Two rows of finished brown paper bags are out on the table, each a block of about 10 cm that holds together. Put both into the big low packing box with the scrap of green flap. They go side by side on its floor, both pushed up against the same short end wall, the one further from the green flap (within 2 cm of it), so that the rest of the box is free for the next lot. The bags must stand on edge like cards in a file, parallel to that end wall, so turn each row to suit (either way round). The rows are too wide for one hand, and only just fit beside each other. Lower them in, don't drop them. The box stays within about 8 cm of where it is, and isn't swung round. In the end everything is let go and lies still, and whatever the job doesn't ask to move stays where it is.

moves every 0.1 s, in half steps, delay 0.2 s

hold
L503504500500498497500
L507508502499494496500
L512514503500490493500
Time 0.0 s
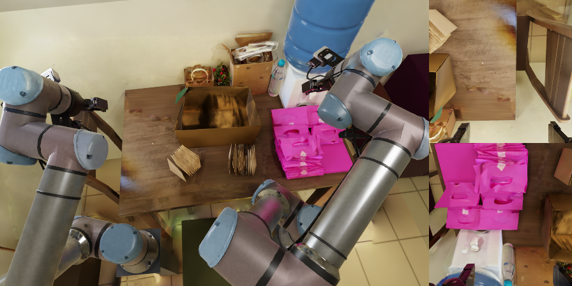C560 R580662392498587549400502492088 L397662375497588548400501491087

L518518504500486490500
L524524505500482487500
L528530504501478484500
L534536505499474483500
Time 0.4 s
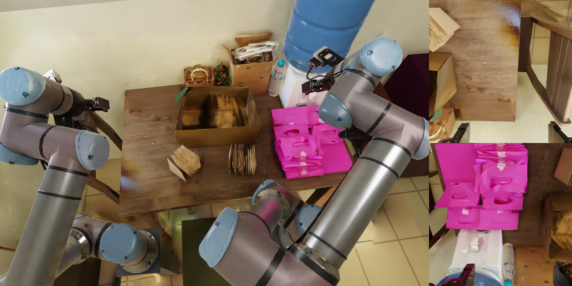C560 R580662392498587549400502492088 L398664375498588547401505487087

L538542504499470478500
L542546506499466476500
L546552505498462474500
L550556503498458471500
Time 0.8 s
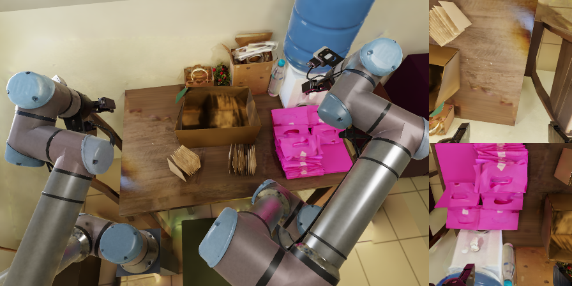C560 R580662392498587549400502492088 L402668376499588547404512476087

L554560502497456470500
L556564500496454468500
L559566498496452468500
L560570497495450466500
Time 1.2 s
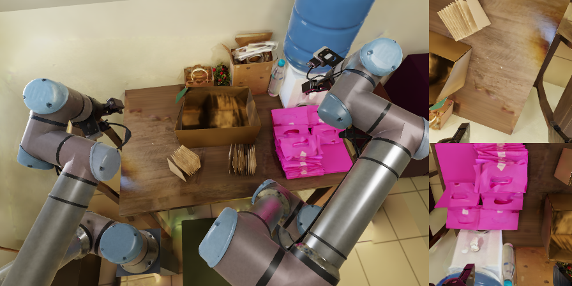C560 R580662392498587549400502492088 L408675376502589546412523459087

L562572493493446465500
L561576491493444465500
L562578488492444463500
L563580487491442464500
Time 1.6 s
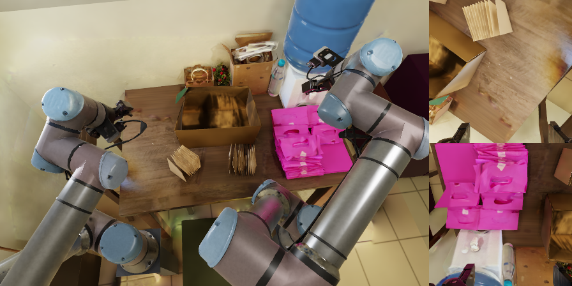C560 R580662392498587549400502492088 L415684376505589545427534441087

L564580484491442464500
L564580482489440463500
L561582478489440463500
L560582477488440464500
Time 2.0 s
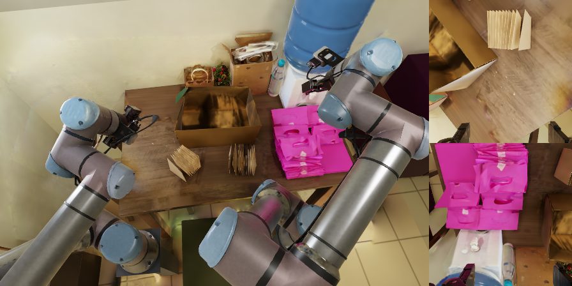C560 R580662392498587549400502492088 L423693374508590543449541424087

L558582474489440466500
L557582472487440467500
L554580472487442467500
L550578470486442468500
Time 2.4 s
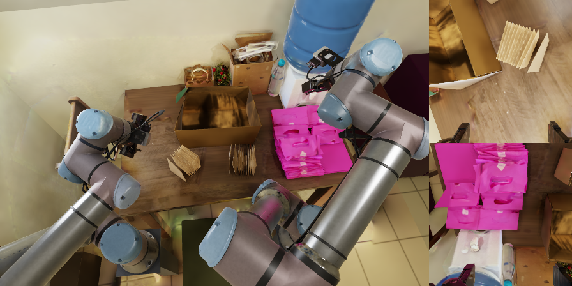C560 R580662392498587549400502492088 L430703371511591541476542413087

L549578468487444470500
L546576468485444471500
L543572467487446472500
L539570468487448472500
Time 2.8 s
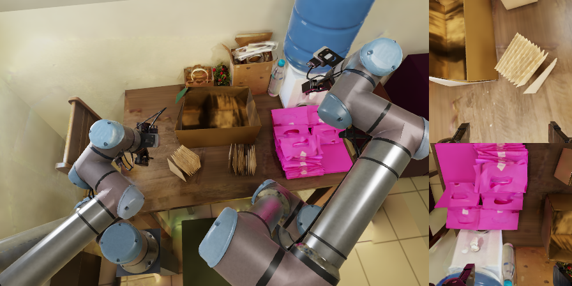C560 R580662392498587549400502492088 L436713368513591538503538408087

L536566468488450474500
L533562470487452477500
L528560471489456478500
L527554472487458480500
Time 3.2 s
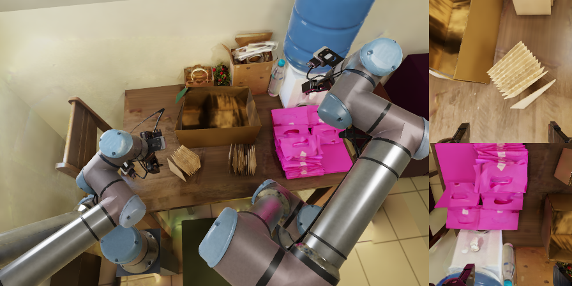C560 R580662392498587549400502492088 L441721364515592536527532409087

L523550475488462481500
L520546477489466483500
L519540478491470484500
L515534481493474488500
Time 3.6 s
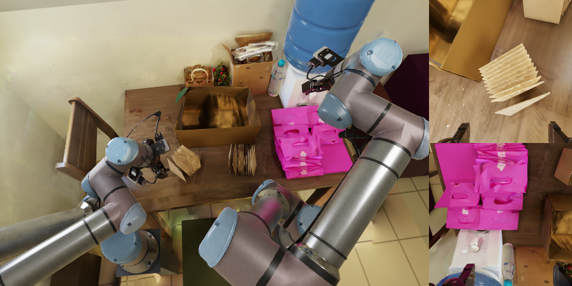C560 R580662392498587549400502492088 L444728361517592535545524414087

L512528483494478489500
L509522488497482492500
L507516492496488495500
L504510495498492497500
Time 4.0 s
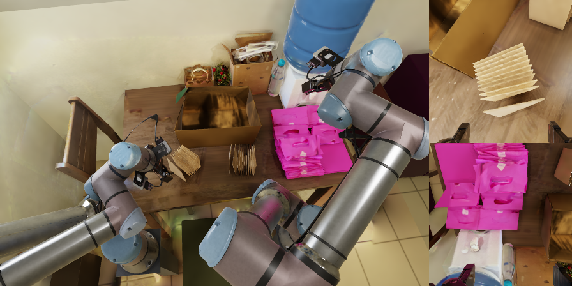C560 R580662392498587549400502492088 L446732358518593534555519419087

L503506498
L502504499
hold
hold
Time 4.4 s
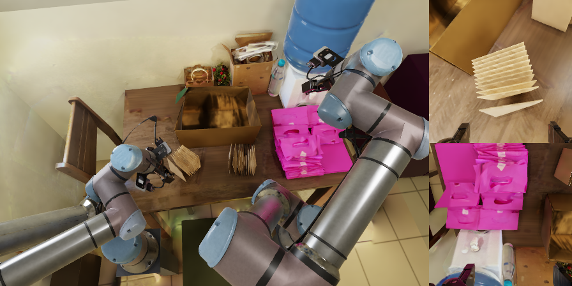C560 R580662392498587549400502492088 L446733358518593533558518420087

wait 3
R498502501
R493506508498502504500
R484512515498504507500
R474520525495506514500
R459530536493510518500
R445540544490512523500
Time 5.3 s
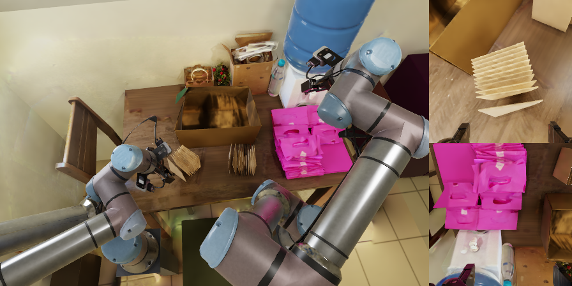C560 R579663393497587549400501493088 L446733358518593533558517420087

R429552552488516527500
R411562558484518532500
R393572561480520533500
R376582562477524535500
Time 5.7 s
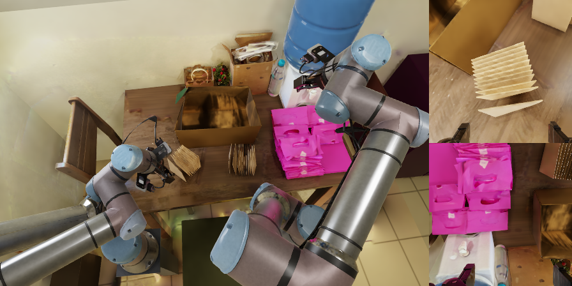C560 R572668398491589546400490499088 L446733358518593533558517420087

R358590558474526535500
R342600553470528533500
R326608542467528533500
R313616531463530531500
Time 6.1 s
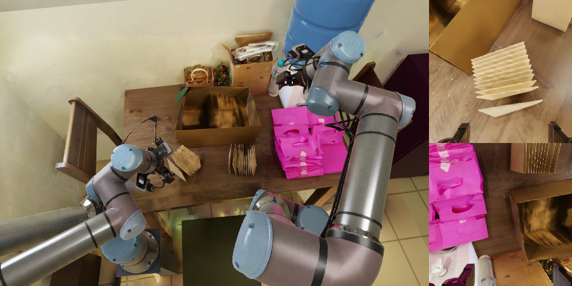C560 R557677406482591538403476510088 L446733358518593533558517420087

R301622518461530527500
R293628502460532523500
R288632485459532519500
R287634468458532514500
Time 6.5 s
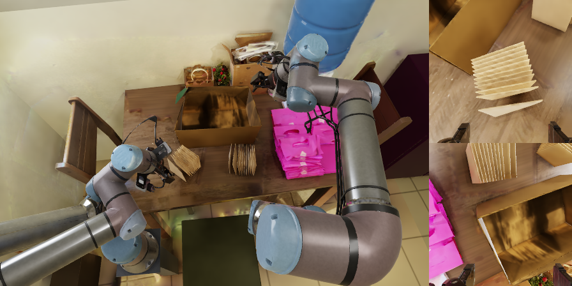C560 R534691410474593527409467526088 L446733358518593533558517420087

R290634451458532511500
R297632438459530509500
R306628426461530505500
R320622418463528501500
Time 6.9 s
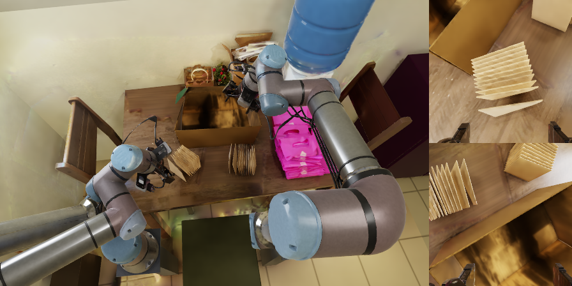C560 R509707406471595514416467544088 L446733358518593533558517420087

R338614412466526498500
R355604412470522497500
R377594415475520497500
R398580422479516496500
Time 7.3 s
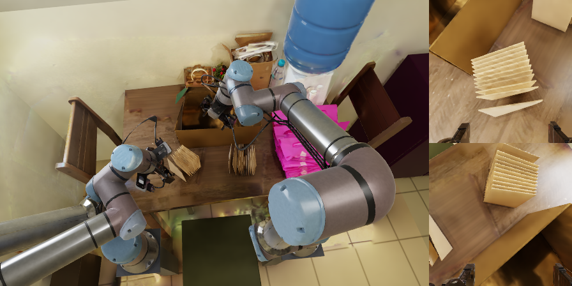C560 R488721397471596503422474557088 L446733358518593533558517420087

R420564435484514495500
R443546451489510496500
R464530469492506496500
R481518482496504498500
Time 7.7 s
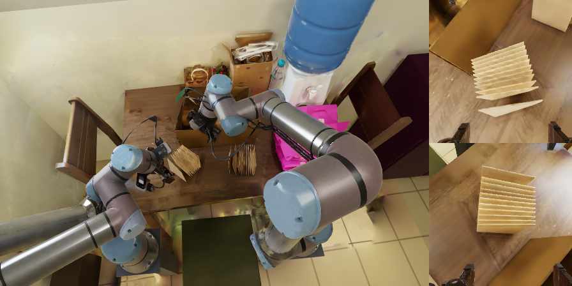C560 R476730388473596497426481564088 L446733358518593533558517420087

R490510490
R496506495
R498504497
R500504497
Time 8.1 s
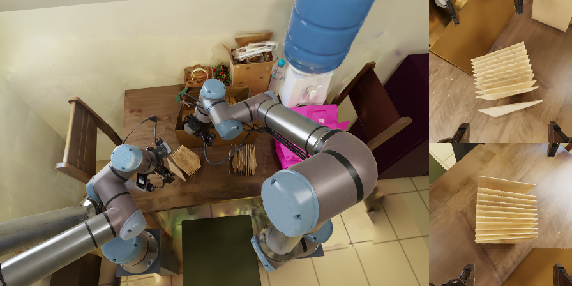C560 R473732386473596496427482566088 L446733358518593533558517420087

hold
hold
hold
hold
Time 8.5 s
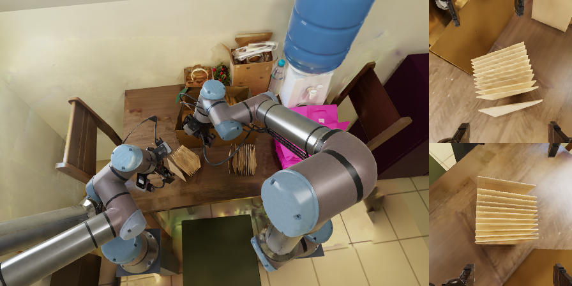C560 R473732386473596496427483566088 L446733358518593533558517420087

hold
R498510501500500500471 L502512499500488500471
R497522500500500500471 L502522496500476500471
R496530498500500500471 L504530495500468500471
R495538496 L504538495500466500490
R495542496500498500463 L504542495500466500464
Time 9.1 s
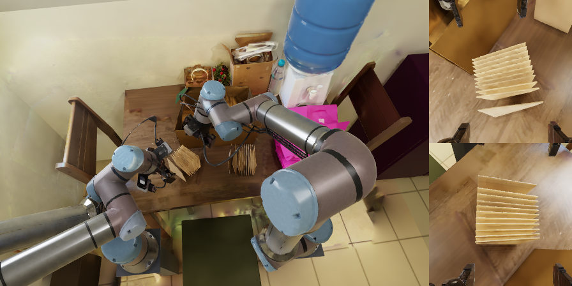C560 R473734386473596496427483566080 L447734358516593534563517424078

R495544496500498500460 L503546498500474500460
R495546496500498500464 L504550499500482500464
R495548494500500500464 L504552502500490500464
R496542495500500500471 L502544503500494500472
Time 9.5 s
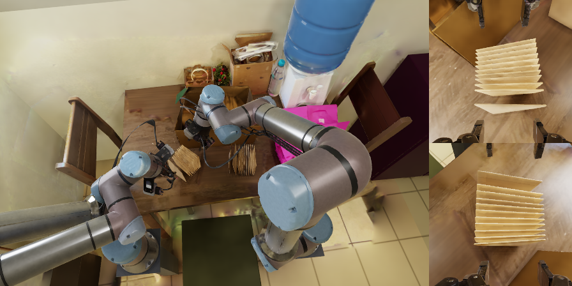C560 R472739385473596496427483566051 L447739357512592536572517433050

R495534494500500500482 L504538505500498500483
R494528492500500500494 L505530506
R486520485500500500495 L510522513500500503495
R481514479500500500495 L515516519500500503495
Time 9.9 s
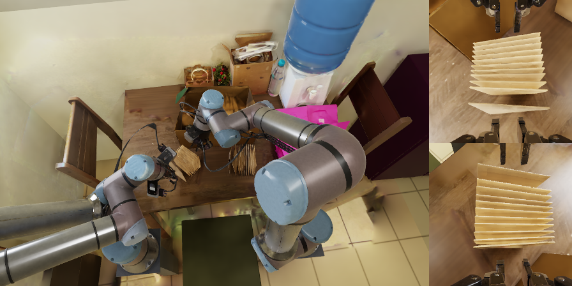C560 R472744385473596496426483565023 L448744358511592537573517434022

R479508479 L517512519
R479504479 L519508521
R484502482 L516504518
R488500487 L512502513
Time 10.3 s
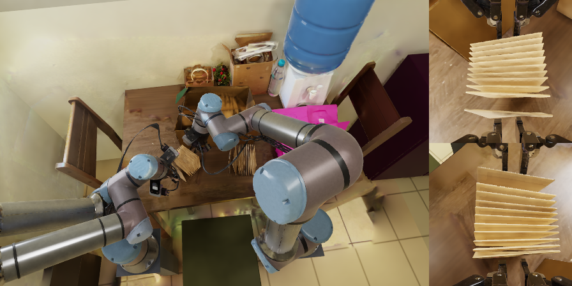C560 R470745382473596496426483565018 L450746360510593536573518434018

R492488489 L507488510
R494476492 L504474505
R494464492 L504462505
R492454493 L504452505
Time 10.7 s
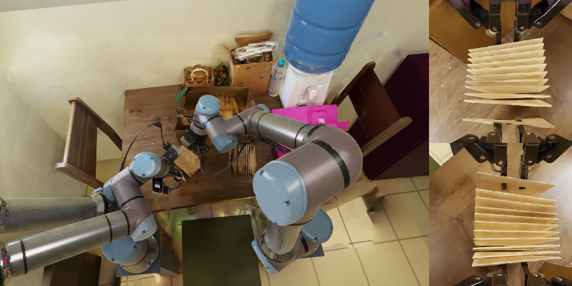C560 R469745382474596496427483566018 L451746361510593536573518434018

R492450493 L502448503
R492448493 L502446503
R492446493 L502444503
R494448495 L502446503
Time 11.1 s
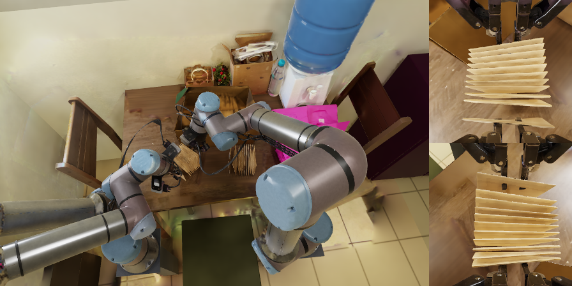C560 R469740382474597496427483566018 L451740361510593536573518434018

R494448495 L504446505
R494448495 L504446505
R494448495 L505446504
R494448495 L505446504
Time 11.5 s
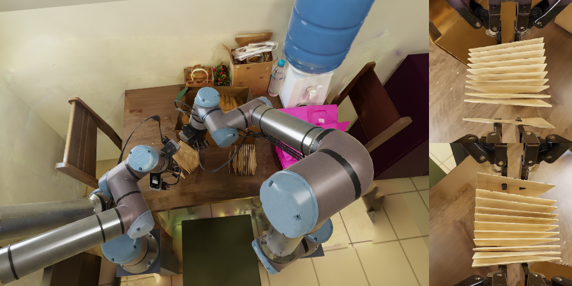C560 R469735382474597496427483566018 L451735361509593536573518434018

R492458493 L504458502
R492470493 L505470504
R492480493 L505480504
R492488493 L505486504
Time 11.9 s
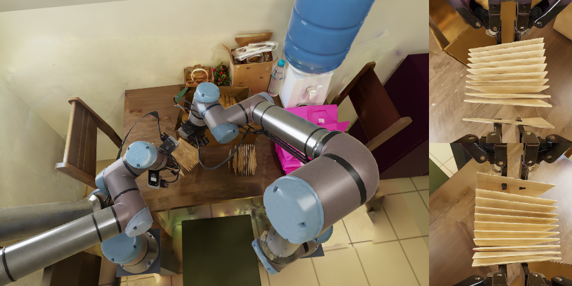C560 R469729382474597496427483566018 L451730361509593536573518434018

R492492493 L505490504
R492494493 L504492502
R492494493 L504494502
R492494493 L505494504
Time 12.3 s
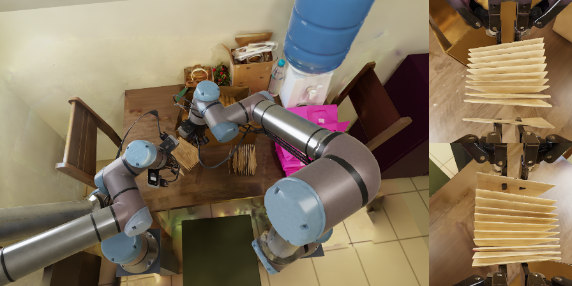C560 R469729382474597496427483566018 L451729361509593536573518434018

R492494493 L504494505
R492494493 L504494505
R492496493 L504494505
R492496493 L504494505
R492496493 L505494504
R492496493 L505494504
R492496493 L505494504
R492484493 L505482504
R494472495 L505470504
R494460495 L505458504
R494452495 L505450504
R494448495 L505446504
R494450495 L505448504
R496450495 L505448506
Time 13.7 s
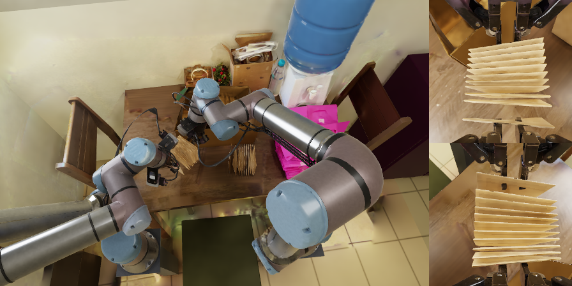C560 R469724382474597496427483566018 L451725361509593536573518434018

R498448497 L507448510
R499448498500502503500 L508446511
R499450498 L508448511500502497500
R501450502 L510448513
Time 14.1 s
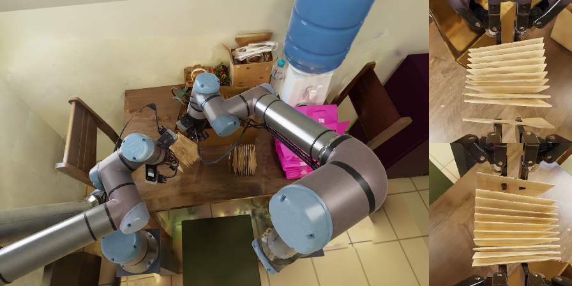C560 R470719382474597496427483566018 L451719361509593536573518434018

R502450503497504502500 L512450516500504497500
R504450505 L513450518502506499500
R504456505 L513456518
R506458505497504502500 L515458519502506499500
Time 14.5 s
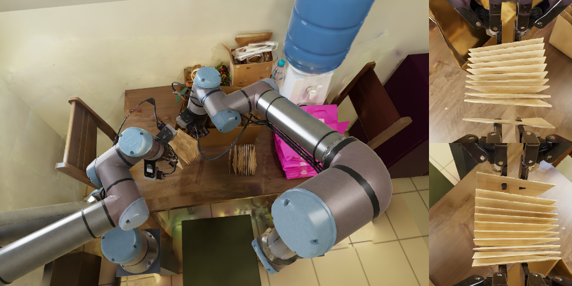C560 R470713383474597497428483567018 L452714363510593535572517433018

R509458508500506503500 L514458522502506499500
R509460508500506503500 L515462524502506499500
R511462512500508503500 L518462527502508499500
R514462515498508504500 L520462530502508499500
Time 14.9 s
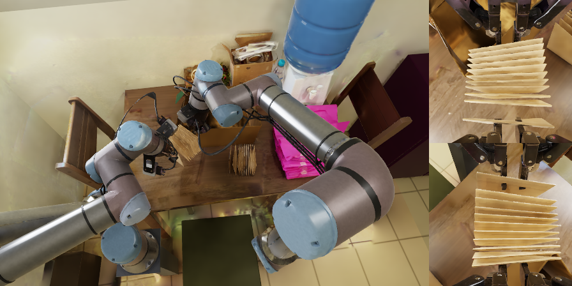C560 R472709384474596497429483569018 L453709364511593535571518432018

R514466515498508504500 L520466530500510497500
R516468518498508504500 L523468533500510497500
R517470519498510504500 L525470536500512497500
R517472519498510504500 L525474536502510499500
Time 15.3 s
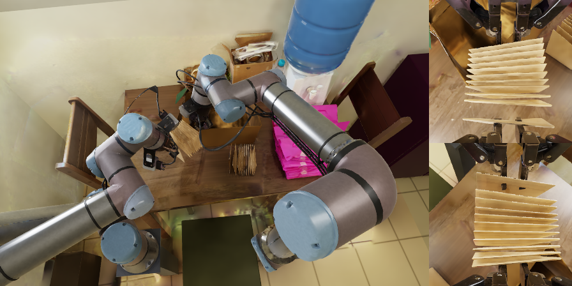C560 R475705387473596498432483571018 L454705367512593535568518429018

R521474521498510504500 L526476538500512500500
R523478523498512504500 L527480539500512500500
R524480525498512504500 L529482541500514500500
R521482521498510504500 L526484538502512499500
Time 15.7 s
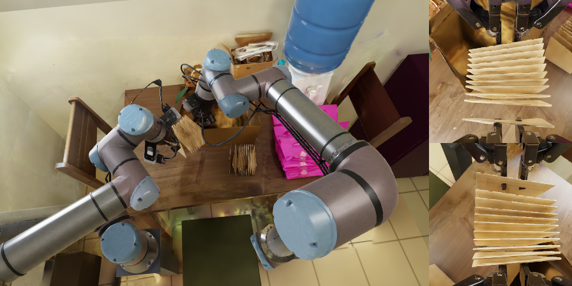C560 R478703390473596498435483574018 L457703371514593534565518426018

R521484524498512504500 L527488539502512499500
R521486524498512504500 L529490541500512497500
R522488526498512504500 L530492543500514497500
R525490526498512504500 L531492544499514498500
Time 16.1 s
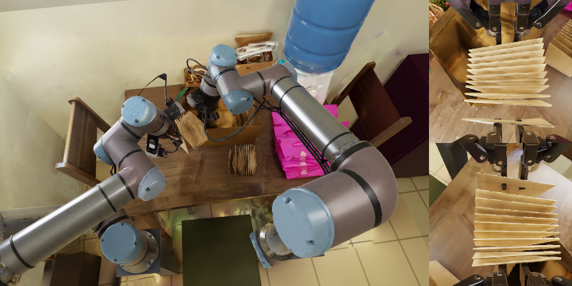C560 R481701393472596499439483578018 L459701376515593533561518423018

R517490519500510503500 L524494535500512500500
R517492519500510503500 L525494536500512500500
R519492521500510503500 L525496536502512499500
R520494523500512503500 L527498539502512499500
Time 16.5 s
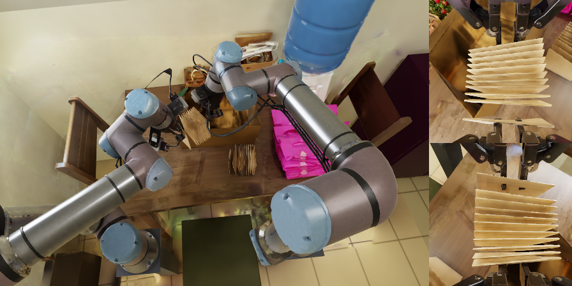C560 R485701396472596500443483581018 L462701380517593532557517420018

R522494526500512503500 L530498543502512499500
R523496527499512506500 L531500544500514497500
R525496526499512506500 L533500543499514498500
R525498526499512506500 L534500545499514498500
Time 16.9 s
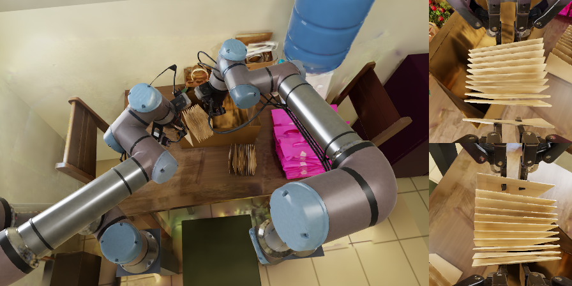C560 R488701400472596501447483583018 L465701385518593532553518417018

R525498526498512504500 L533500543500514500500
R525498526498514504500 L533500543500514500500
R523498527498514504500 L531500544500514500500
R523498527498514504500 L531500544500514500500
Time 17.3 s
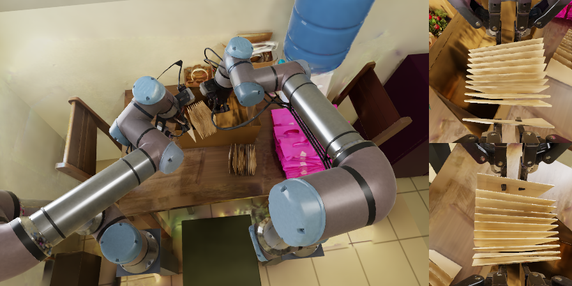C560 R492701403471596503452483586018 L468701390520593530548517414018

R523498527499512506500 L531500544499514498500
R523498527499512506500 L534500545500514497500
R523498527499512506500 L533500543500514497500
R523500527498512504500 L533502543500516500500
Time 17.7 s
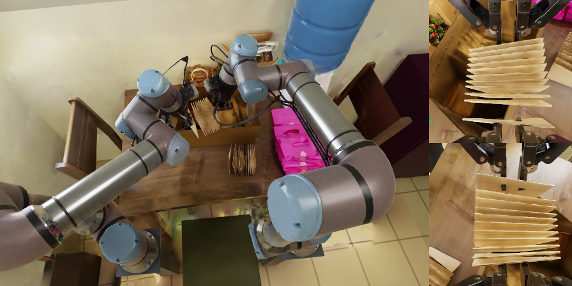C560 R496701407470595504457483589018 L471701395521593529543517411018

R521500527498512504500 L533502543500514500500
R521500527500512503500 L533500543500514500500
R522498529500512503500 L533500543500514500500
R522496529501514504500 L533498543500514497500
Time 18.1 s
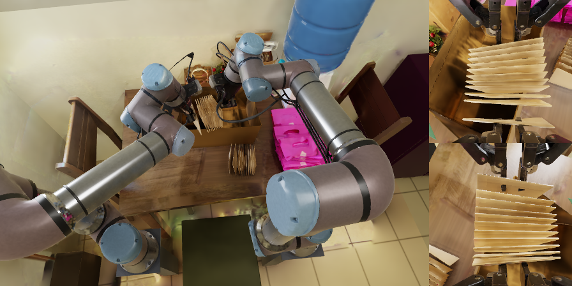C560 R500702410470595505462483591018 L474702400522594527538517409018

R522496529501514504500 L534498545500514497500
R522496529499514506500 L534500545500514497500
R522498529499512506500 L535500543500514497500
R522498529498512504500 L534500542500516500500
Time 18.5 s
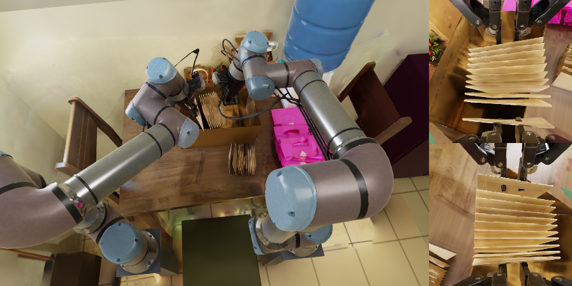C560 R503702414470595507468483593018 L477702405524594526533517407018

R522498529498512504500 L534500542500516500500
R522498529500512503500 L534500542500516500500
R522498529501512504500 L534500542500514500500
R522498529501512504500 L534500542499514498500
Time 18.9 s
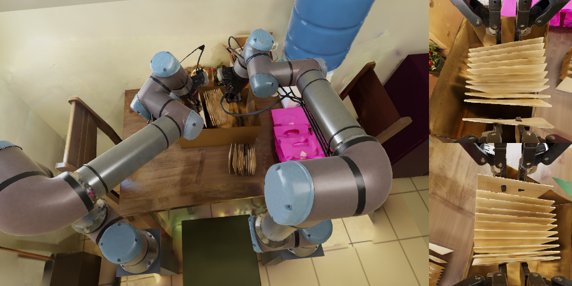C560 R507702418469595508473483595018 L480702410525594524527517405018

R522498529501512504500 L534500542499514498500
R521498527499512506500 L534500542499514498500
R519498528499512506500 L533500540500514497500
R518496527499512506500 L532500539500514497500
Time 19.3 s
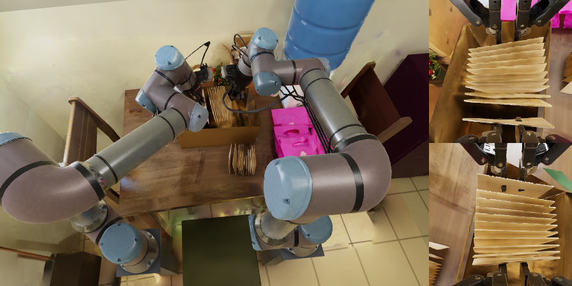C560 R511703421469595510478483596018 L483703415526594523522517404018

R515496524501512504500 L529500535502512499500
R514496522500510503500 L530500533502512499500
R508496517500508503500 L524500525500510500500
R506496515500506503500 L521500521499508498500
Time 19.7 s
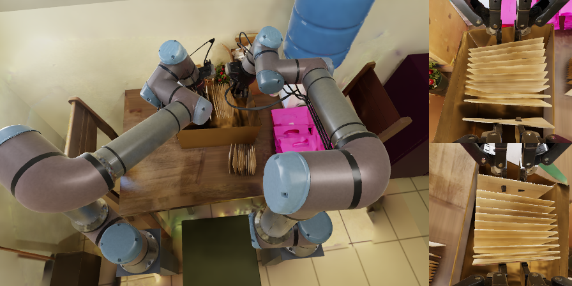C560 R514703424469594511484483597018 L486703420527594522517518403018

R505496514500506503500 L522500519499508498500
R505496514 L522500519499508498500
R505496514501504504500 L522500519499508498500
R505496514501504504500 L521500517499506498500
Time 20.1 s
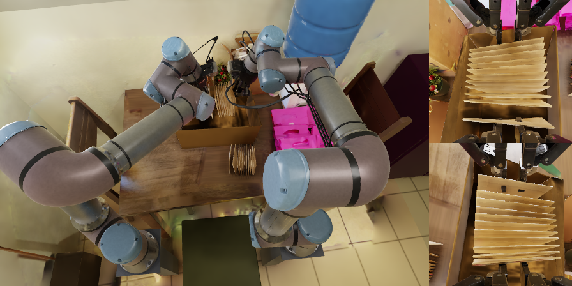C560 R515703426469594512487483598018 L488703422528594521514517403018

R504496512 L519500515499506498500
R501496512501504504500 L518498514
R500496510 L517498512500506497500
R499494508501504502500 L516498511
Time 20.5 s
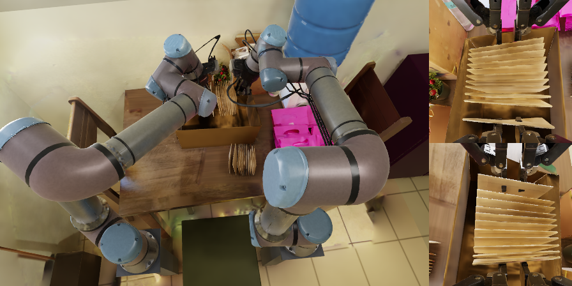C560 R517703428469594513489483598018 L489703425528594520512517402018

R499494508 L516498511
R499494508 L514498509
R500494507501502502500 L514498509499504498500
R499496506 L513498508
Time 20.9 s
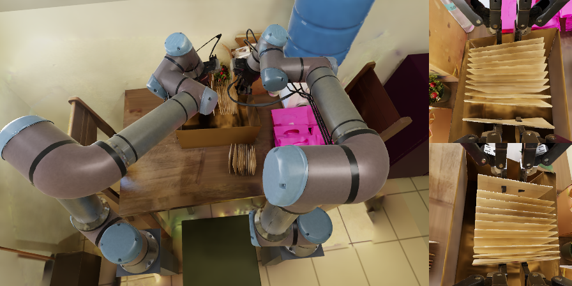C560 R518703429469594513490483598018 L490703426528594520510517402018

R499496506 L513500508
R496496505500502503500 L512500506500504500500
R496496505 L512500506
R496496505 L512500506
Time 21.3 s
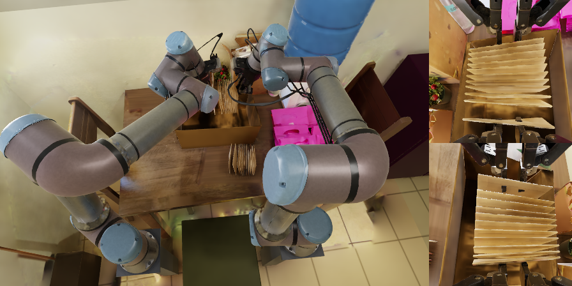C560 R519703429469594514491483598018 L491703427529594519509517402018

R496496505 L512500506502504499500
R496496505500502503500 L512500506
R496496505 L512500506
R496494505 L515498506499504498500
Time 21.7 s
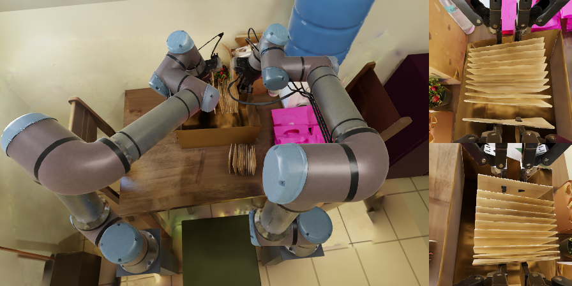C560 R519703430469594514492483598018 L491703428528594519508517402018

R496494505 L514498505
R495494504 L512498503
R494494502 L511498502
R493496500 L510500500
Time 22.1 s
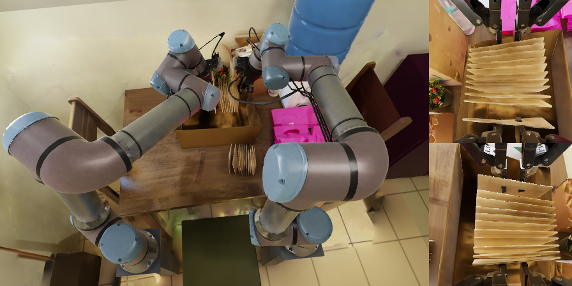C560 R520703431469594514493483598018 L492703429528594519507517402018

R493496500 L509500498
R492496499 L509500498
R492496499 L509498498
R492496499 L509498498
R492494499 L509498498
R492494499 L509498498
R492496499 L509498498
R492496499 L509498498
R492496499 L509498498
R492494499 L509500498
R492506503 L508510501
R492518506 L509522506
R493530510 L509534508
R493538510 L510542510
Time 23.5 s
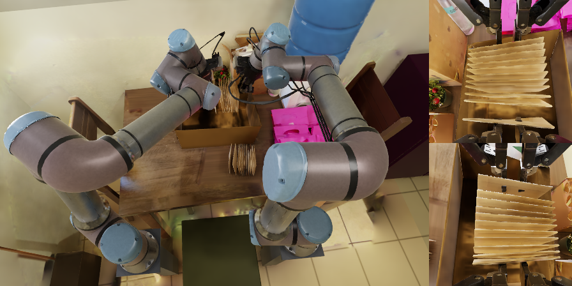C560 R520704431469594514493483598018 L492703429529594518507517402018

R492542513 L508546511
R492544513 L510548513
R492544513 L510548513
R492544513 L508548511
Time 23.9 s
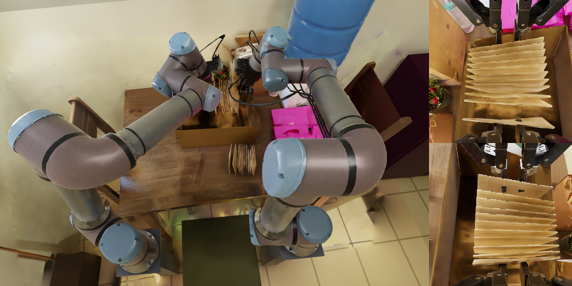C560 R520709433469594514493483598018 L492708431529594519507517402018

R492544513 L508548511
R492544513 L508548511
R494546512500500503500 L508548511
R494546512 L508548511
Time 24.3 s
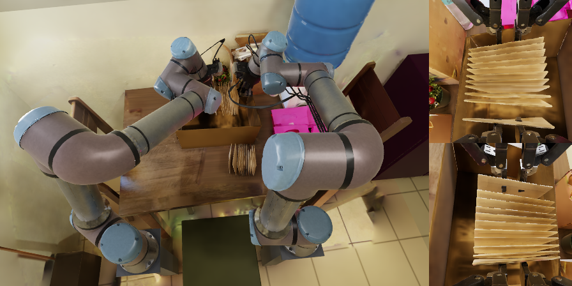C560 R520714434469594514493483598018 L493714432529594519507517402018

R494546512 L510548513
R492546513 L510548513
R492546513 L510548513
R492544513 L508548511
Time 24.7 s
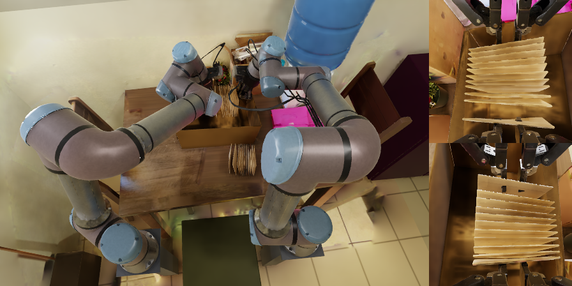C560 R520720436469594514493483598018 L493720434529594518507517402018

R492544513 L508548511
R494544512 L508548511
R494546512 L508548511
R494546512 L508550511
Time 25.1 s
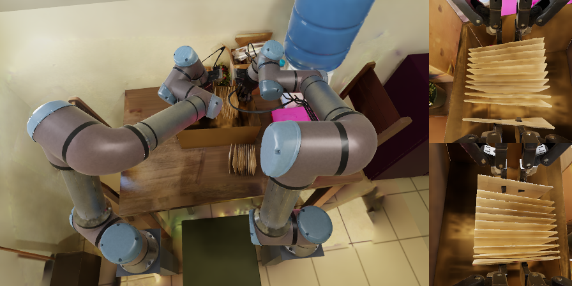C560 R521726438469594514493483598018 L493725436529594518507517402018

R492546513 L508550511
R492546513 L507550512
R491546512 L506548511
R491546512 L506548511
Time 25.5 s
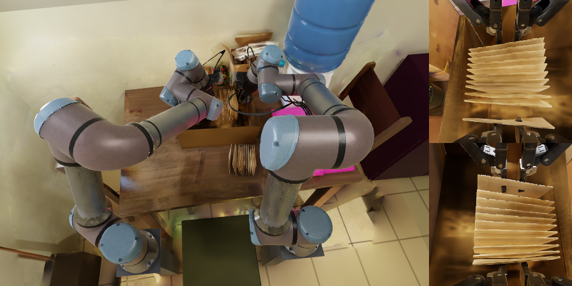C560 R521732440469594514494483598018 L493732438529594518507517402018

R492534509 L506538508
R492536509 L506538508
R492536509 L506540508
R492540509 L506542508
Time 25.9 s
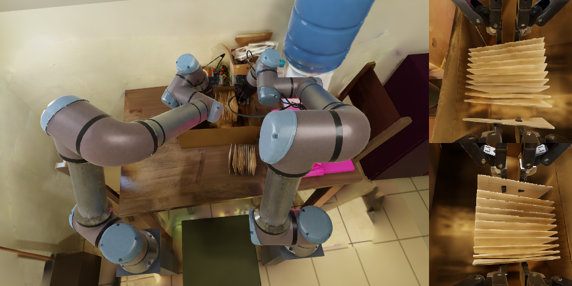C560 R521736441469594514494483598018 L493736439529594518507517402018

R492544509 L506546508
R492538506 L506540505
R491530504 L505534504
R491524502 L506526501
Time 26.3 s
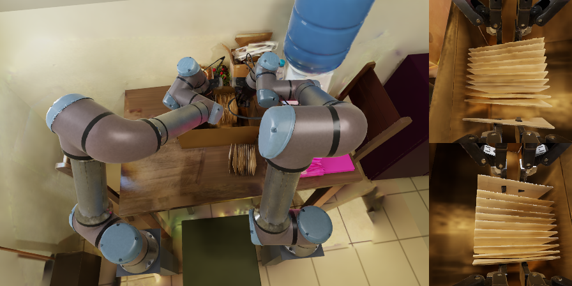C560 R521741442469594514494483598018 L493741440529594518507517402018

R491518502 L506522501
R492516499 L506520498
R500510500 L498516497502502499500
R510506500 L486512495504502499500
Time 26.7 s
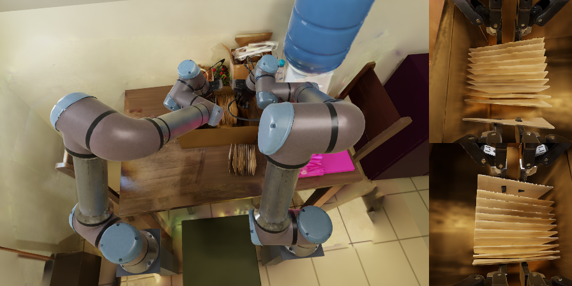C560 R521744443469594514494483598018 L493744441529594518507517402018

R513502500 L486508495
R516498501 L488506497
R514486499 L490502497
R512472499 L492502499
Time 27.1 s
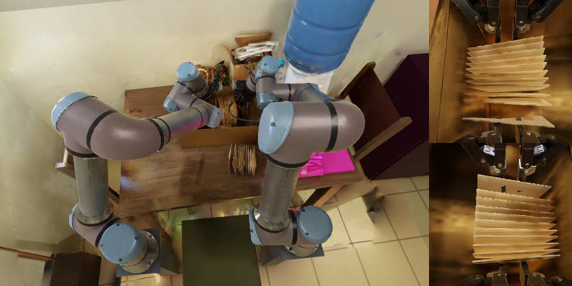C560 R521745443468594514493483598018 L493746440529594519506518402018

R509472498 L494502499
R507464500 L500512500507500500500
R506458501 L503524500513500500500
R503462500 L504524499513500500500
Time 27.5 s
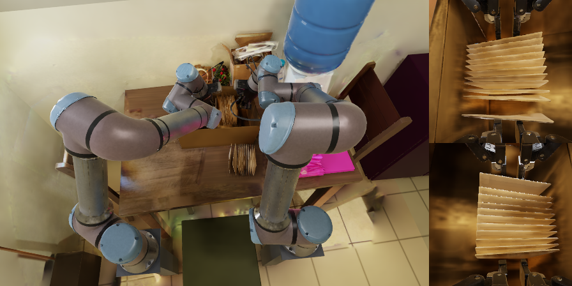C560 R523743442468594513493484598018 L492746440529593520506519402018

R501468502 L507524500510500500500
R501474502 L507522500507500500500
R503470500 L517516499
R503462498 L530512500
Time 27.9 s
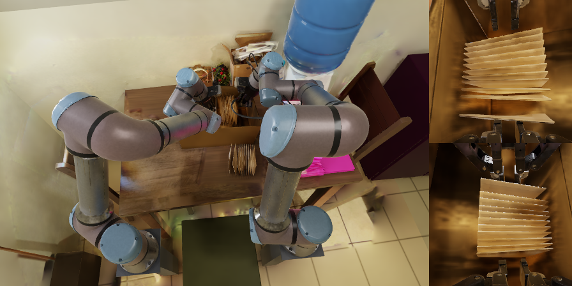C560 R523740442468594513493484598018 L492748441530592525506524403018

R505460496 L534510499
R505454494 L541508501
R507452490 L545504503
R509450488 L548504504
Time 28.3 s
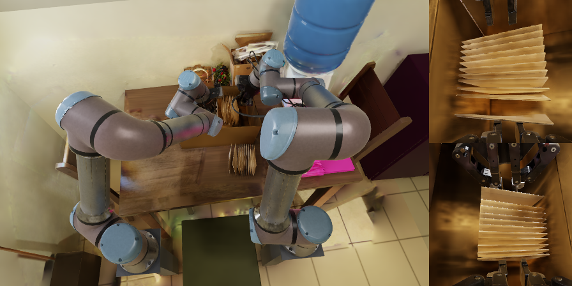C560 R524736441468594513493484598018 L495749441530592526506525403018

R509450486 L551504504
R508452487 L548504504
R509454483 L550504503
R510456480 L550504503
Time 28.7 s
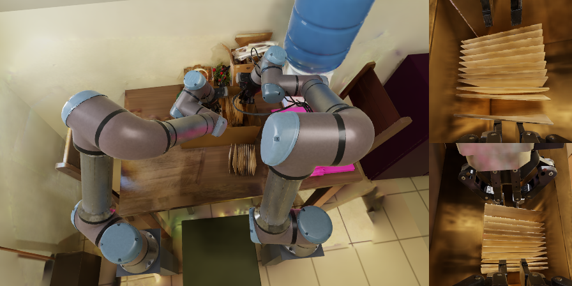C560 R524731439468594513493484598018 L501749441530592526506526404018

R510460480 L547504502
R510466480500502500500 L541502501
R509472478 L537502502
R509476473497502500500 L519494498
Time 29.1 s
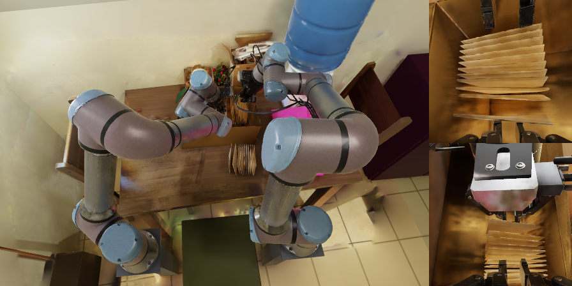C560 R526726437468594514493483598018 L506750441530592526506526404018

R511478469 L502486493
R510480467496502501500 L491482492
R512482463494502499500 L486472488
R513486460493502500500 L482468486
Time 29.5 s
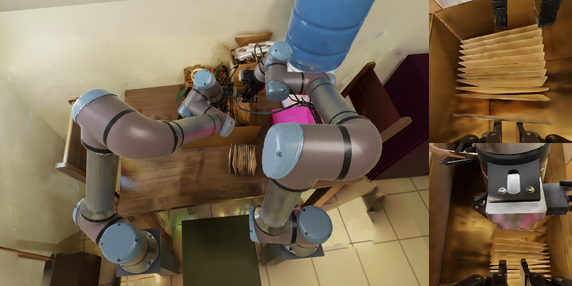C560 R527723434468594513494484599018 L508749441530592526506525404018

R510490467 L485474486
R511492464494502499500 L488470487496500501500
R511494462494502499500 L489466486
R513496458494504499500 L489462483493500500500
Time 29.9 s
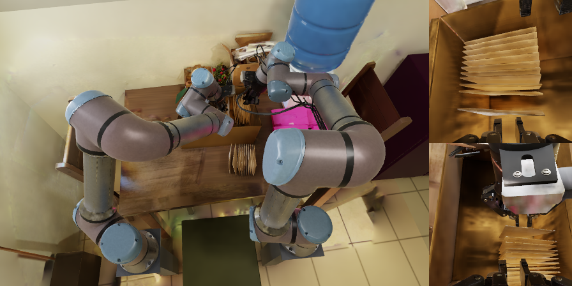C560 R528722429468594511495487599018 L506745440530592526506525403018

R513496455493504500500 L489456483493500500500
R515496454493504500500 L491454484494500499500
R514496452493504500500 L492452483494500499500
R514496452493504500500 L492452483
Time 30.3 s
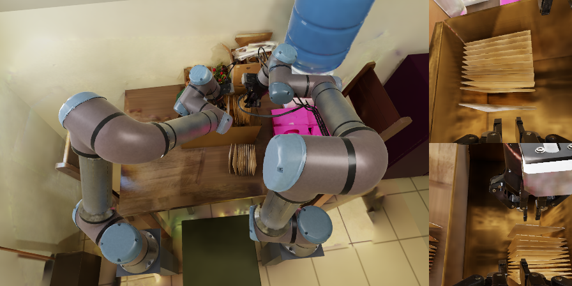C560 R529722424469595508496490599018 L504741438529593524506523403018

R515496454493502500500 L492454483494500499500
R515496454492502499500 L492454483494500499500
R515496454492502499500 L491454482493500500500
R514496452492502499500 L489454483493500500500
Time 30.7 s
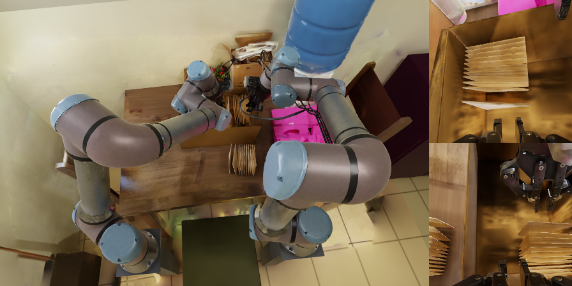C560 R531722419469595506498493600018 L503736436529593522506521402018

R514496452493502500500 L489452483493500500500
R514498452493504500500 L489452483494500499500
R514498452493504500500 L492452483493500498500
R514498452493504500500 L492452483493500498500
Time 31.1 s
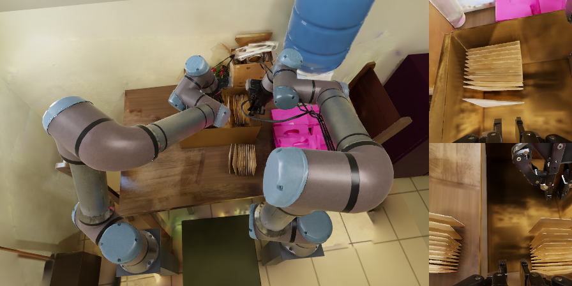C560 R533721413469595503498497600018 L502730433529594519506518402018

R514498452493502500500 L492454483493500498500
R514498452493502500500 L492454483494500499500
R514498452493502500500 L491452482494500499500
R514498452493502500500 L491452482494500499500
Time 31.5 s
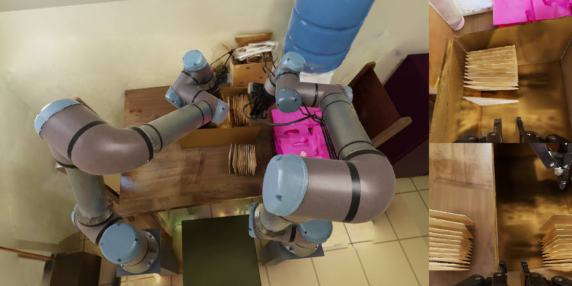C560 R534721407469595500500500600018 L501725431530594516506515401018

R514498452493504500500 L491452482493500500500
R514498452492504499500 L491452482493500500500
R513498460494502499500 L492460486
R513500460494502499500 L492460486
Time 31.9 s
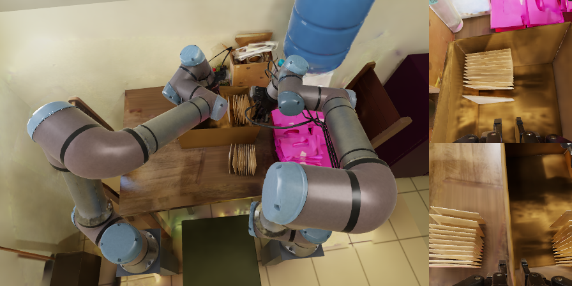C560 R536721401469595497501503600018 L500720429530594514506513401018

R513504460494502499500 L492460486494500499500
R513506458494502499500 L492458486
R511506459494502499500 L494458485494500499500
R513508458494502499500 L494468489
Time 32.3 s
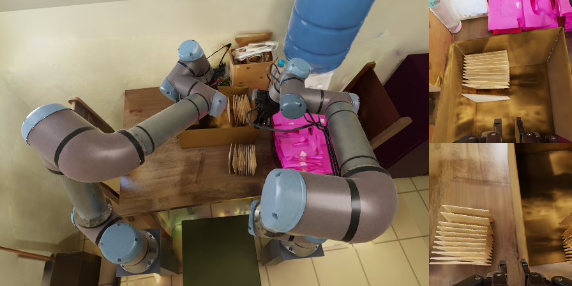C560 R537722397469595495502506600018 L498715427530595512506511401018

R513512458493502500500 L497476492
R515514456493502500500 L499486496
R515516456493502500500 L500490497
R511512464 L502494499
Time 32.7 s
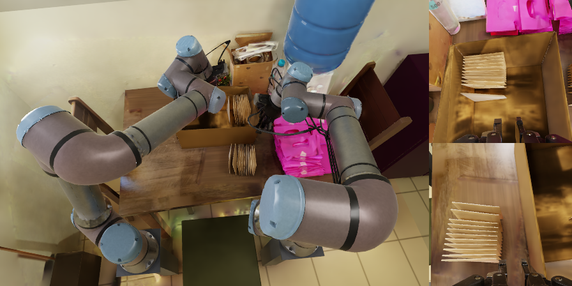C560 R539723392469595493503508600018 L498711426530595510506509401018

R511514464 L502496499
R511516464496502501500
R512518463
R512518463496504501500
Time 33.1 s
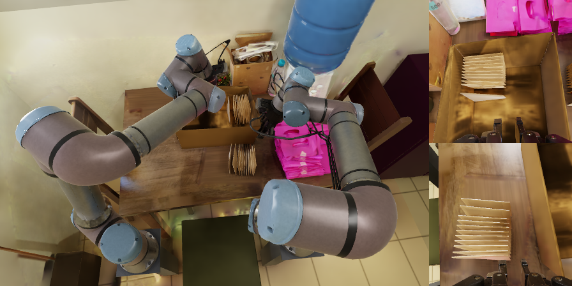C560 R540725387469595491503511599018 L498711426530595510506509401018

R512518466
R510516467496502501500
R510516470
R509514473496502501500
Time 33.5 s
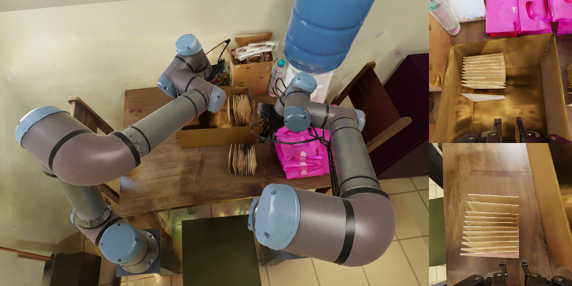C560 R541727383468594490505512599018 L498711426530595510506509401018

R508512474
R507512477
R507510480497502500500
R507510482
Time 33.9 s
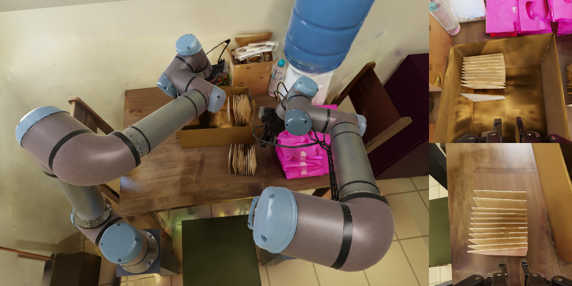C560 R542729379468594488505514599018 L498711426530595510506509401018

R505508484
R506506485
R505506486497500500500
R503506488
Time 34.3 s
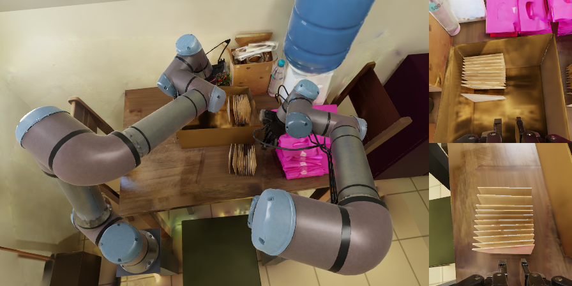C560 R543730377468594488506515599018 L498711426530595510506509401018

R504504489
R503504490
R503504490
R504504492
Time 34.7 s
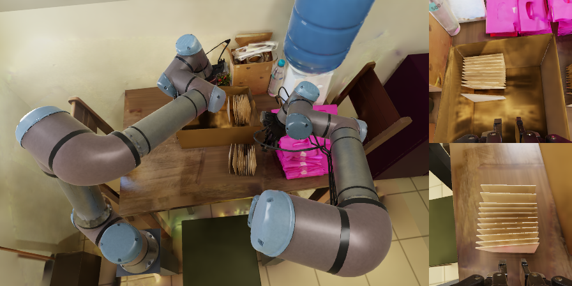C560 R543731376468594487506516599018 L498711426530595510506509401018

R504504492
R502502493
R502502493
R502502493498502501500
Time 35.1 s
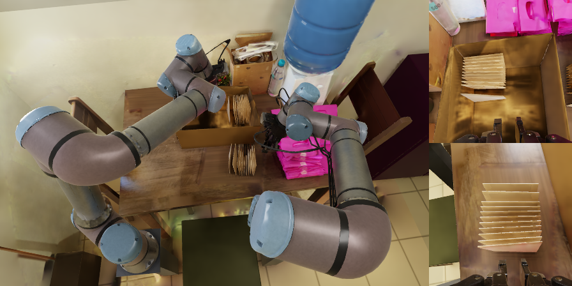C560 R544732375468594486506516599018 L498711426530595510506509401018

R502502493
R502502493
R502502493
R502502493
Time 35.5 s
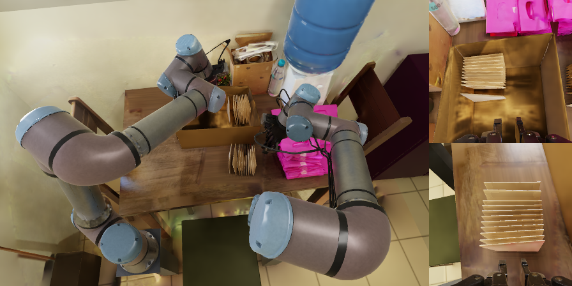C560 R544732374468594486506517598018 L498711426530595510506509401018

R501502494
R502502496
hold
hold
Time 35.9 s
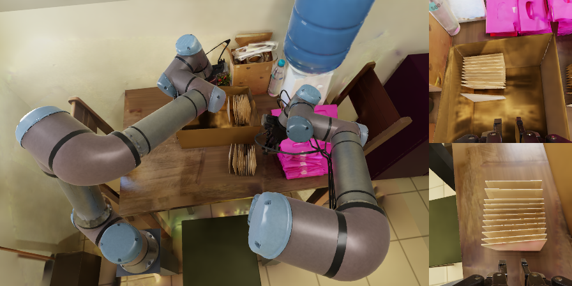C560 R544732373468594486507517598018 L498711426530595510506509401018

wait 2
L507514472494502499500
L524546399483508498500
L537588304470516497500
L537620218459522499500
L529602257464518499500
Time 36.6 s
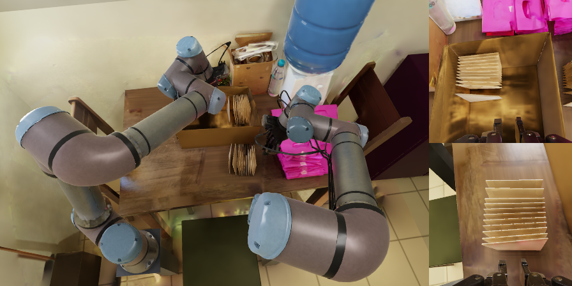C560 R545732373468594486507517598018 L499714419530595506504505400018

L512604245463520501500
L499584290468516501500
L495560348477512500500
L495538401486506501500
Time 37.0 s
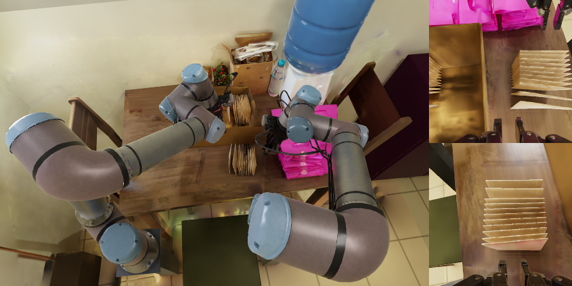C560 R545732373468594486507517598018 L503728388530595488496489401018

L497520447493504500500
L499508473
L500502487
L501500494
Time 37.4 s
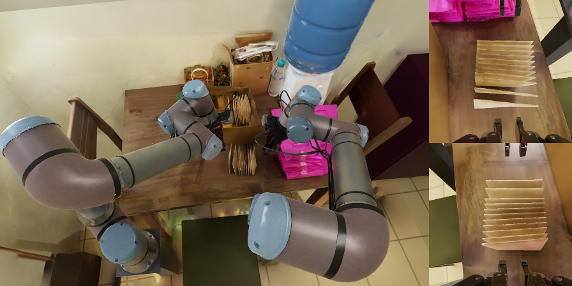C560 R545732373468594486507517598018 L502732376529594481493483402018

hold
hold
hold
hold
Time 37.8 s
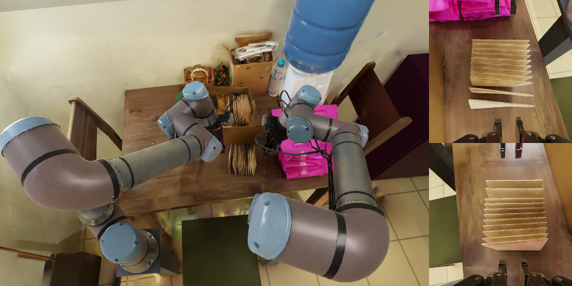C560 R545732373468594486507517598018 L502732376529594481493483402018

R497512500 L501512502
R496522501 L504524502
R494534499 L506536501
R492542499 L504546499
R492546499 L506548498
R492548499 L506550498
R492548499 L506552498
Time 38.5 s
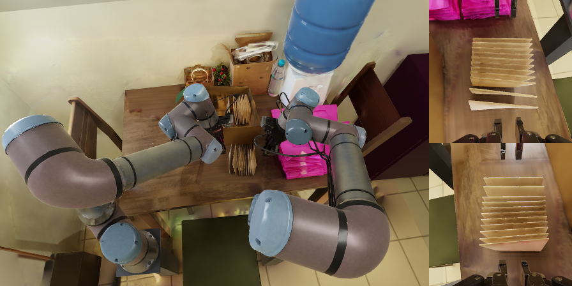C560 R544737373468594486507517598018 L503736376530594481493483402018

R492548499 L506552501
R490540500 L507544500
R487534500 L510536500
R480524500 L519526498
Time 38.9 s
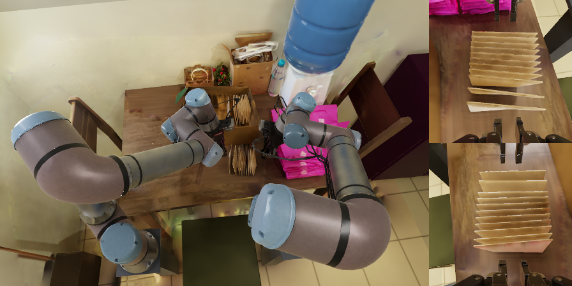C560 R543742373468594486507517598018 L504742376530594481493483402018

R474516499 L526520498
R470510500 L528514497
R470506500 L529508498
R476504501 L523504500
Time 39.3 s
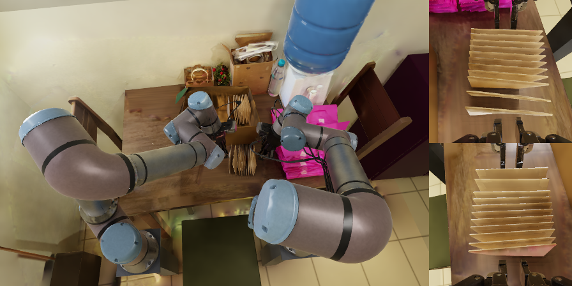C560 R541745373468594486507517598018 L506745375529594481493483402018

R483502501 L518502501
R487488500 L513490500
R492476499 L508476501
R494464499 L508464501
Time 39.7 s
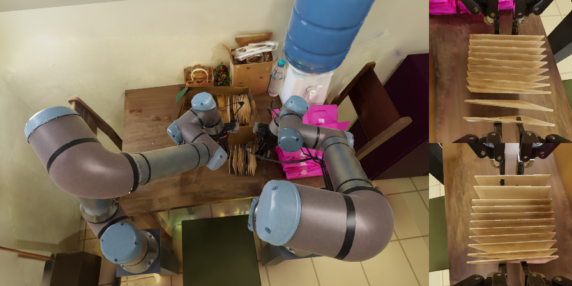C560 R538745373468594486507517598018 L508745375529594481493483402018

R494454499 L508454501
R496452501 L508448501
R494450499 L508446501
R494448499 L507446502
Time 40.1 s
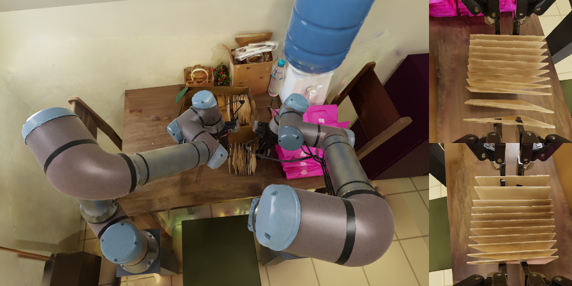C560 R538741373468594486507517598018 L508742375529594481493482402018

R494450499 L508448501
R494450499 L508448501
R494450499 L508448501
R494450499 L508446501
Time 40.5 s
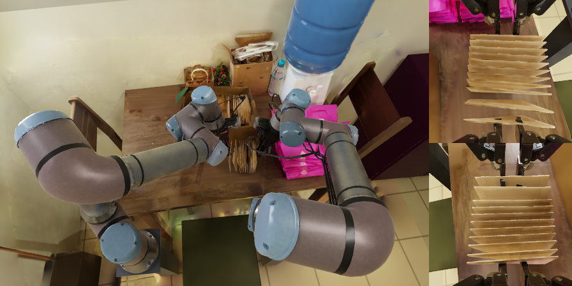C560 R538735373468594486507517598018 L508736375528594481493482402018

R494450499 L508446501
R494462499 L507458502
R494472499 L507470502
R494484499 L508480501
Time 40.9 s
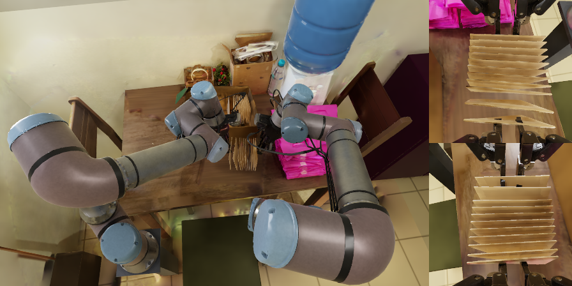C560 R538730373468594486507517598018 L508730375528594481493482402018

R494490499 L508486501
R494494499 L508490501
R494496499 L508492501
R494496499 L508494501
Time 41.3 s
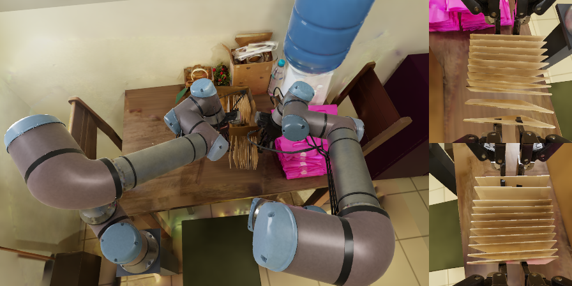C560 R538728373468594486507517598018 L508729375528594481493482402018

R494498499 L508494501
R494498499 L508494501
R494498499 L508494501
R494498499 L508494501
R494498499 L508494501
R494498499 L508494501
R494498499 L508494501
R494498499 L508494501
R492486503 L505482504
R491474504 L505470506
R490462507 L503458508
R489456508 L502452509500498497500
R489452508 L502448509
R489450508 L502446509
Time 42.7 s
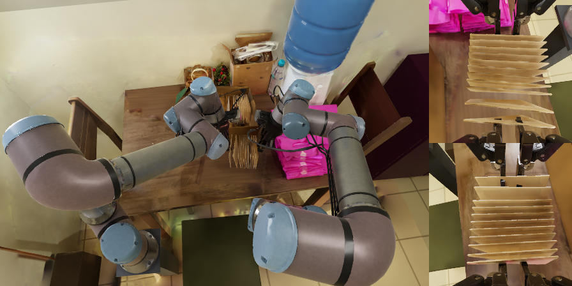C560 R538725374468594486507517598018 L508726375528594481493482402018

R490460507 L503456508
R489460508 L503456510
R487460510498498501500 L501456512
R485456514 L500452513
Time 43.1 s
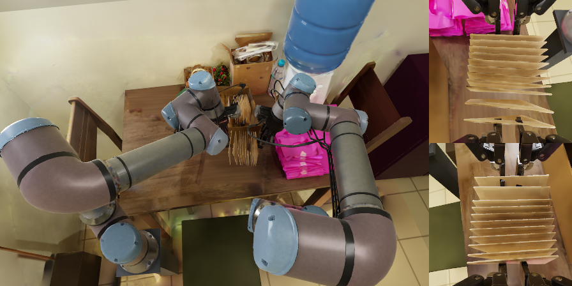C560 R537720375468594486507517598018 L507721376529594481494482402018

R485454514 L498450514
R482454516 L498450517
R482456519 L496452518
R480456520 L495452519500498497500
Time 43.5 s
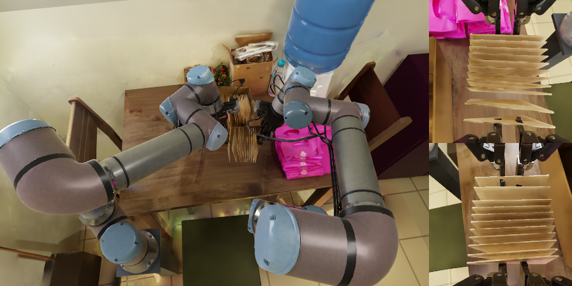C560 R537715376469594485506518598018 L506716378529594481494482402018

R482460519 L496456518
R479462521501498502500 L493458520
R478464524 L493458523
R477464525 L491460524
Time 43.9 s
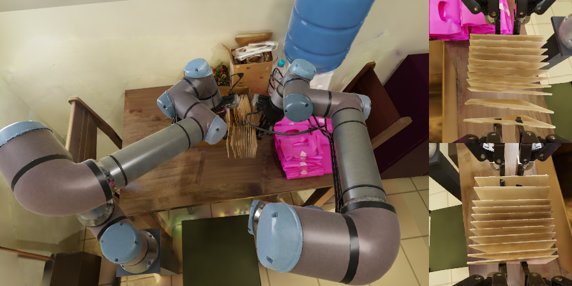C560 R535710379469594485506518598018 L505711380529594482495482402018

R478468524 L493464523500498497500
R477470525500496503500 L491466524
R476472528 L491468527
R474474532 L487470530500498497500
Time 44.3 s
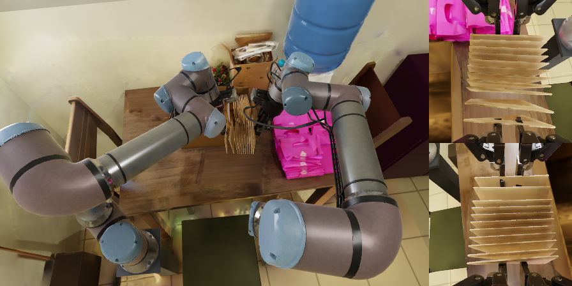C560 R533706382469594485505517598018 L503707383529594482496482402018

R476478528 L491474527
R475480529501496502500 L489476528500498497500
R474482532 L489478531
R472482536 L485480534499496498500
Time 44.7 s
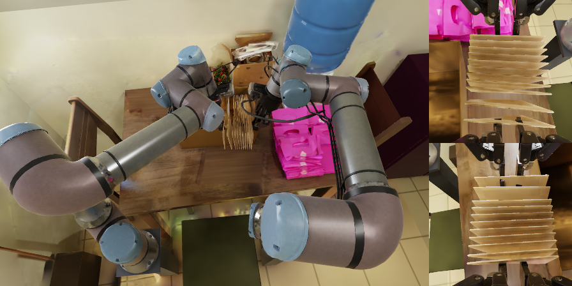C560 R531704385469594484504518598018 L501704386529594482497483402018

R473484533 L487482532
R472486536500496503500 L485484534
R471488537 L485486536
R469490539 L483488538500498497500
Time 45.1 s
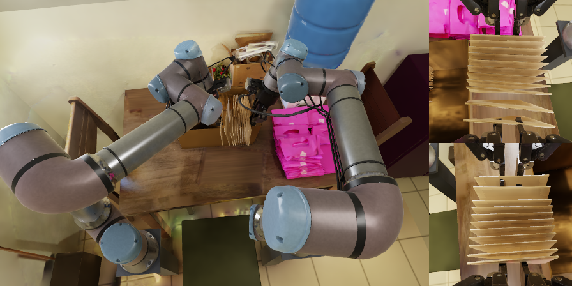C560 R529702389469594484503517598018 L498702390530594483498482402018

R469492539500496503500 L483490538
R467494540 L483492538500496497500
R469496541500496500500 L482496539
R467498543 L482498539
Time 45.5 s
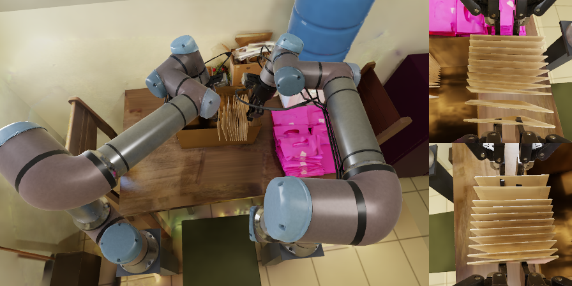C560 R526701394469594484501517598018 L495701394530594483499482402018

R467500543500496500500 L482498539500496500500
R467500543 L482498539
R467500543501496502500 L482498539
R467500543 L481500542500496497500
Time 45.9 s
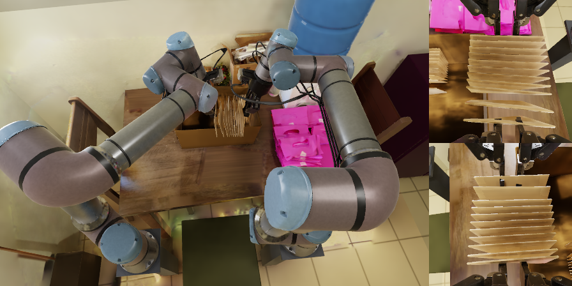C560 R523701399470594483500518598018 L492701399530594483501482402018

R467500543500496503500 L483500541
R467500543 L480500540
R466502541500496503500 L482500539
R466502541 L482500539499498498500
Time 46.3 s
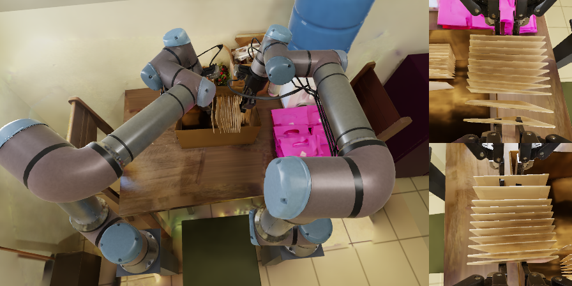C560 R520701404470594483499518598018 L489701403531594484502482402018

R466502541501496502500 L482502539500496500500
R467502540 L482500539
R469500539501496502500 L483500538
R469500536 L485500534
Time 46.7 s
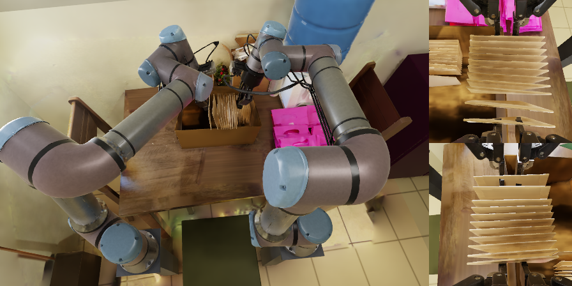C560 R517702409470594482497518598018 L486702408531594484504482402018

R473500533 L487500532
R475500529500496503500 L489500528500498497500
R478500524 L493500523
R479500521 L494500522
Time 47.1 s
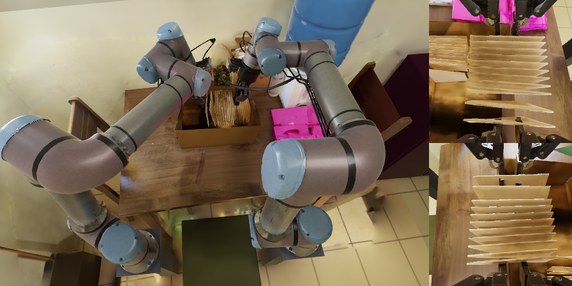C560 R514702414471594482496517598018 L484702412530594485505482402018

R479500519 L495500519
R481498517 L496500518
R481498517 L496500518
R482498516501498502500 L498500517
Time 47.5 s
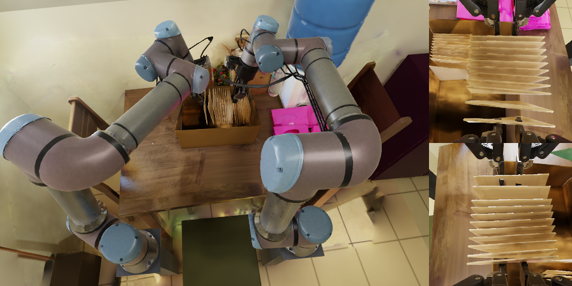C560 R513702416470594482495518598018 L482702414531594485506483402018

R482498513 L498500514499498498500
R484498512 L498500514
R484498512 L500500513
R486498511 L501500512
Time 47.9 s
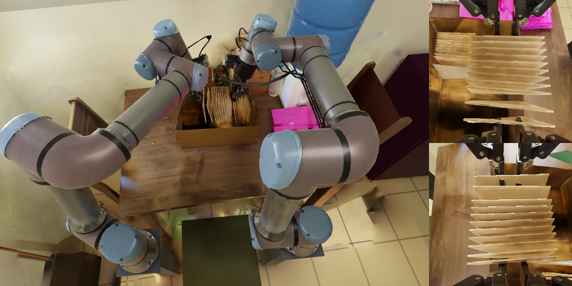C560 R512702418471594482495517598018 L481702416531594485506482402018

R487498510 L500500510
R486498508 L502500509
R488498507 L502500509
R488498507498498501500 L502500509
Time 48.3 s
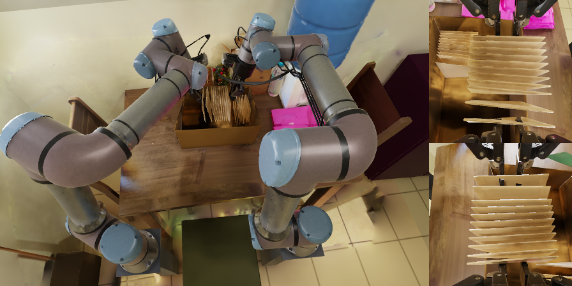C560 R511702419471594482495517598018 L480702417531594485507482402018

R488498507 L502498509
R488498507 L503498508
R488498507 L503498508
R488498507 L503500508
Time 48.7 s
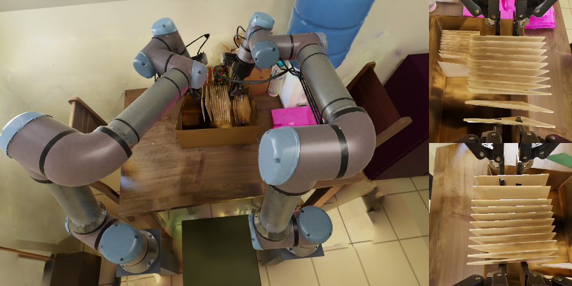C560 R510702421471594481494518598018 L480702418531594485507482402018

R488498507 L503500508
R488498507 L503500508
R488498507 L503500508
R488498504 L504500505
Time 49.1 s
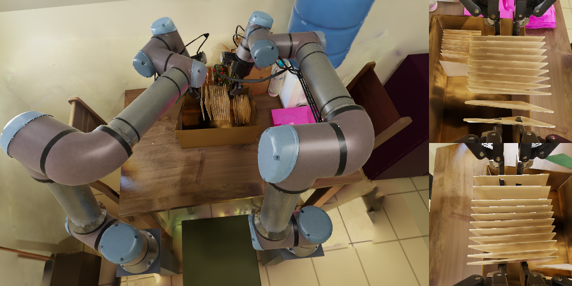C560 R510702421471594481494518598018 L479703419531594485507482402018

R490498503 L505498504
R491498502 L505498504
R491498502 L507498502
R492498499 L507498502
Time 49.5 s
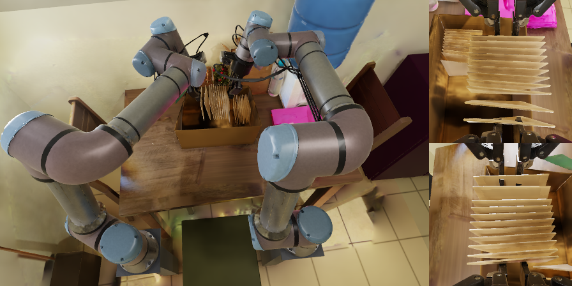C560 R509703422471594481494518598018 L479703420531594485507482402018

R492498499 L506498501
R492498499 L506498501
R492498499 L506498501
R492498499 L507498500
R492498499 L508498501
R492498499 L508498501
R492498499 L508498501
R492498499 L508498501
R492498499 L507498500
R493510498 L507510500502498499500
R492522496 L508522497
R492534493 L506534495
R493542490 L507542492
R493546490 L507546492
R493548490 L507546492
R493548490501498502500 L507548492
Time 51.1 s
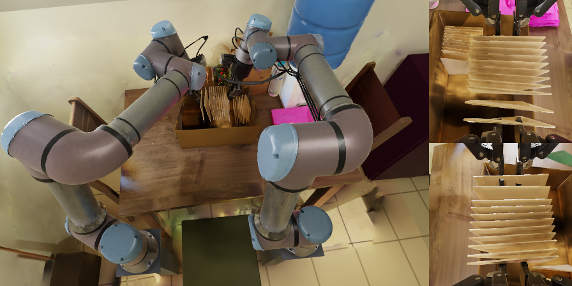C560 R509707422471594481494518598018 L479707419531594486508483402018

R493548490 L507548492
R493550490 L507550492
R493550490 L507550492
R493550490 L507550492
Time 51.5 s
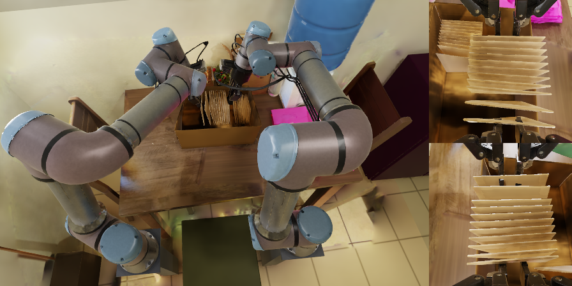C560 R509712421471594482494517598018 L479712418531594486508483402018

R493550490 L507550492
R493550490 L507550492
R494550489 L507550492
R494550489 L507550492
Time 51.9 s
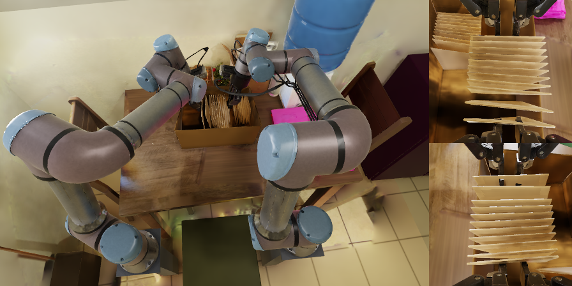C560 R509718420471594482493517598018 L479718417531594486508483402018

R494548489 L507548492
R494548489 L507548492
R494548489 L507548492
R494548489 L507548492
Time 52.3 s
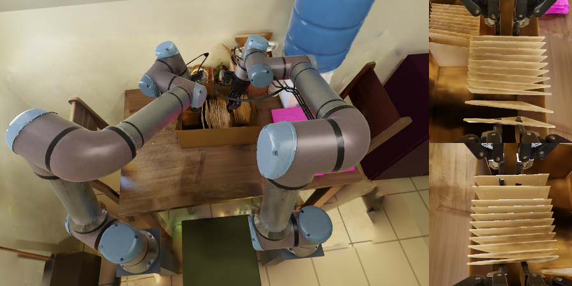C560 R509724419471594482493517598018 L479724416531594486508483402018

R494548489 L507548492
R494550489 L508550491
R493550488 L508550491
R493550488 L508550491
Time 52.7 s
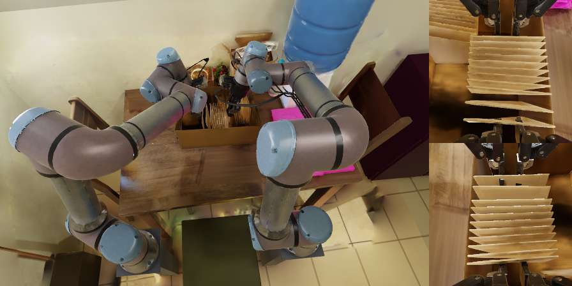C560 R509730418471594482493517598018 L479730415531594486508483402018

R493550488 L508550491
R496548488 L508550491
R499548488 L511548492
R500538490 L512538493
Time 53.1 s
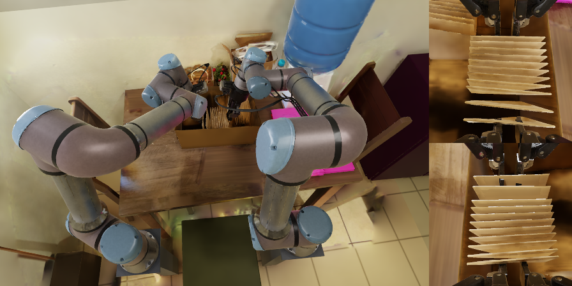C560 R509736417471594482493517598018 L479736414531594486508483402018

R506534491 L518534494
R512528493 L525528496
R522522496 L534522499
R530516497 L543516500
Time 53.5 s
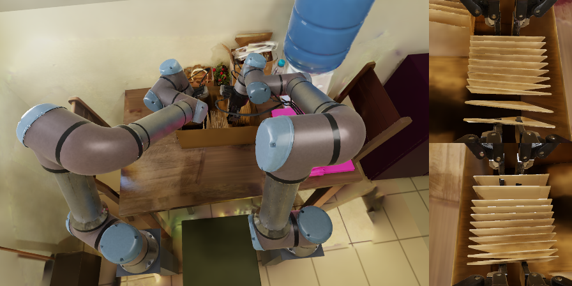C560 R510740416471594482493517598018 L480740413531594486508483402018

R536510498 L548510501
R540506500 L552506503
R538502501 L552502503
R541500501 L554502504
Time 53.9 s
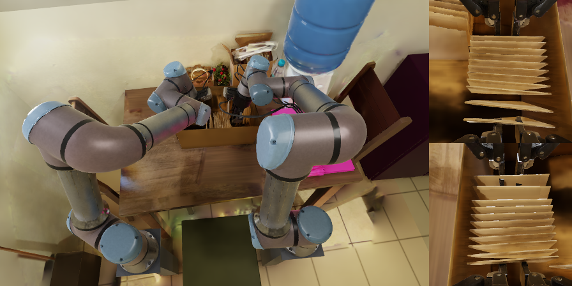C560 R514742416471594481493517598018 L484743413531594486508483402018

R541500501 L554500504
R538500501 L551500504
R530504500 L542504503
R523508500 L535510503
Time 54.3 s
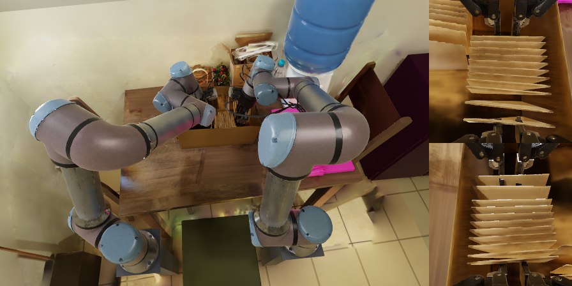C560 R520743416471594481493517598018 L489743414531594486508483402018

R514512499 L525512503
R507512500 L520512503
R510508500 L504510502499500498500
R516506498 L493508500496500498500
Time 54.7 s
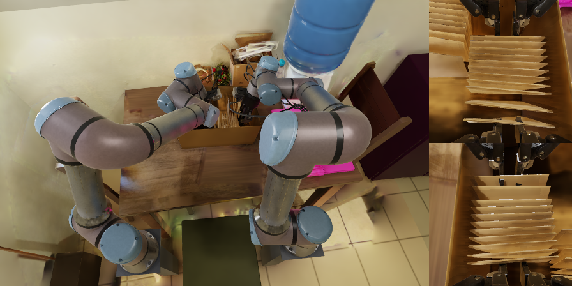C560 R523744417471594482493517598018 L493744414531594486508483402018

R517500499 L492504499
R519498498 L490504500
R517488499 L491504502
R514478502 L494502502
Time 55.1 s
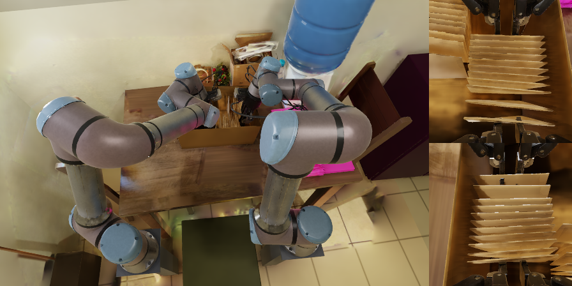C560 R524744416471594481493517598018 L492744414532593485508482402018

R511468502 L500514503493500500500
R508458504 L504524502489500498500
R506458505 L506530501486500498500
R505460506 L511528502487500500500
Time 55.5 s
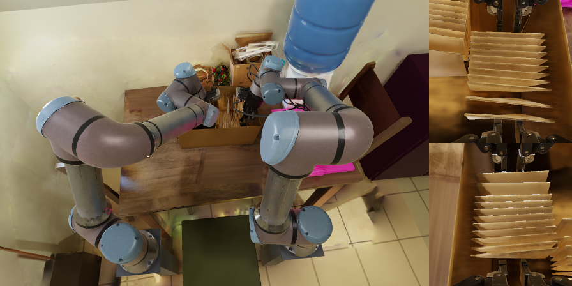C560 R526742416470594481493518598018 L492745414532593483508480402018

R504464505 L516522501490500500500
R506460505 L527516502493500500500
R506458505 L535510503
R509454506 L542506503
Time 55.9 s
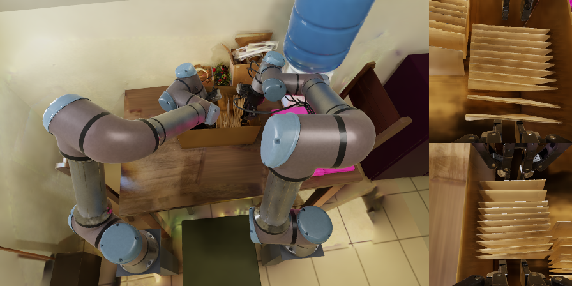C560 R526738417470594481493518598018 L493748414533592479508475403018

R510450507 L547504502
R510448507 L548502504
R510448507 L551502504
R510448507 L551502504
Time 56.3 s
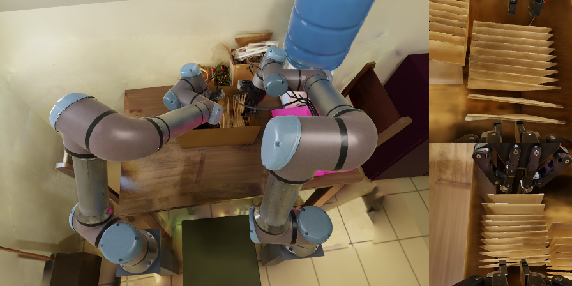C560 R527732417470594481493518598018 L498749414533592478508474404018

R509458506 L542502503
R509460506500500500505 L541502504
R511460504500500500505 L541502504
R511466504500500500506 L532502503
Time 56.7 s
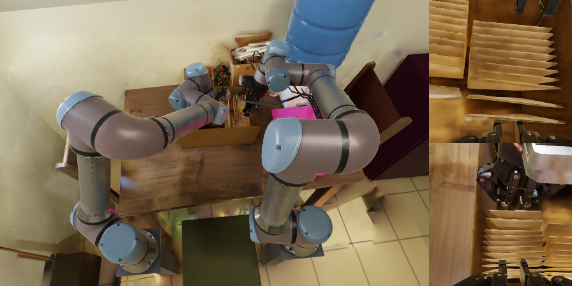C560 R528727418470594481493518598018 L504749415533592478508474404018

R510472503500500500506 L524502502
R514470502500500500513 L508492504
R517466502502500499511 L494484505
R520460503502500499510 L480476507
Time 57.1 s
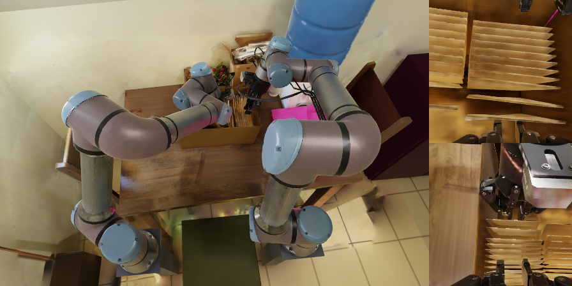C560 R529723418470593481493518598023 L507749415533592478508474404018

R517468502502500499510 L480478507
R520466503502500499519 L479468509503500500500
R523466500500500500514 L482464509
R526462501501498502513 L483458511506500501500
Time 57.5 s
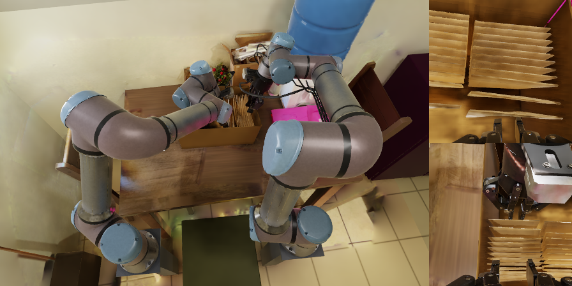C560 R531720418471594481493518598033 L506747416532592477508474404018

R523470500501498502514 L486466508
R524468499501500502540 L489462508
R526468501500500500540 L489460508504500499500
R529464498502500499540 L489456508507500500500
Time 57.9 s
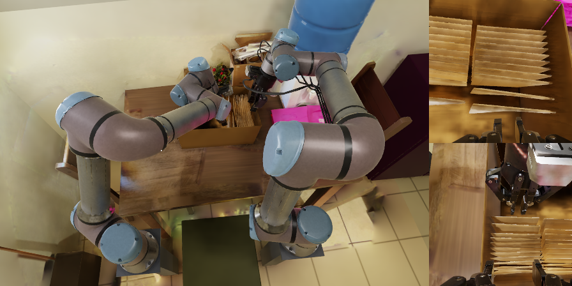C560 R533716418470593481493518598047 L504743416532592479508475403018

R532462499502500499540 L487452510507500500500
R533462497502500499532 L487450510507500500500
R533462497502500499518 L487450510507500500500
R534460499 L487450510507500500500
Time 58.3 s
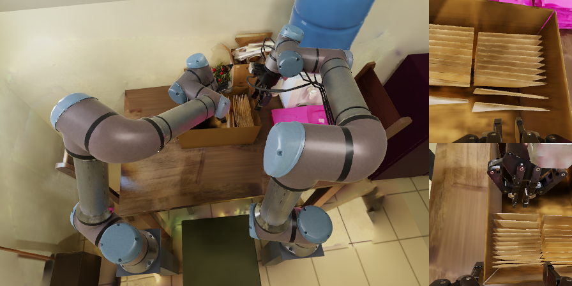C560 R537712418470594481493518598084 L504738417532593481508478403018

R534462499 L488450511506500501500
R524470499 L487450510506500501535
R517478499 L486450511506500501535
R510486500 L484450509503500500535
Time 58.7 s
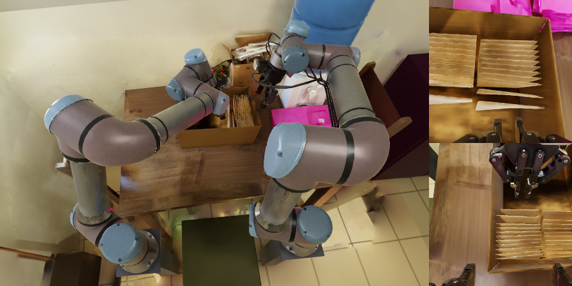C560 R541708418470594481493518598087 L503732418532593483508480402018

R506492501 L483450508503500500535
R504494502 L483450508503500500526
R503496500 L483450508503500500511
R503496500 L485452506
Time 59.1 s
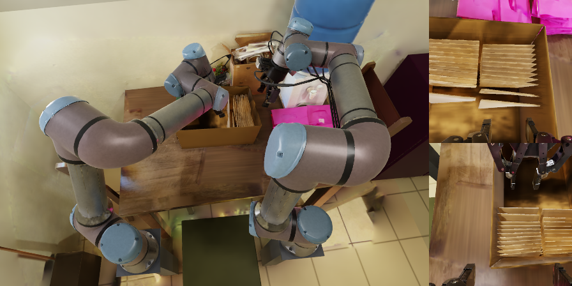C560 R542707418470594481493518598087 L501726419532593484508481402053

L485456506
L486460505
L486464505502500499535
L486466505502500499534
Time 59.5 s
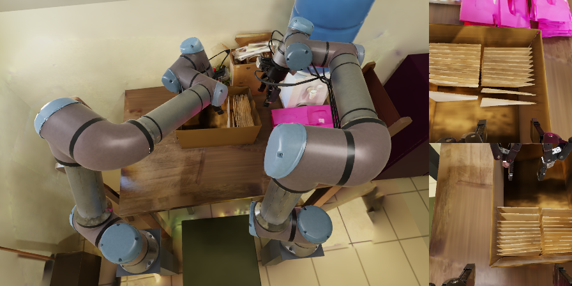C560 R542706418471594481493517598087 L500721420532594485508482402053

L488470504502500499534
L489472506500500500534
L491474504500500500525
L491476504500500500510
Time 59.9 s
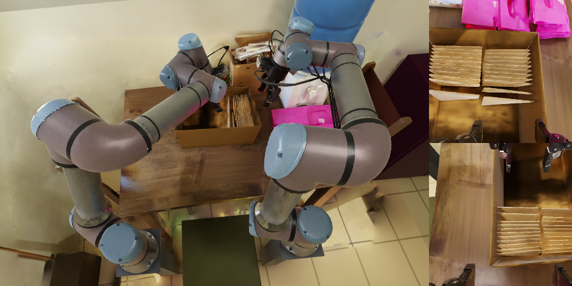C560 R542706418471594481493517598087 L499718421532594485507482402077

L490478503
L491480502
L491482502
L491482502
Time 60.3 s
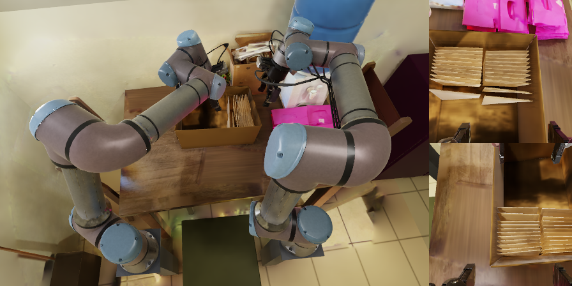C560 R542706418471594481493517598087 L498715421532594485507482402087

L492484503
L492486503
L494486502
L494488502
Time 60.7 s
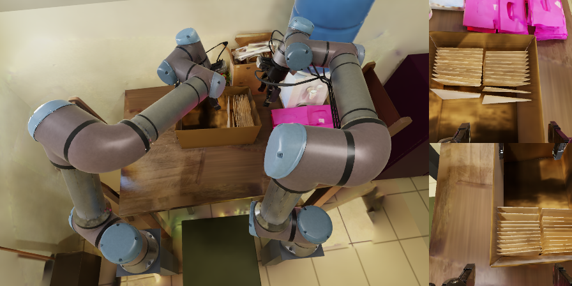C560 R542706418471594482493517598087 L498714421532594485507482402087

L494488502
L494488502
L494488502
L493488500
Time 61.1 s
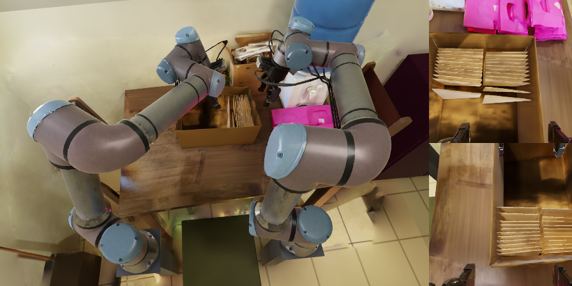C560 R542706418471594482493517598087 L497713421532594485507482402087

L493488500
L493488500
L494488502
L494490502
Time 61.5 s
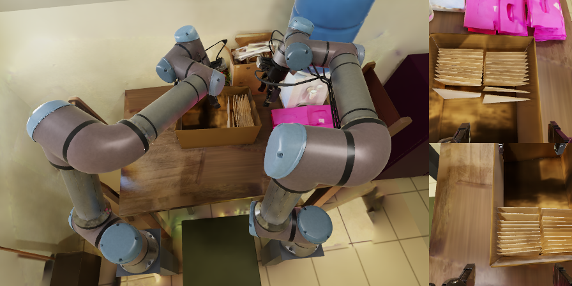C560 R542706418471594481493517598087 L497711421532594485507482402087

L494490502
L496492501
L496494501
L496496501
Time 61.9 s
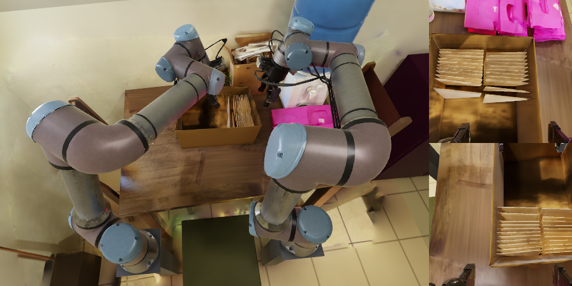C560 R542706418471594481493517598087 L497711422532594485507482402087

L496496501
L496496501
hold
hold
hold
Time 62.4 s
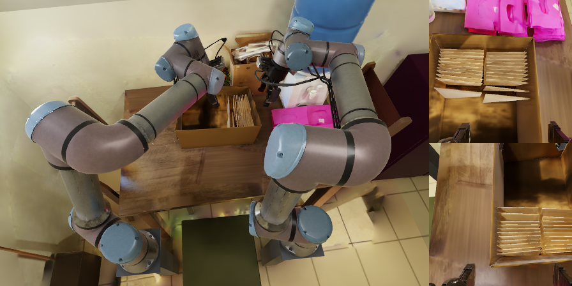C560 R542706418471594481493517598087 L496710422532594485507482402087

hold
hold
hold
hold
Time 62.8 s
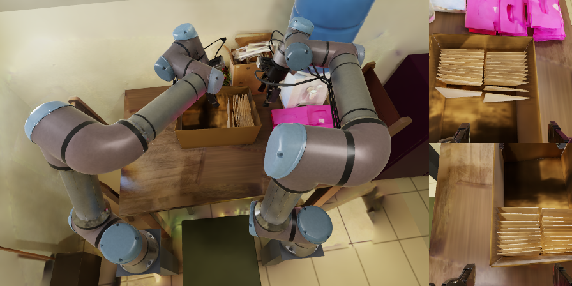C560 R542706418471594481493517598087 L496710422532594485507482402087

hold
hold
hold
hold
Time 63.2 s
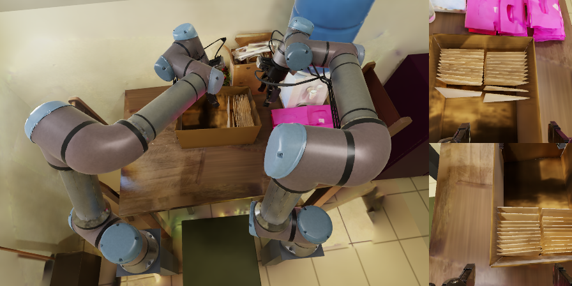C560 R542706418471594481493517598087 L496710422532594485507482402087

hold
hold
hold
hold
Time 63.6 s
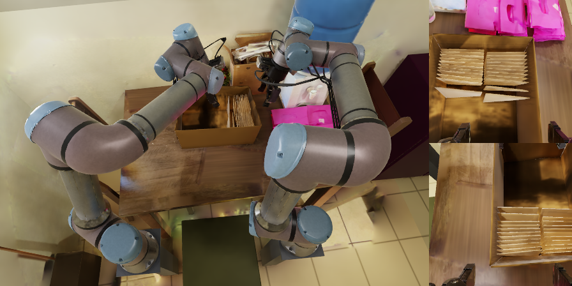C560 R542706418471594481493517598087 L496710422532594485507482402087

done
